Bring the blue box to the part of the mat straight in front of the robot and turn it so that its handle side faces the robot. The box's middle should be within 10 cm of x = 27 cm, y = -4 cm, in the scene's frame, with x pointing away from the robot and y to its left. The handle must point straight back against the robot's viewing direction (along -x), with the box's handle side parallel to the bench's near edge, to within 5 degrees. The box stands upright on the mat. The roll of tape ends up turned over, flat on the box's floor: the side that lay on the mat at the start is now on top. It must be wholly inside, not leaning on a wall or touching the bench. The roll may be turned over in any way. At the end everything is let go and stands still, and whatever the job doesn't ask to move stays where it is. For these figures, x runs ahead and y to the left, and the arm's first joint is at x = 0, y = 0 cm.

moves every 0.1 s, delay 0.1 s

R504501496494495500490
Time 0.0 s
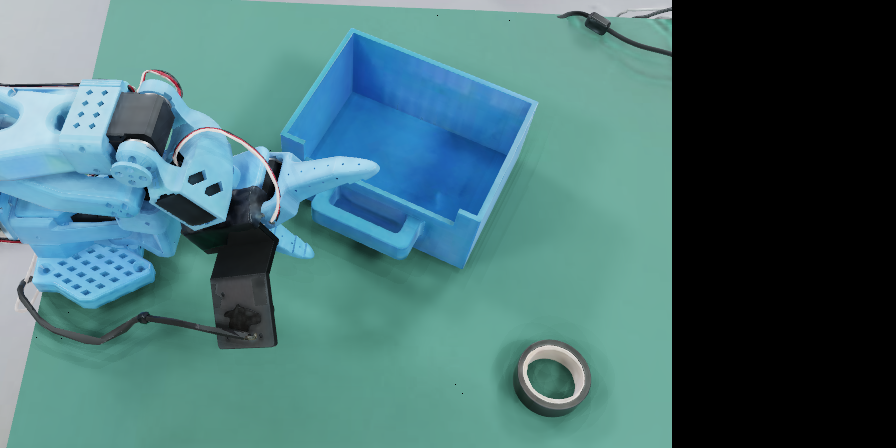C560 R498630319562578490423563512115

R509503492487490499490
R514504486479485499474
R518504482473481500479
R519507479471481503471
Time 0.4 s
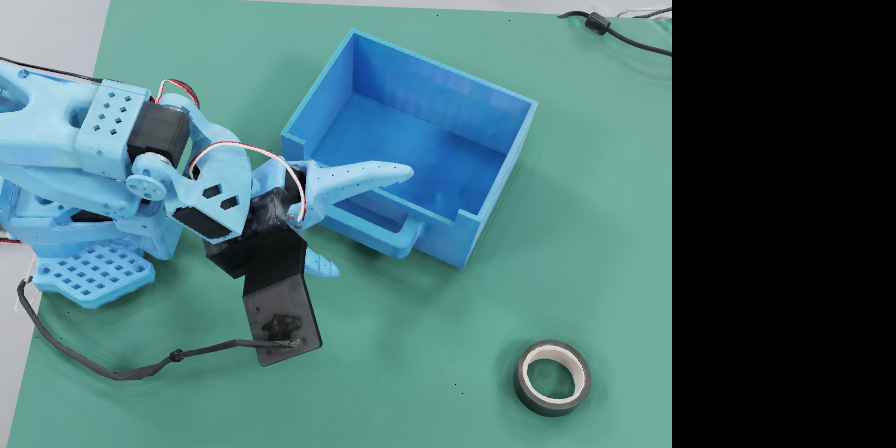C560 R502630315567573485426566488100

R521506478469481503481
R529507476468481501486
R538506475466481499495
R543508473463481499500
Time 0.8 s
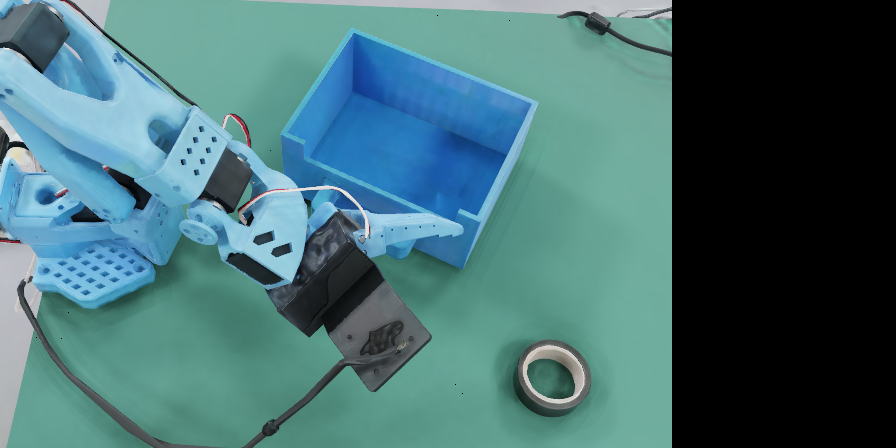C560 R513631306574562474437549440070

R544508472462483499500
R533507478471489500500
R524505483478493500500
R511503490488497500500
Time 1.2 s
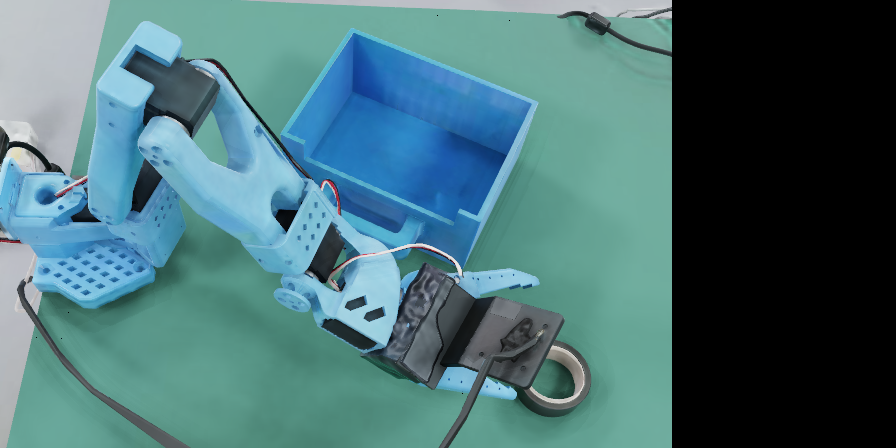C560 R532633295583543465458507409069

R502502496497500500500
R499502498
R499502499
hold
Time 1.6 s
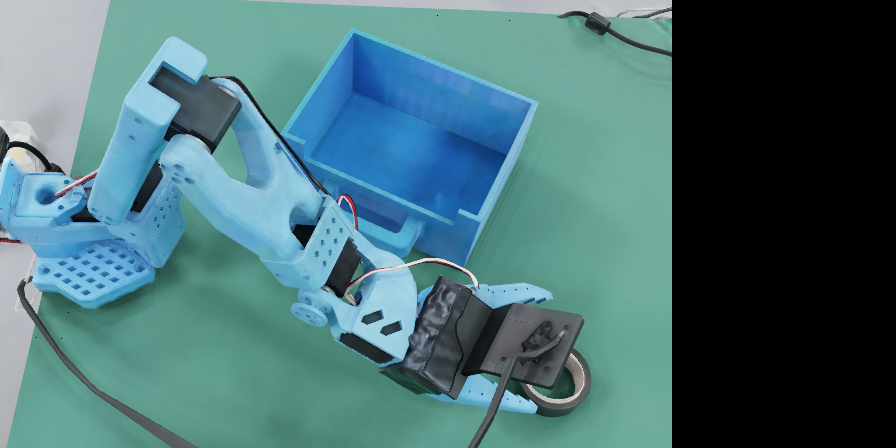C560 R534633294584541464460502409069

hold
hold
hold
hold
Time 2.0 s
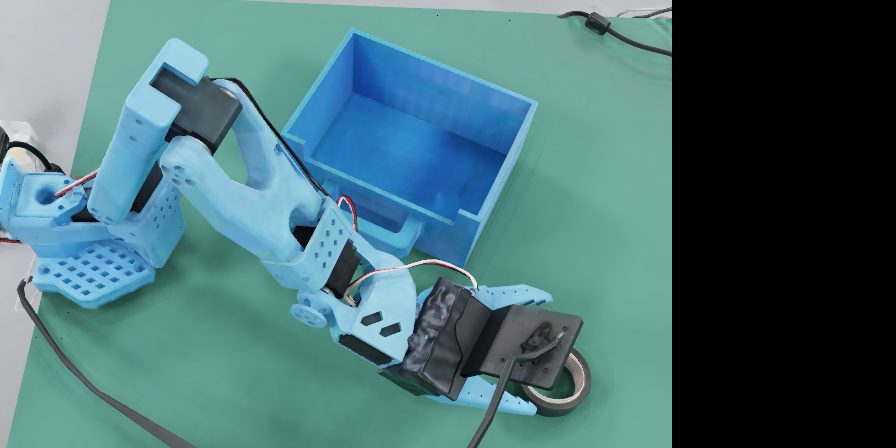C560 R534633294584541463459501409069

hold
R503504499
R505509499
R509515500500499500500
R513519501500498500500
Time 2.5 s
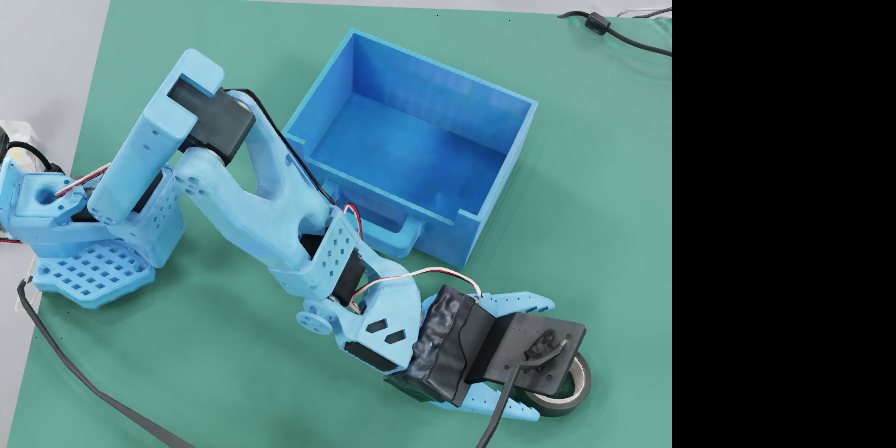C560 R535636293584541463459501409069

R511517501
R508512501
R506505504499498500466
R504501507500497500466
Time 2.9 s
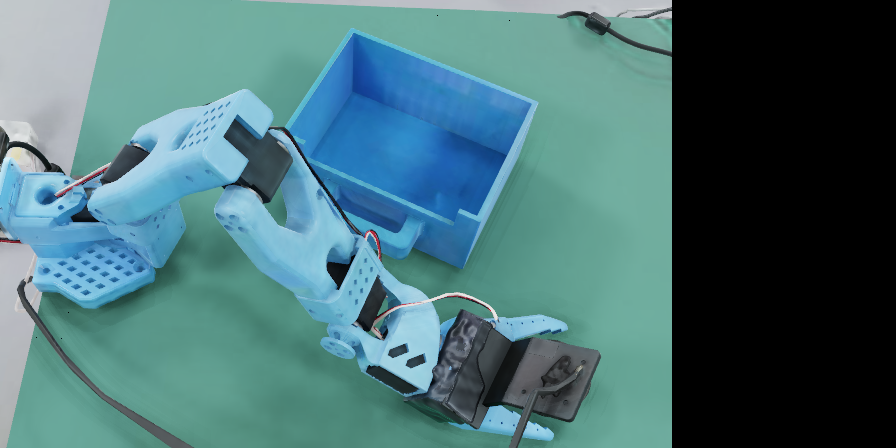C560 R538642292584541464460501409069

R503499505500498500477
R502500504500499500484
R502500503500499500484
R502500503500499500484
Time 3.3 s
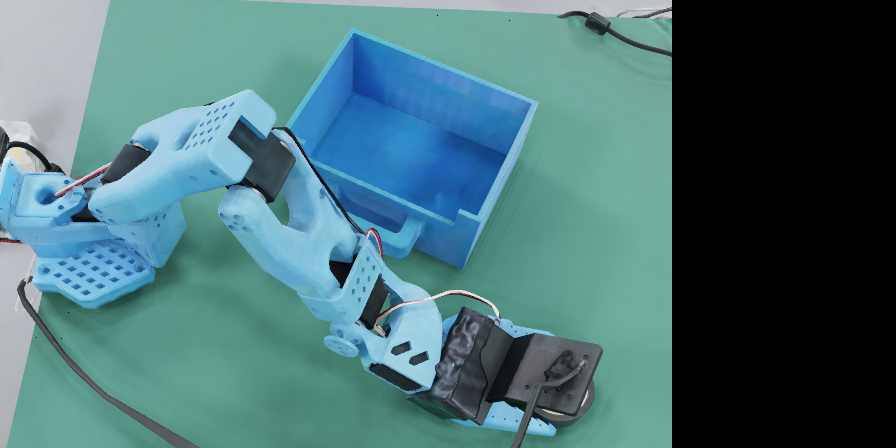C560 R539642293584541465461501408051

R502499503
R502500503
R501499502
R501499501
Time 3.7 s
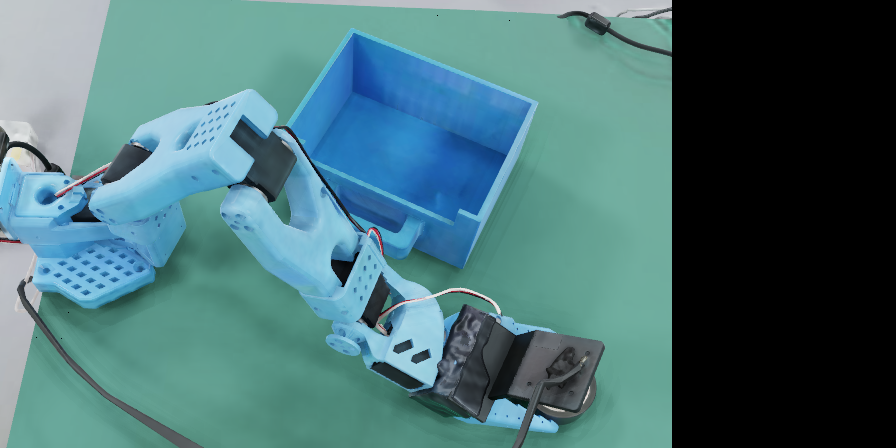C560 R539642293584541465462501408051

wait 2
R489496502502501504490
R477493503504502510490
R467489503507504518490
R461485503509505522490
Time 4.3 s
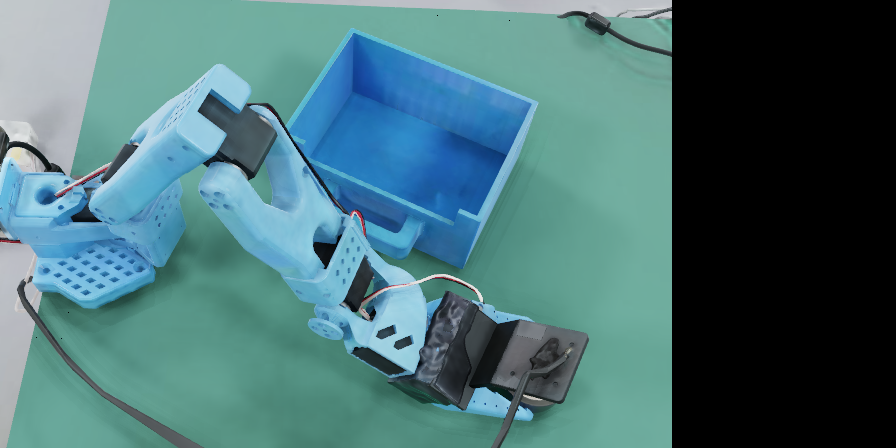C560 R535642295581549467462501408051

R463486493511508525490
R468489485513511527490
R470490483515512527490
R469492485516512528490
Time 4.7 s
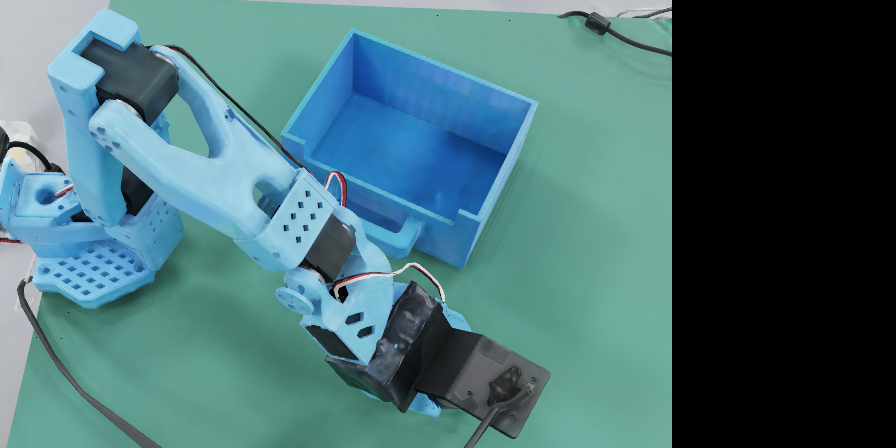C560 R517639294544586476452500413051

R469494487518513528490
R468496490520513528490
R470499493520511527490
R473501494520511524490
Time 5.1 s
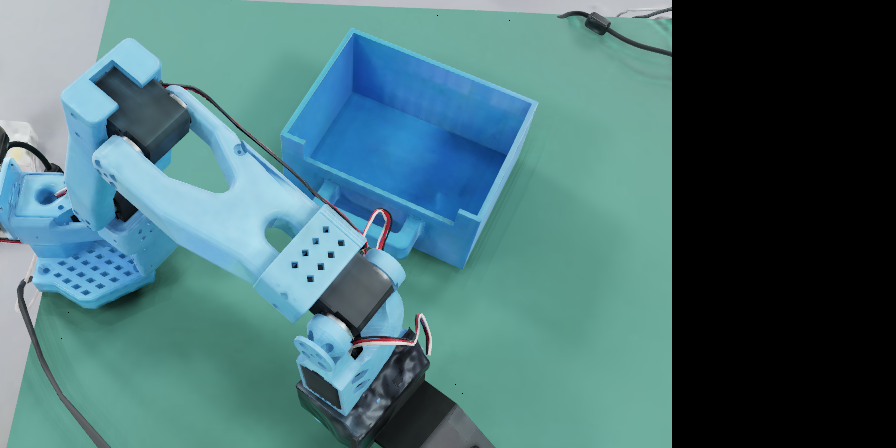C560 R504636291501600498438500422051

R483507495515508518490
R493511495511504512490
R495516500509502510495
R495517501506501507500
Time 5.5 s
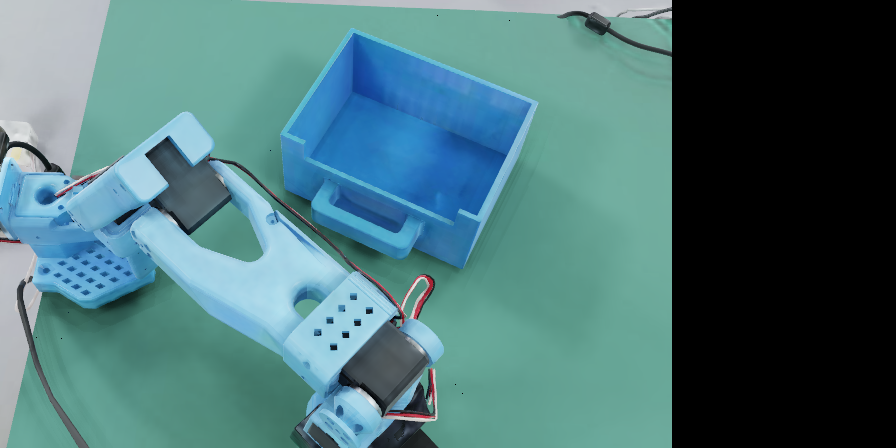C560 R501634287486598512432499426040

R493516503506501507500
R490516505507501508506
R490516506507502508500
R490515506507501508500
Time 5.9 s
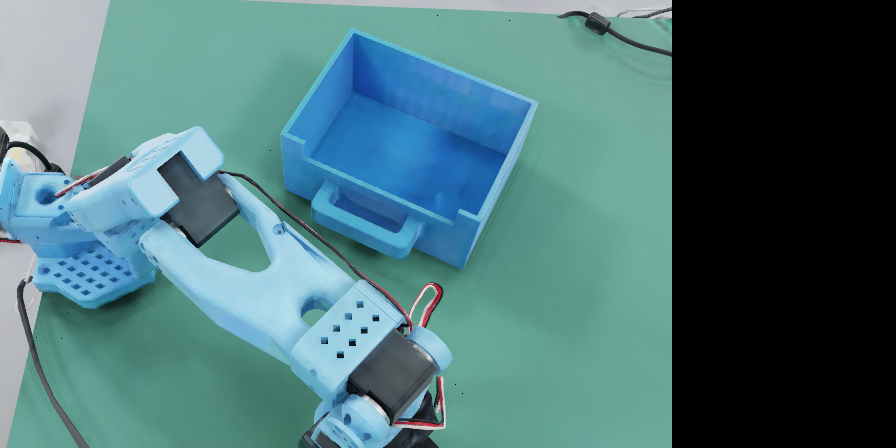C560 R502634286487599511432499426040

R489516506507501508500
R490515506507501508500
R491514506507501507500
R490514506507501507500
R491514506506501507500
R491514506506501507500
R491514506507501507500
R491514506506501507500
R491514506506501507500
R491514506506501507500
R491514506507501507500
R491514506506501507500
R494507501503502503529
R497499496499502499529
R497489496497502497519
R502475494492502492500
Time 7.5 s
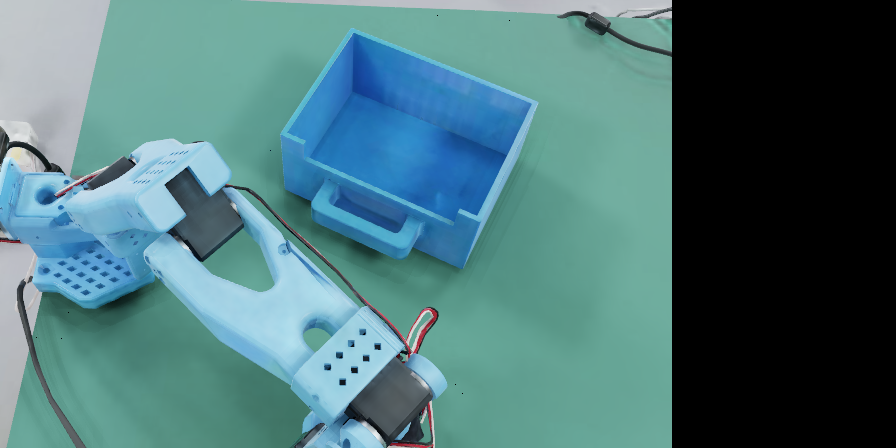C560 R499637288481597517431499428065

R502472495491501491500
R502471496490501490500
R502479497492501492500
R501490498496501496500
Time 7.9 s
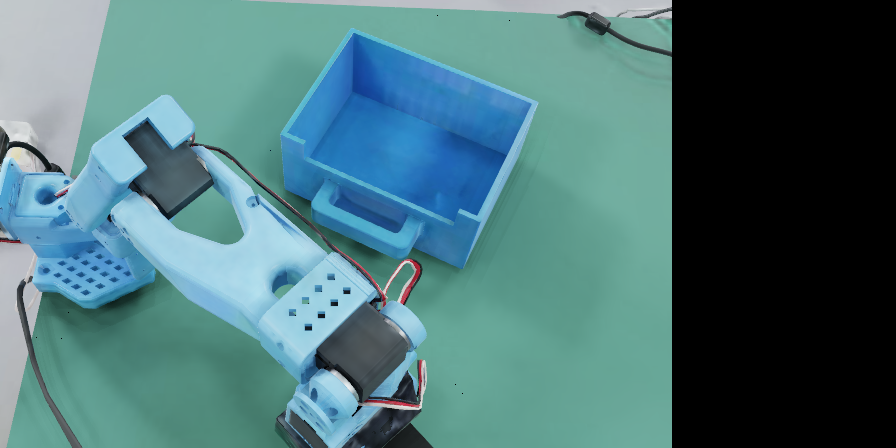C560 R499629286490599508430499428067

R500495498498501498500
R501494497497500497500
R501494497497501497500
R502494497497501497500
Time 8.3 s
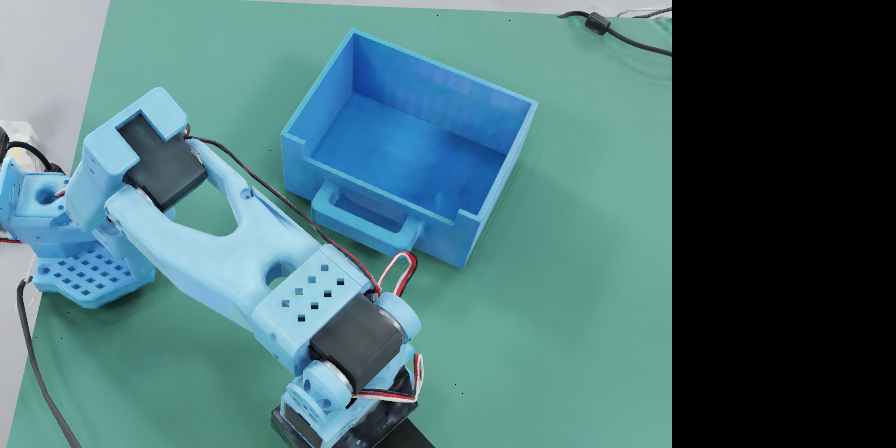C560 R499628287491599507430499428067

R501496498
R501497499
R501498499
hold
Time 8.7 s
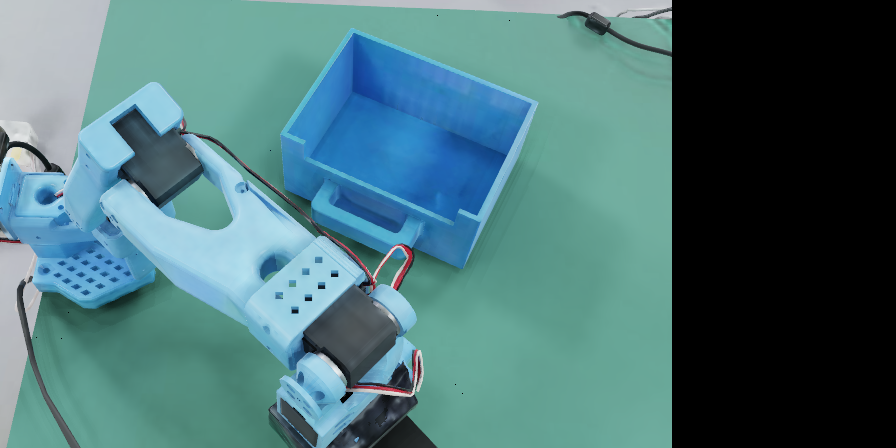C560 R499627286493600505430499429067

hold
R503494505498496498500
R507488510497492496500
R514486527496479495491
R519488543497467496491
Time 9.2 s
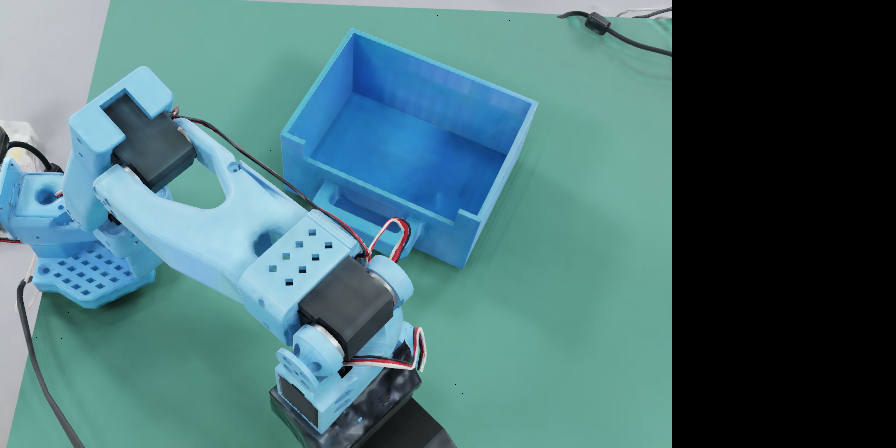C560 R501623289497600501435499424066

R518490554498460497483
R514492559499457498488
R506494561499455498483
R499495561499454498489
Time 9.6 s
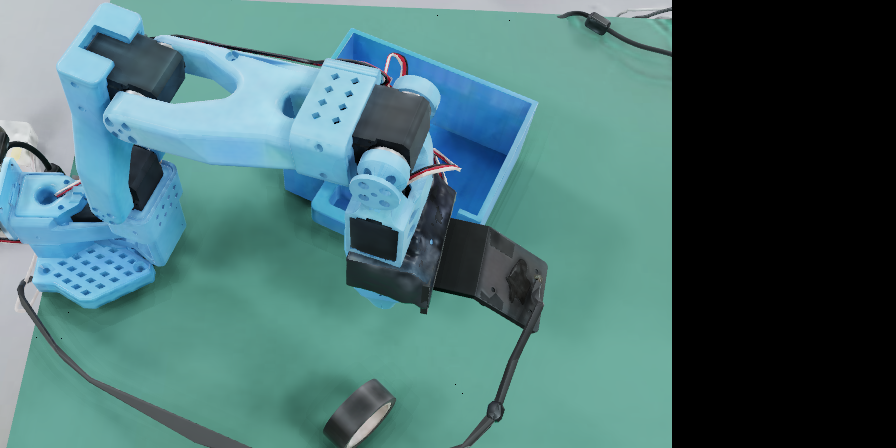C560 R508620310502600499487499401048

R489498560500452499488
R483500559500451500493
R475502555500450501492
R470503550499450501495
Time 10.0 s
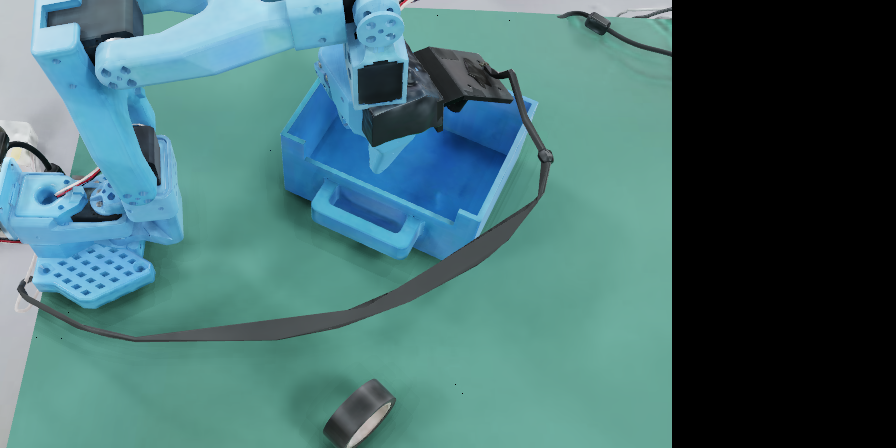C560 R503619335503600501554499416034

R473503536499461501495
R478503524500472501500
R488501512500485500500
R496500504500495500500
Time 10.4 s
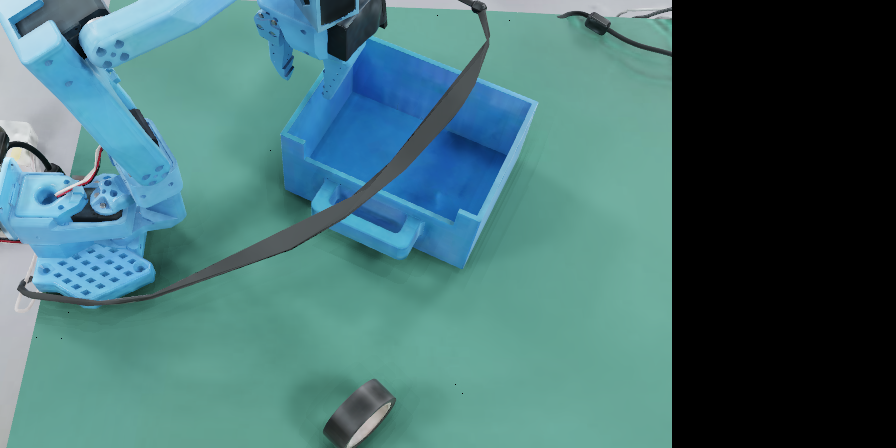C560 R494620347501600501586499449028

hold
hold
hold
hold
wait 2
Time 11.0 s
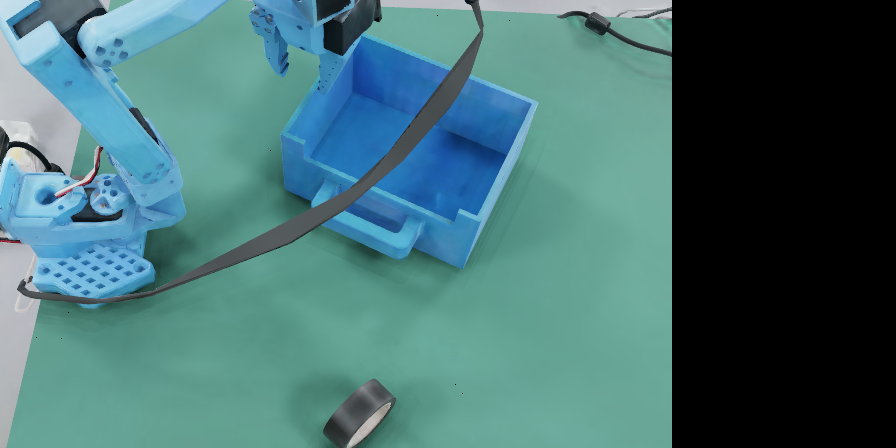C560 R493620348501600501588499453028

hold
R500505500
R500511500
R500517499
R501521498500501500500
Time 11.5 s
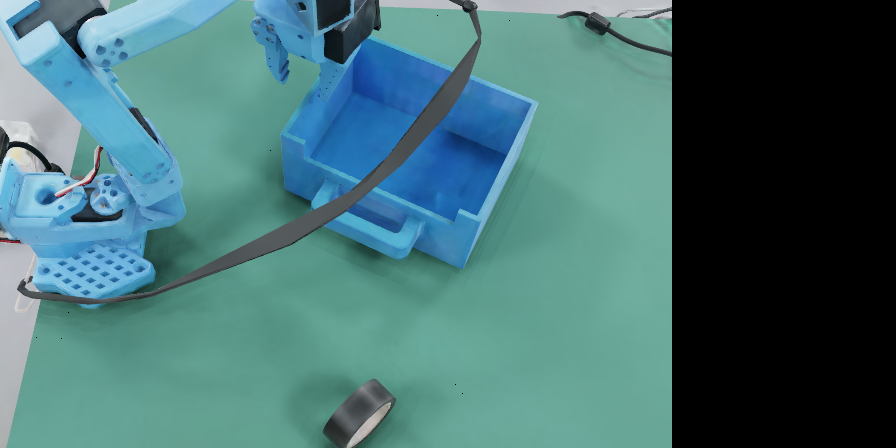C560 R493622348501600501588499453028

R500518498
R499514499
R496508502500501501472
R492503504499501501472
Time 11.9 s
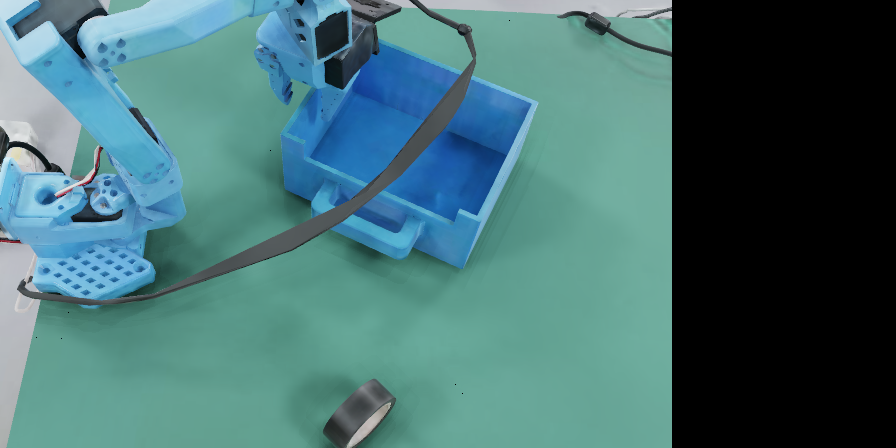C560 R493629349503600503589498454028

R495501503500501501484
R499500500500501500495
R499500500500501500495
R500500500500501500495
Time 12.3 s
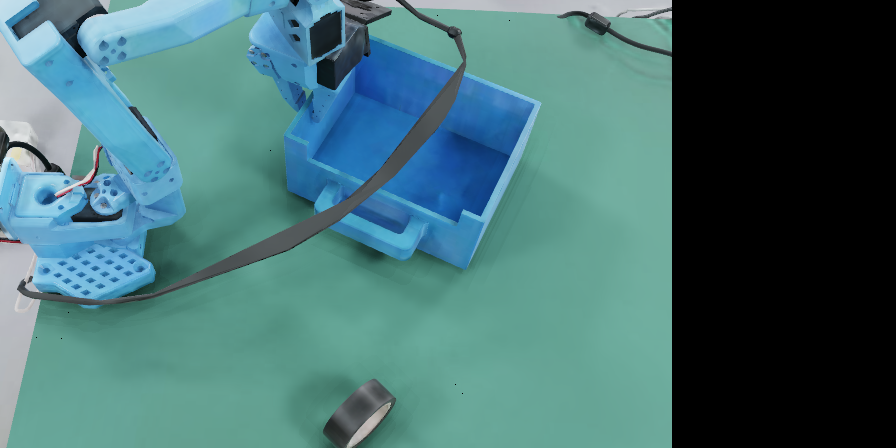C560 R492630349501600502589499455006

R501493502500504500495
R503486503500507500495
R512483503501518499495
R521484504502527498495
R527490503502533498495
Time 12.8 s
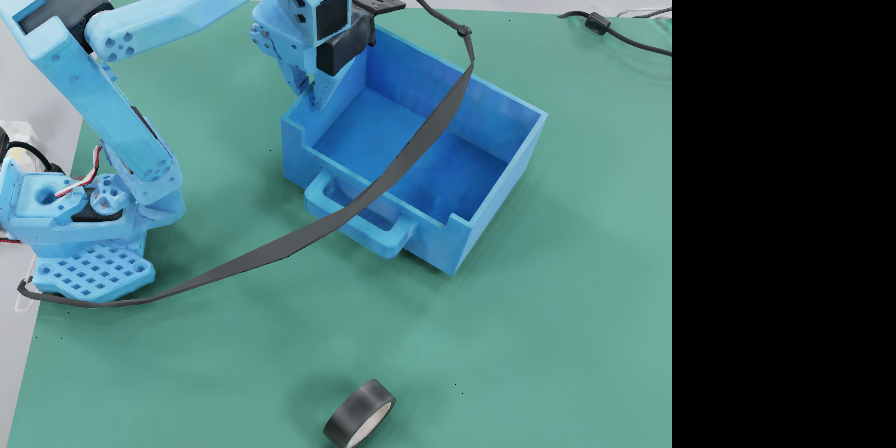C560 R493626350500600501580500440006

R529496501501537500495
R531498499501538500495
R531498499501538499495
R529500497501535499495
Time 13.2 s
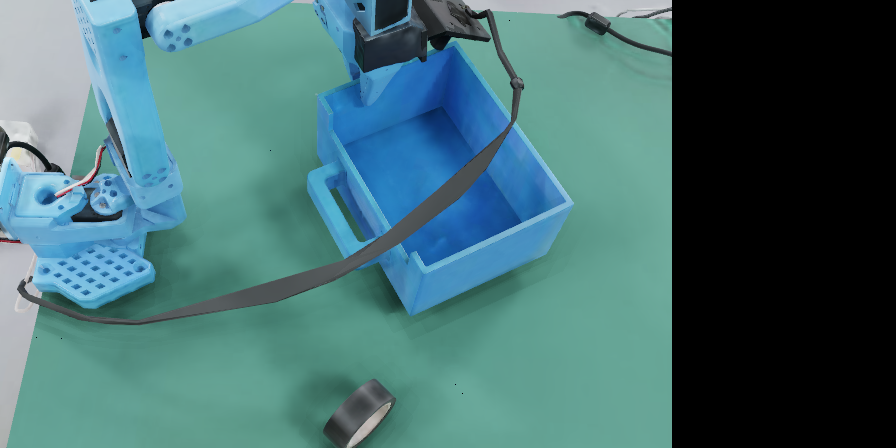C560 R505624351501600501538500408006

R528503496501532500495
R520510495500523500495
R512515495500514500495
R506513497500507500495
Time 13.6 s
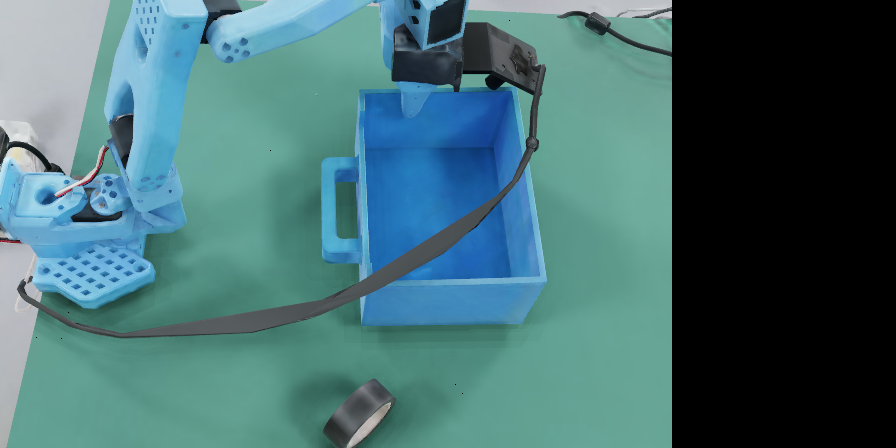C560 R513627350501600501501501400006

R502509497500503500495
R502504498
R502501498
R502502498
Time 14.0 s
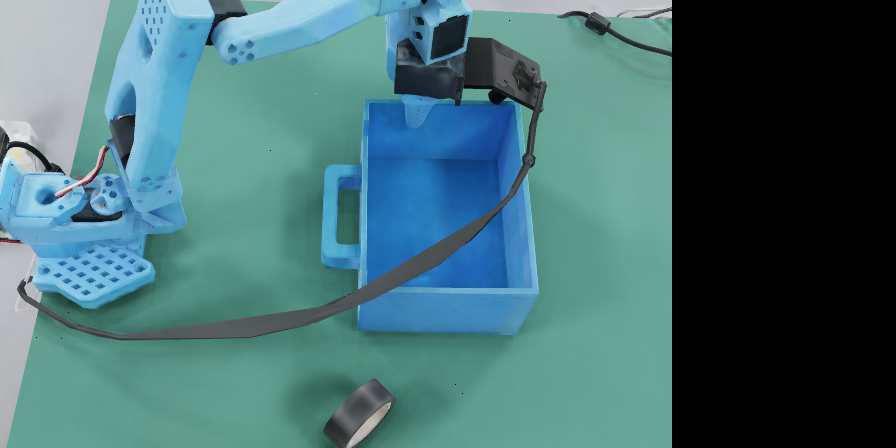C560 R514630350502600501498501400006

R502502498
R502501498
R502501498
R501501498
R501500498
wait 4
R501500496500500500525
R501499494500500500525
R499480494500499499521
R497460500501497497507
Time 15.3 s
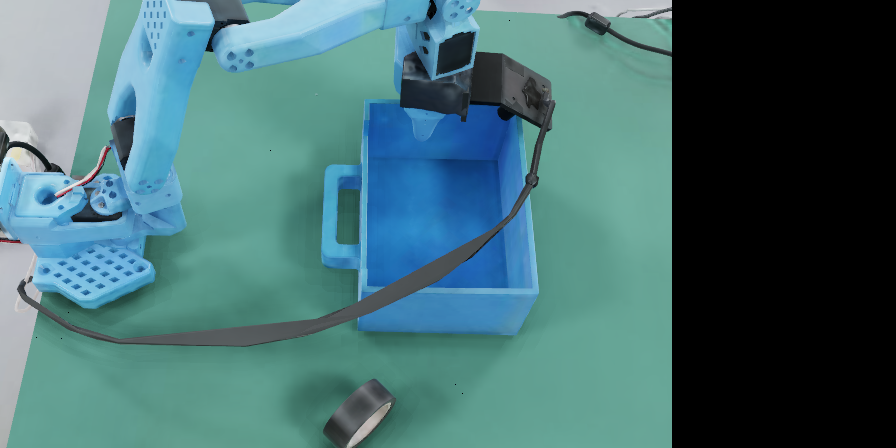C560 R516629347502600501493501400027

R500465496502497492500
R500482492502498492500
R501491471502503489506
R504492454500506484506
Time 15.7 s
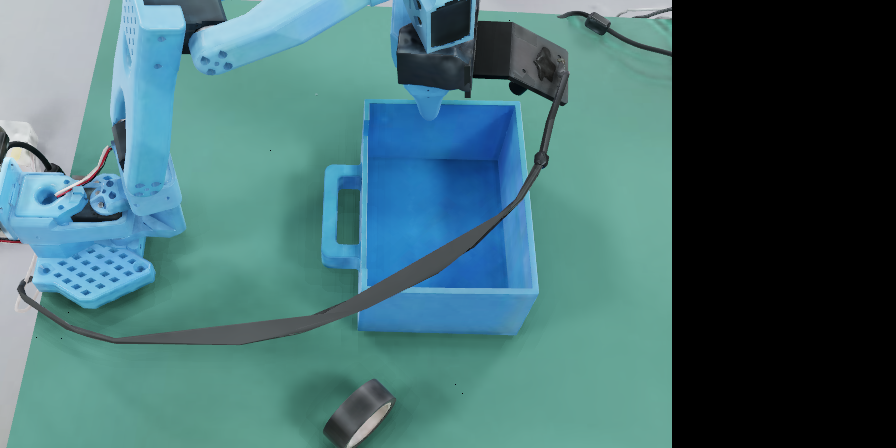C560 R516619344510599503491504401031

R498494442497510483508
R492496439494510483506
R484498439491514482509
R478501441489518482507
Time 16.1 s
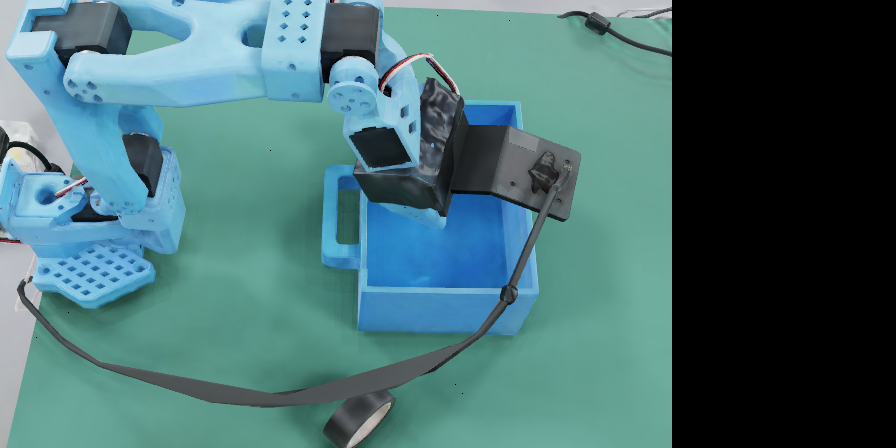C560 R516617317540592494474504403042

R470506446489523482512
R466509449488528482509
R469513462488523484512
R473515473487518485508
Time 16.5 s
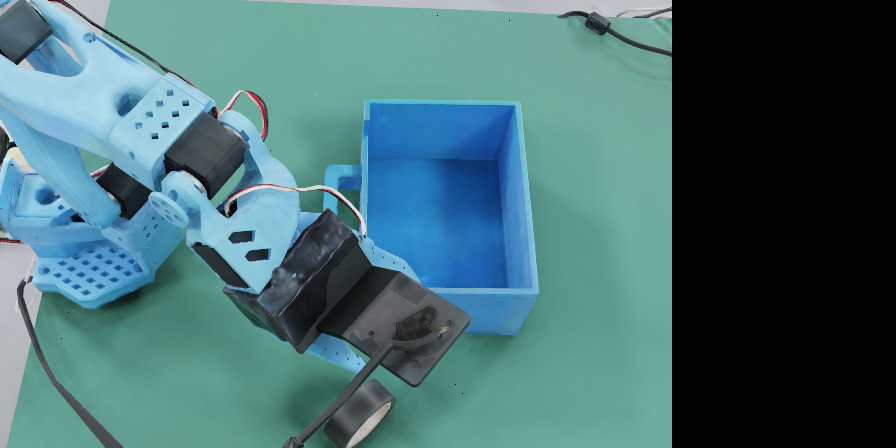C560 R505620293555573460440501420055

R483517487488510488509
R492520497489503490506
R497517501491500493506
R498516504496499498500
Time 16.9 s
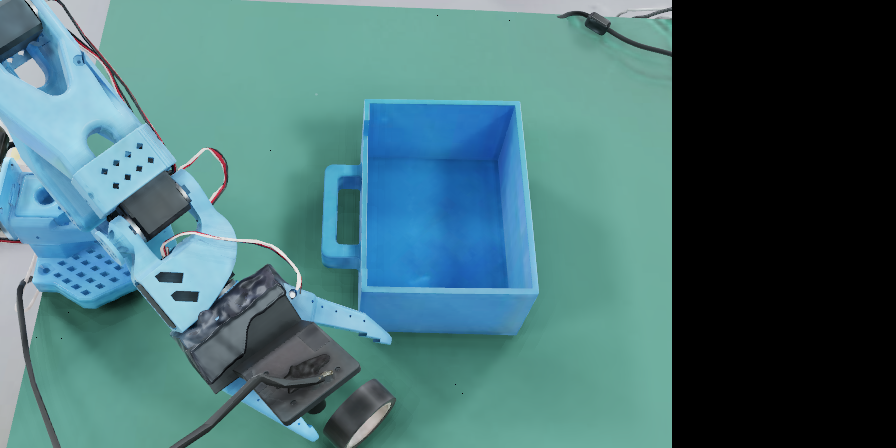C560 R499624286560551439428502431064

R500511505499497501500
R500508505501497503500
R501504504500497503500
R502504504501497503500
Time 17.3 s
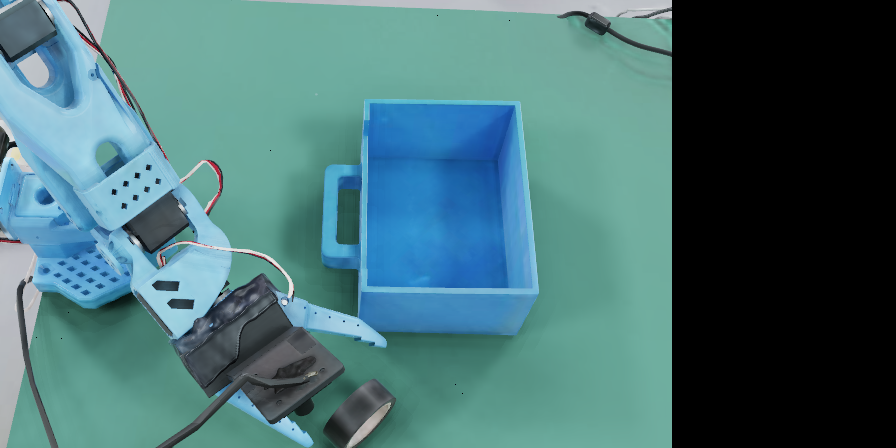C560 R498628286562546436427502432067

R502503504501497503500
R502503504501497503500
R502502503
R501500502
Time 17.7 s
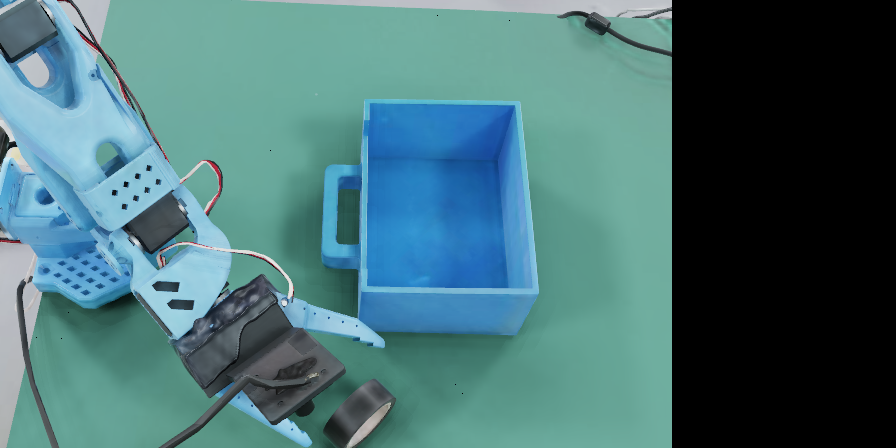C560 R498628286561547436427501431067

hold
hold
hold
hold
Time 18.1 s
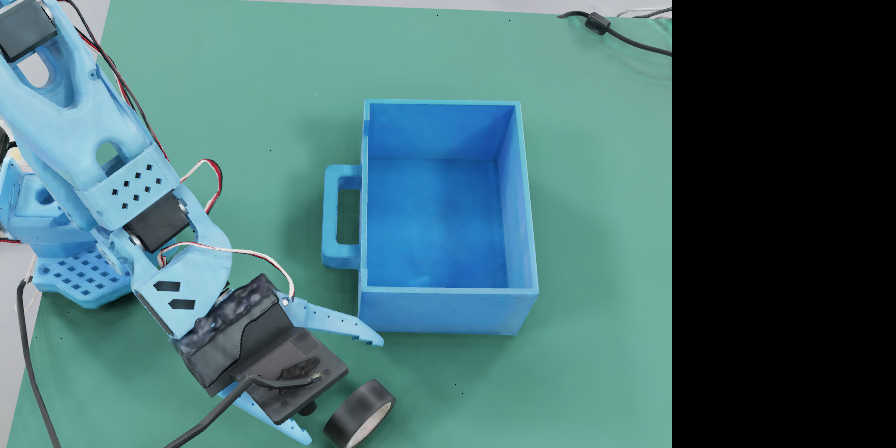C560 R498629287561549437428501431067

hold
hold
R503504499499499499500
R505509498498499498500
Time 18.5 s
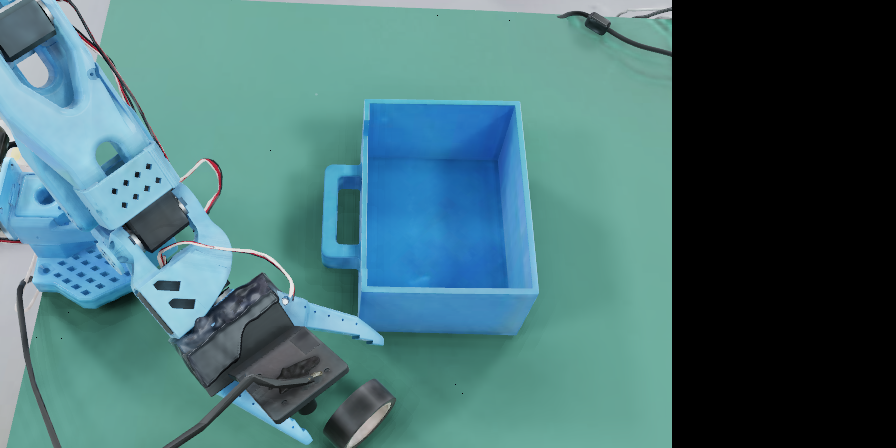C560 R498629287561548437428501431067

R505519498500499500500
R506523498500499500500
R505522499
R503519499501499501500
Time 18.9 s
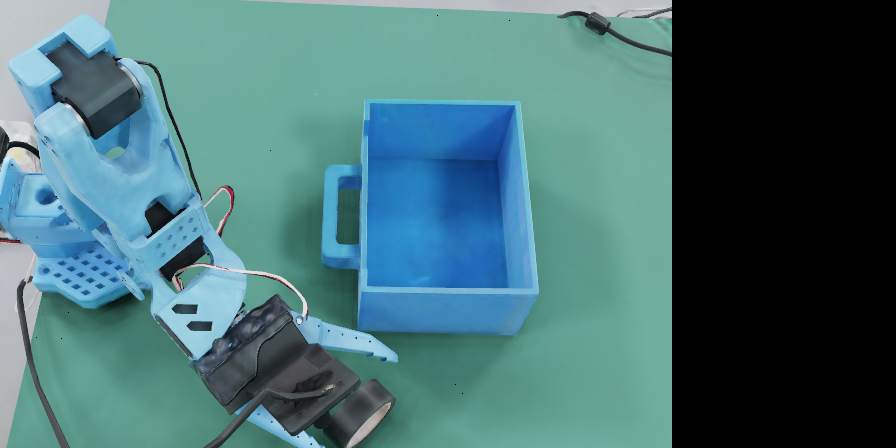C560 R501634285564543436429501429067

R504510501500498500467
R503505505501497501467
R503501503500498500478
R500502501500500500483
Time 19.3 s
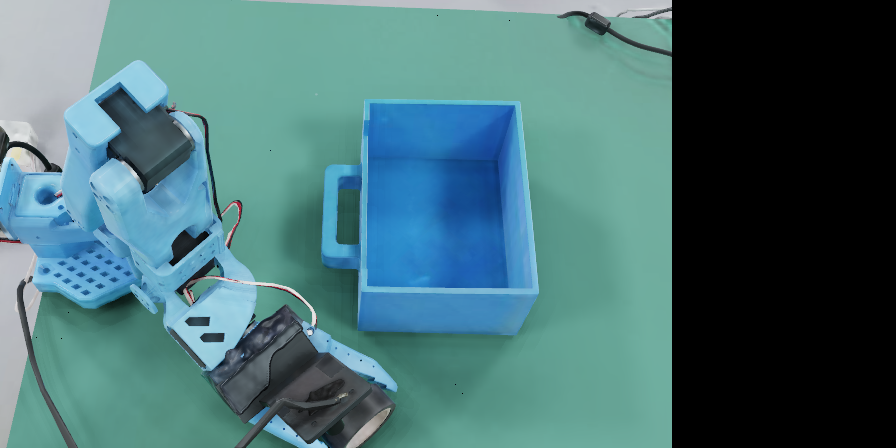C560 R502637286566543438431501428053

R500501500500500500483
R500502500501500501483
hold
R499498501502500502490
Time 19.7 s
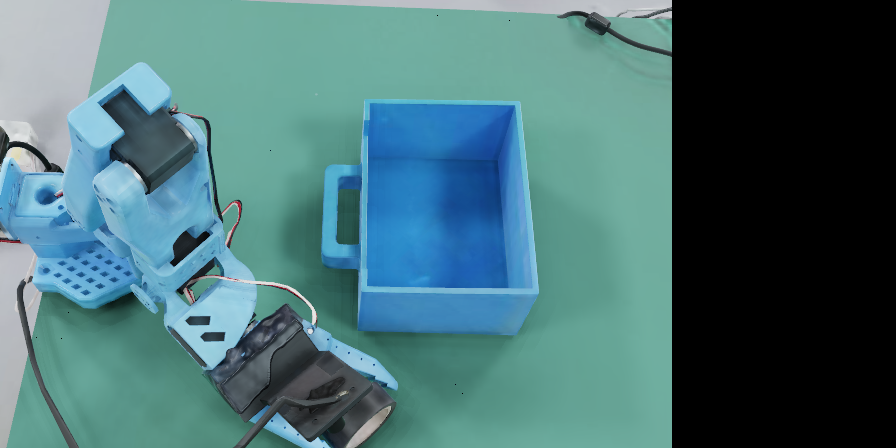C560 R502637286566543438431501427053

R499494501504500504490
R500487500505500506490
R502481498505500506490
R503476498507501503490
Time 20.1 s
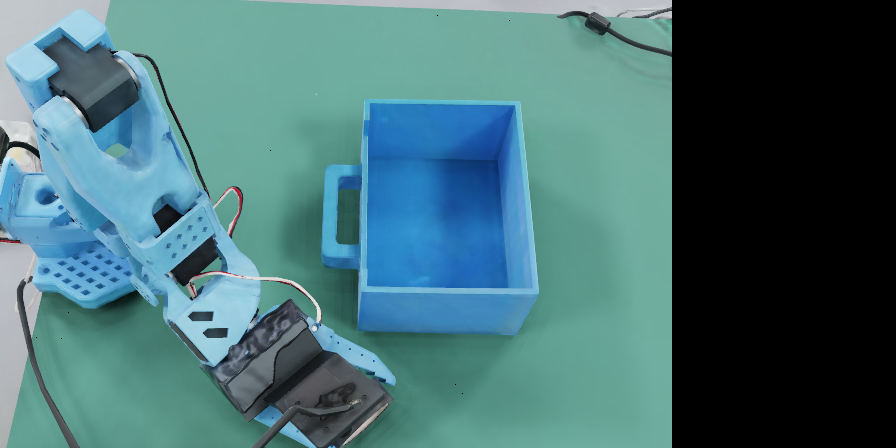C560 R502636286561555443431501427053

R503475499509503503490
R505469502515507501490
R505467505521511500490
R507466507522513501490
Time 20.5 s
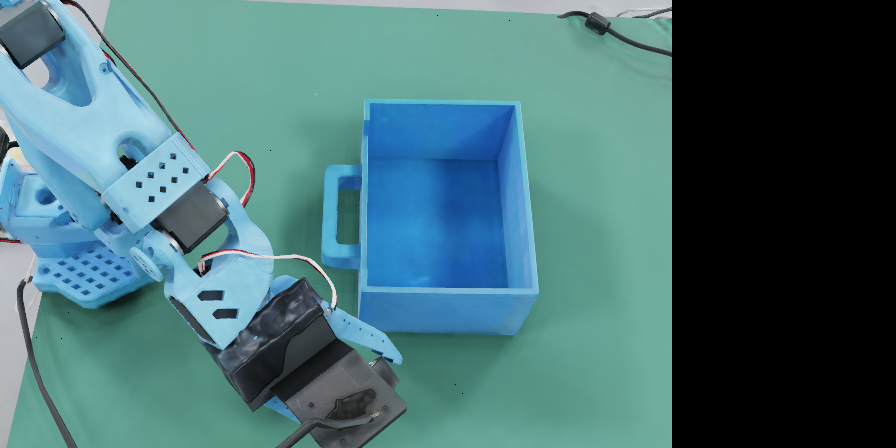C560 R502627288552572454427510433053

R507469510524515503490
R514480520524513503490
R520490529523511503490
R522497540522509505490
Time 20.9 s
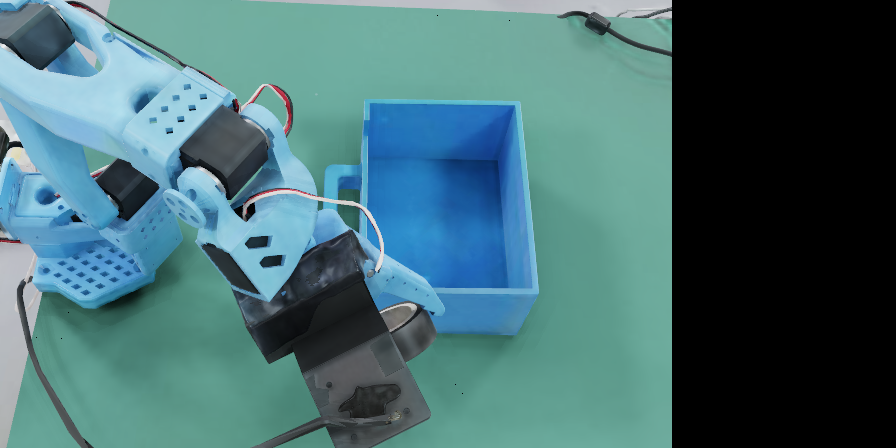C560 R507616295542586472414527456053

R522501546520508506490
R517503550518508509490
R513502551515509511490
R508502551512509512490
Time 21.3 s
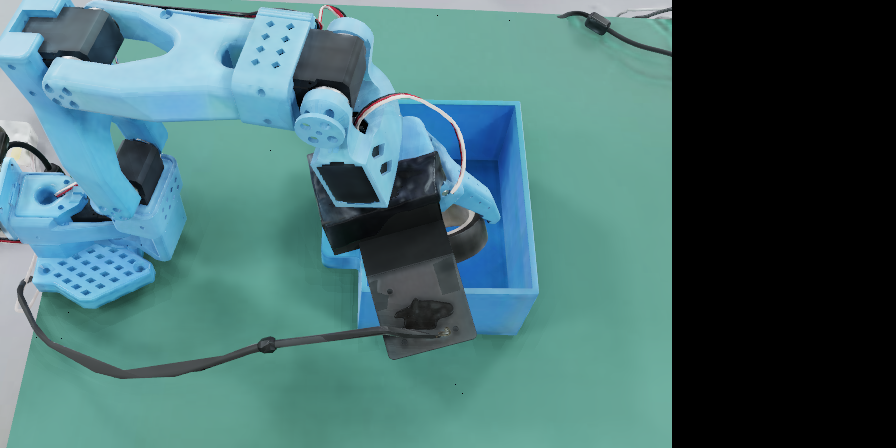C560 R514616311532594492408529475053

R503502552509509513490
R500502542505507512490
R498502531502505509490
R499502515501504504490
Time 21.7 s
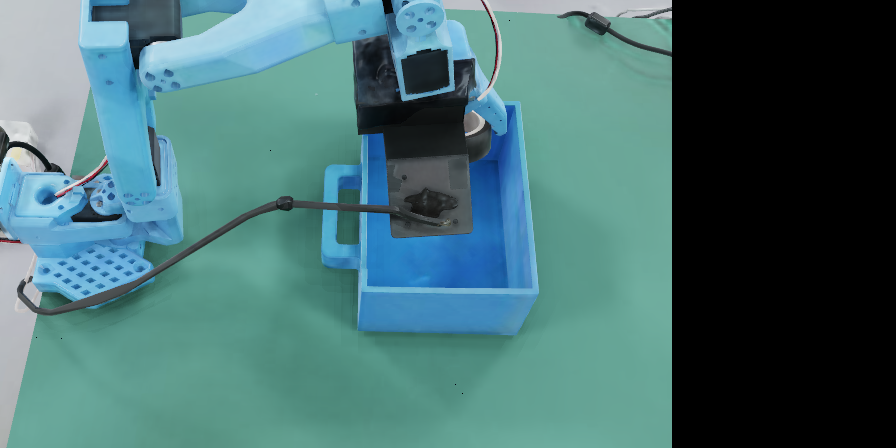C560 R516616331515599502402515491053

R500501504
hold
hold
R499512499499502506490
R498523499498502512490
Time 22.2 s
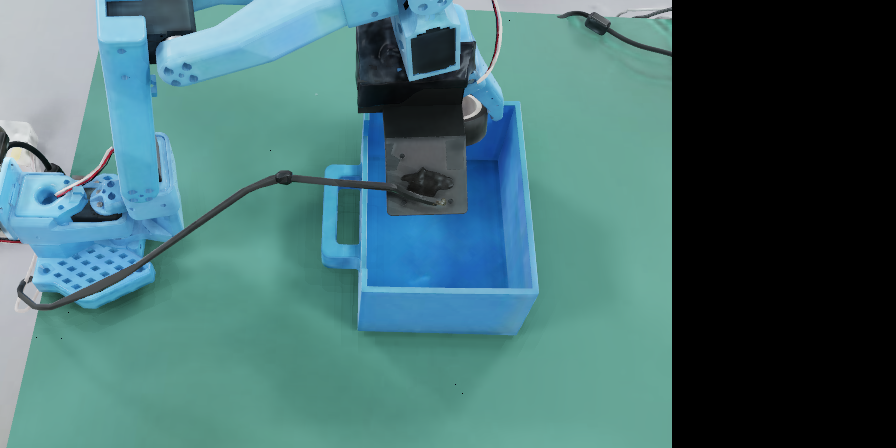C560 R516617335510599502401510493053

R498534498497502516490
R499540496497503515490
R499537497498503511490
R497532498498502508490
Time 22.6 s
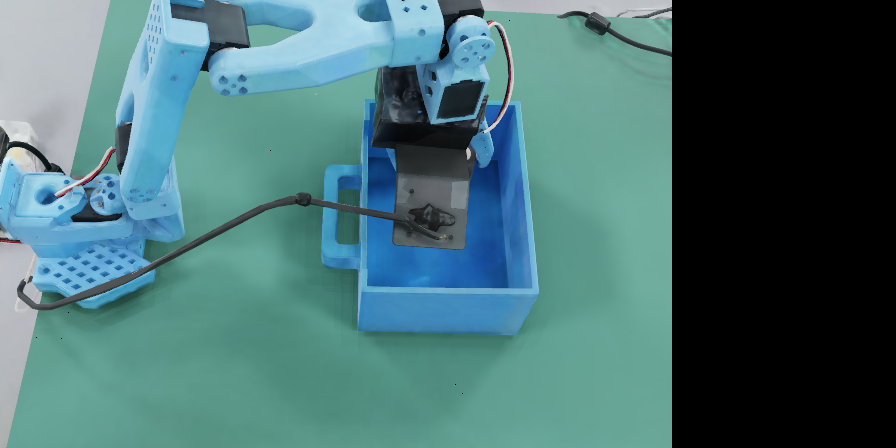C560 R515631335491600498401491494053

R498522497499502505490
R498514497499502503490
R500507498
R499503498
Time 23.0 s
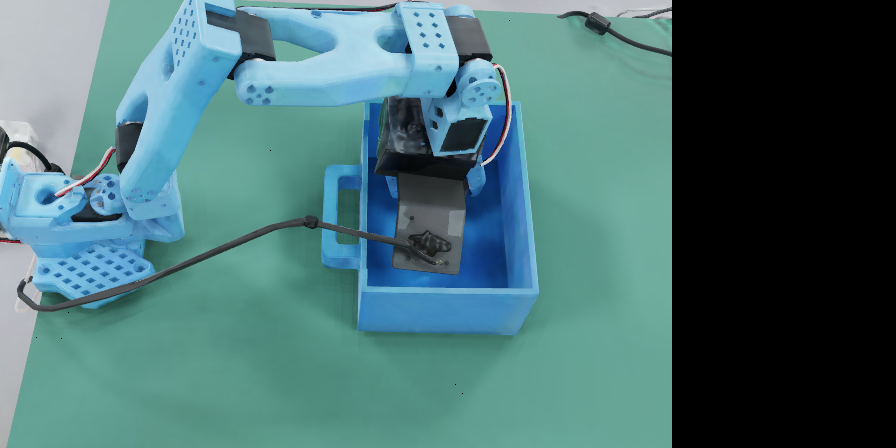C560 R515638335485599497401485494053

hold
hold
hold
hold
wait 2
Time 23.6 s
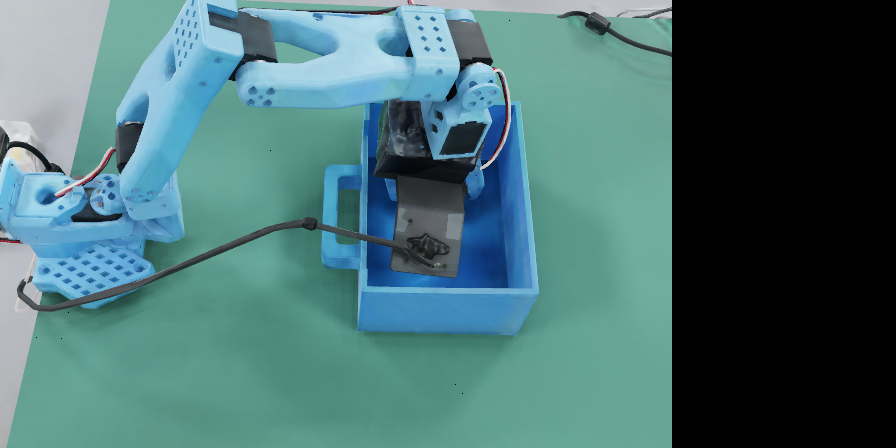C560 R515639335485599497401485495053

hold
R499500500500500499514
R498499500500500499509
R499499500500500500506
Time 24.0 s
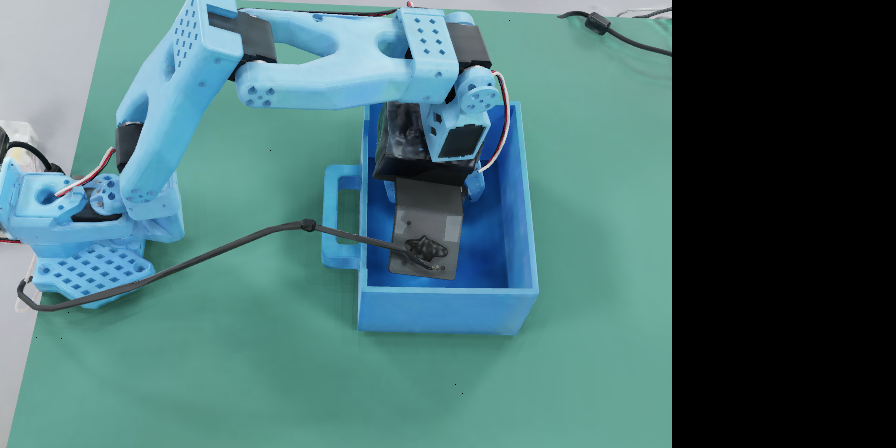C560 R514639334484599497401484496057

R501498501
R502490501500500497500
R503484500
R502473500501500495500
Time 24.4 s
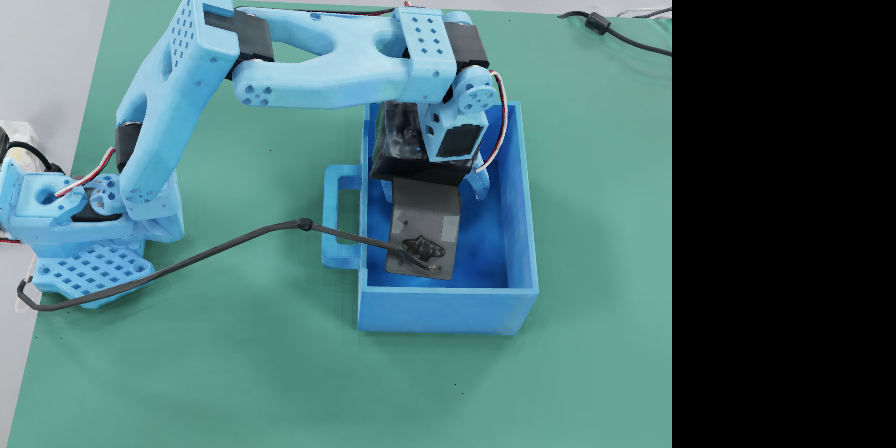C560 R514638334485599497401484496061

R502465501501500492500
R500461497502501487500
R496461493503503483500
R483472479502510487500
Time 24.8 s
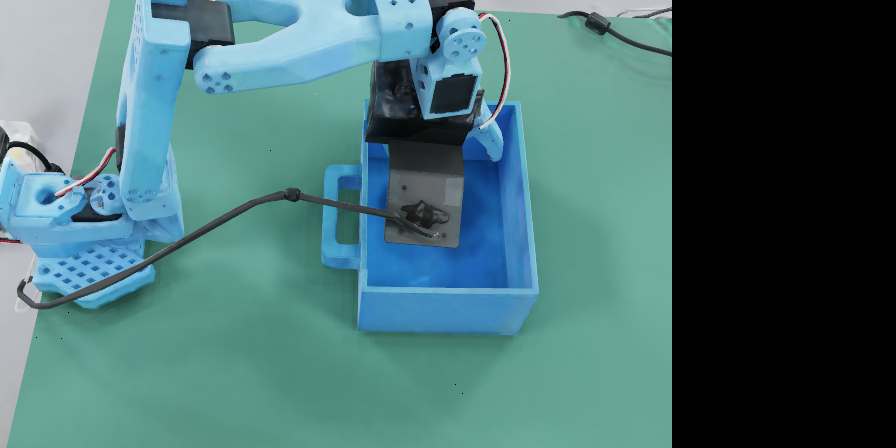C560 R514624334499600500400499497061

R473483467501516491500
R464491465500521493500
R459496468500522495500
R466498478500518497500
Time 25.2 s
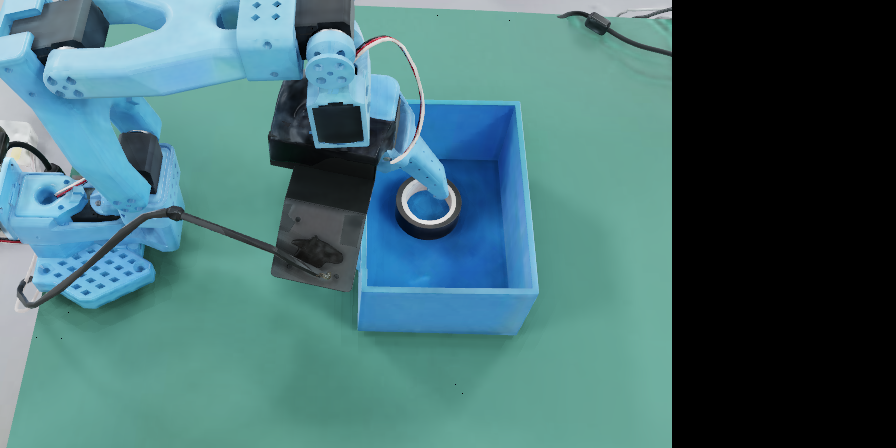C560 R501618321509600499403509522061

R474498486499513497500
R486499494500506499500
R496499499
hold
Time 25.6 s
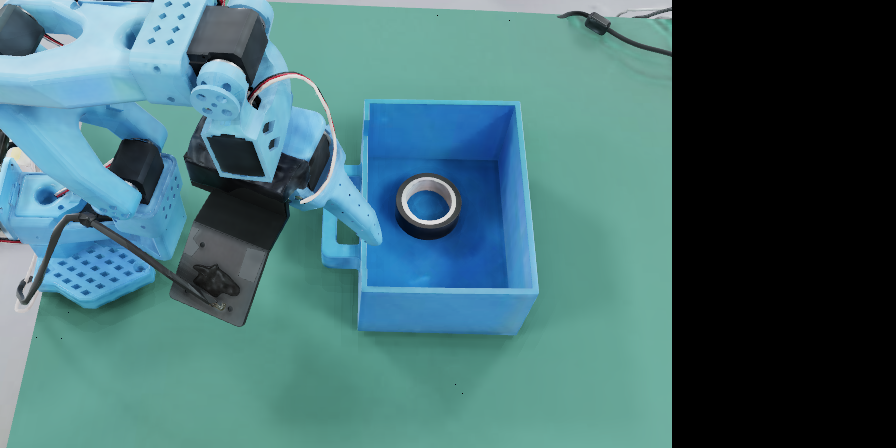C560 R493618316512599497408513537061

hold
hold
hold
hold
hold
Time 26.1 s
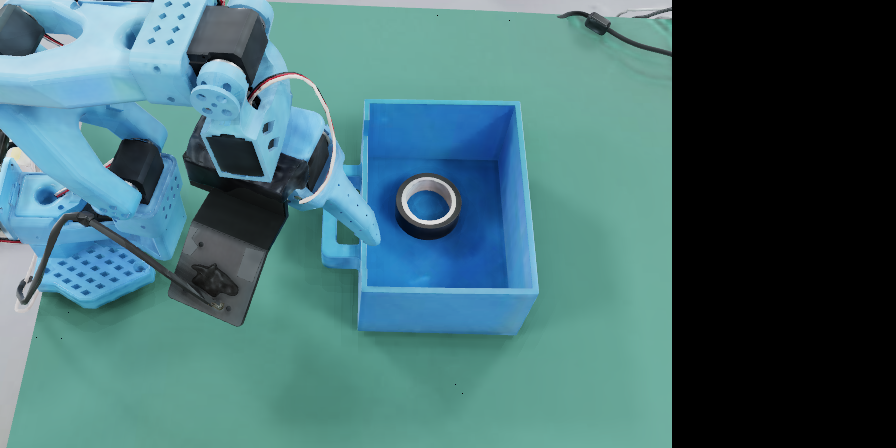C560 R493618316512599497408512537061

hold
hold
hold
hold
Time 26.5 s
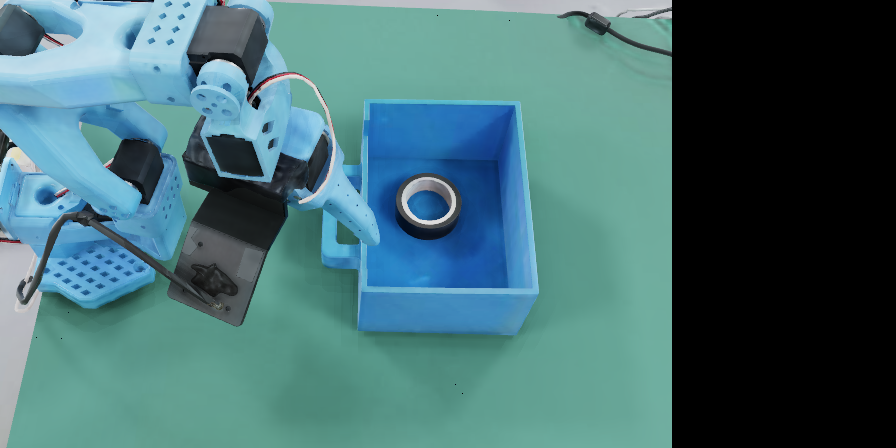C560 R493618316512599497408512537061

hold
hold
hold
hold
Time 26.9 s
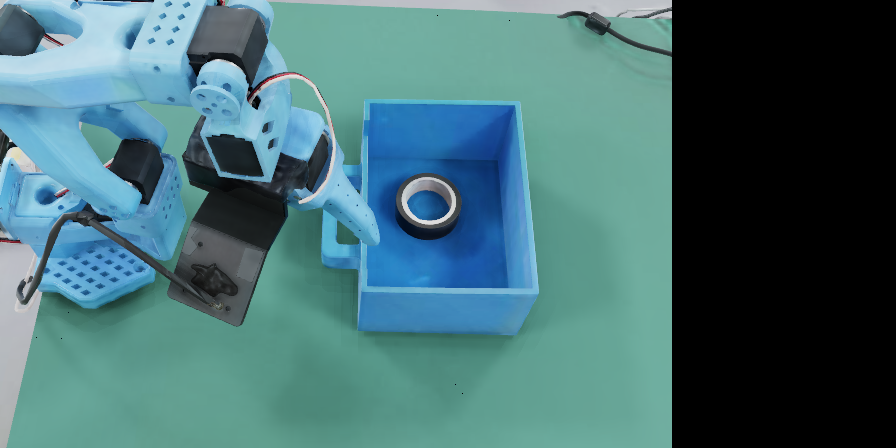C560 R493618316512599497408512537061

hold
hold
hold
hold
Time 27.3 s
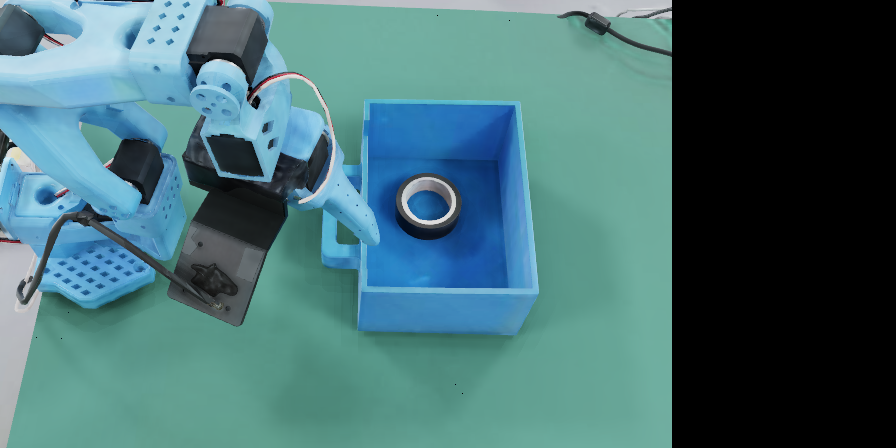C560 R493618316512599497408512537061

done
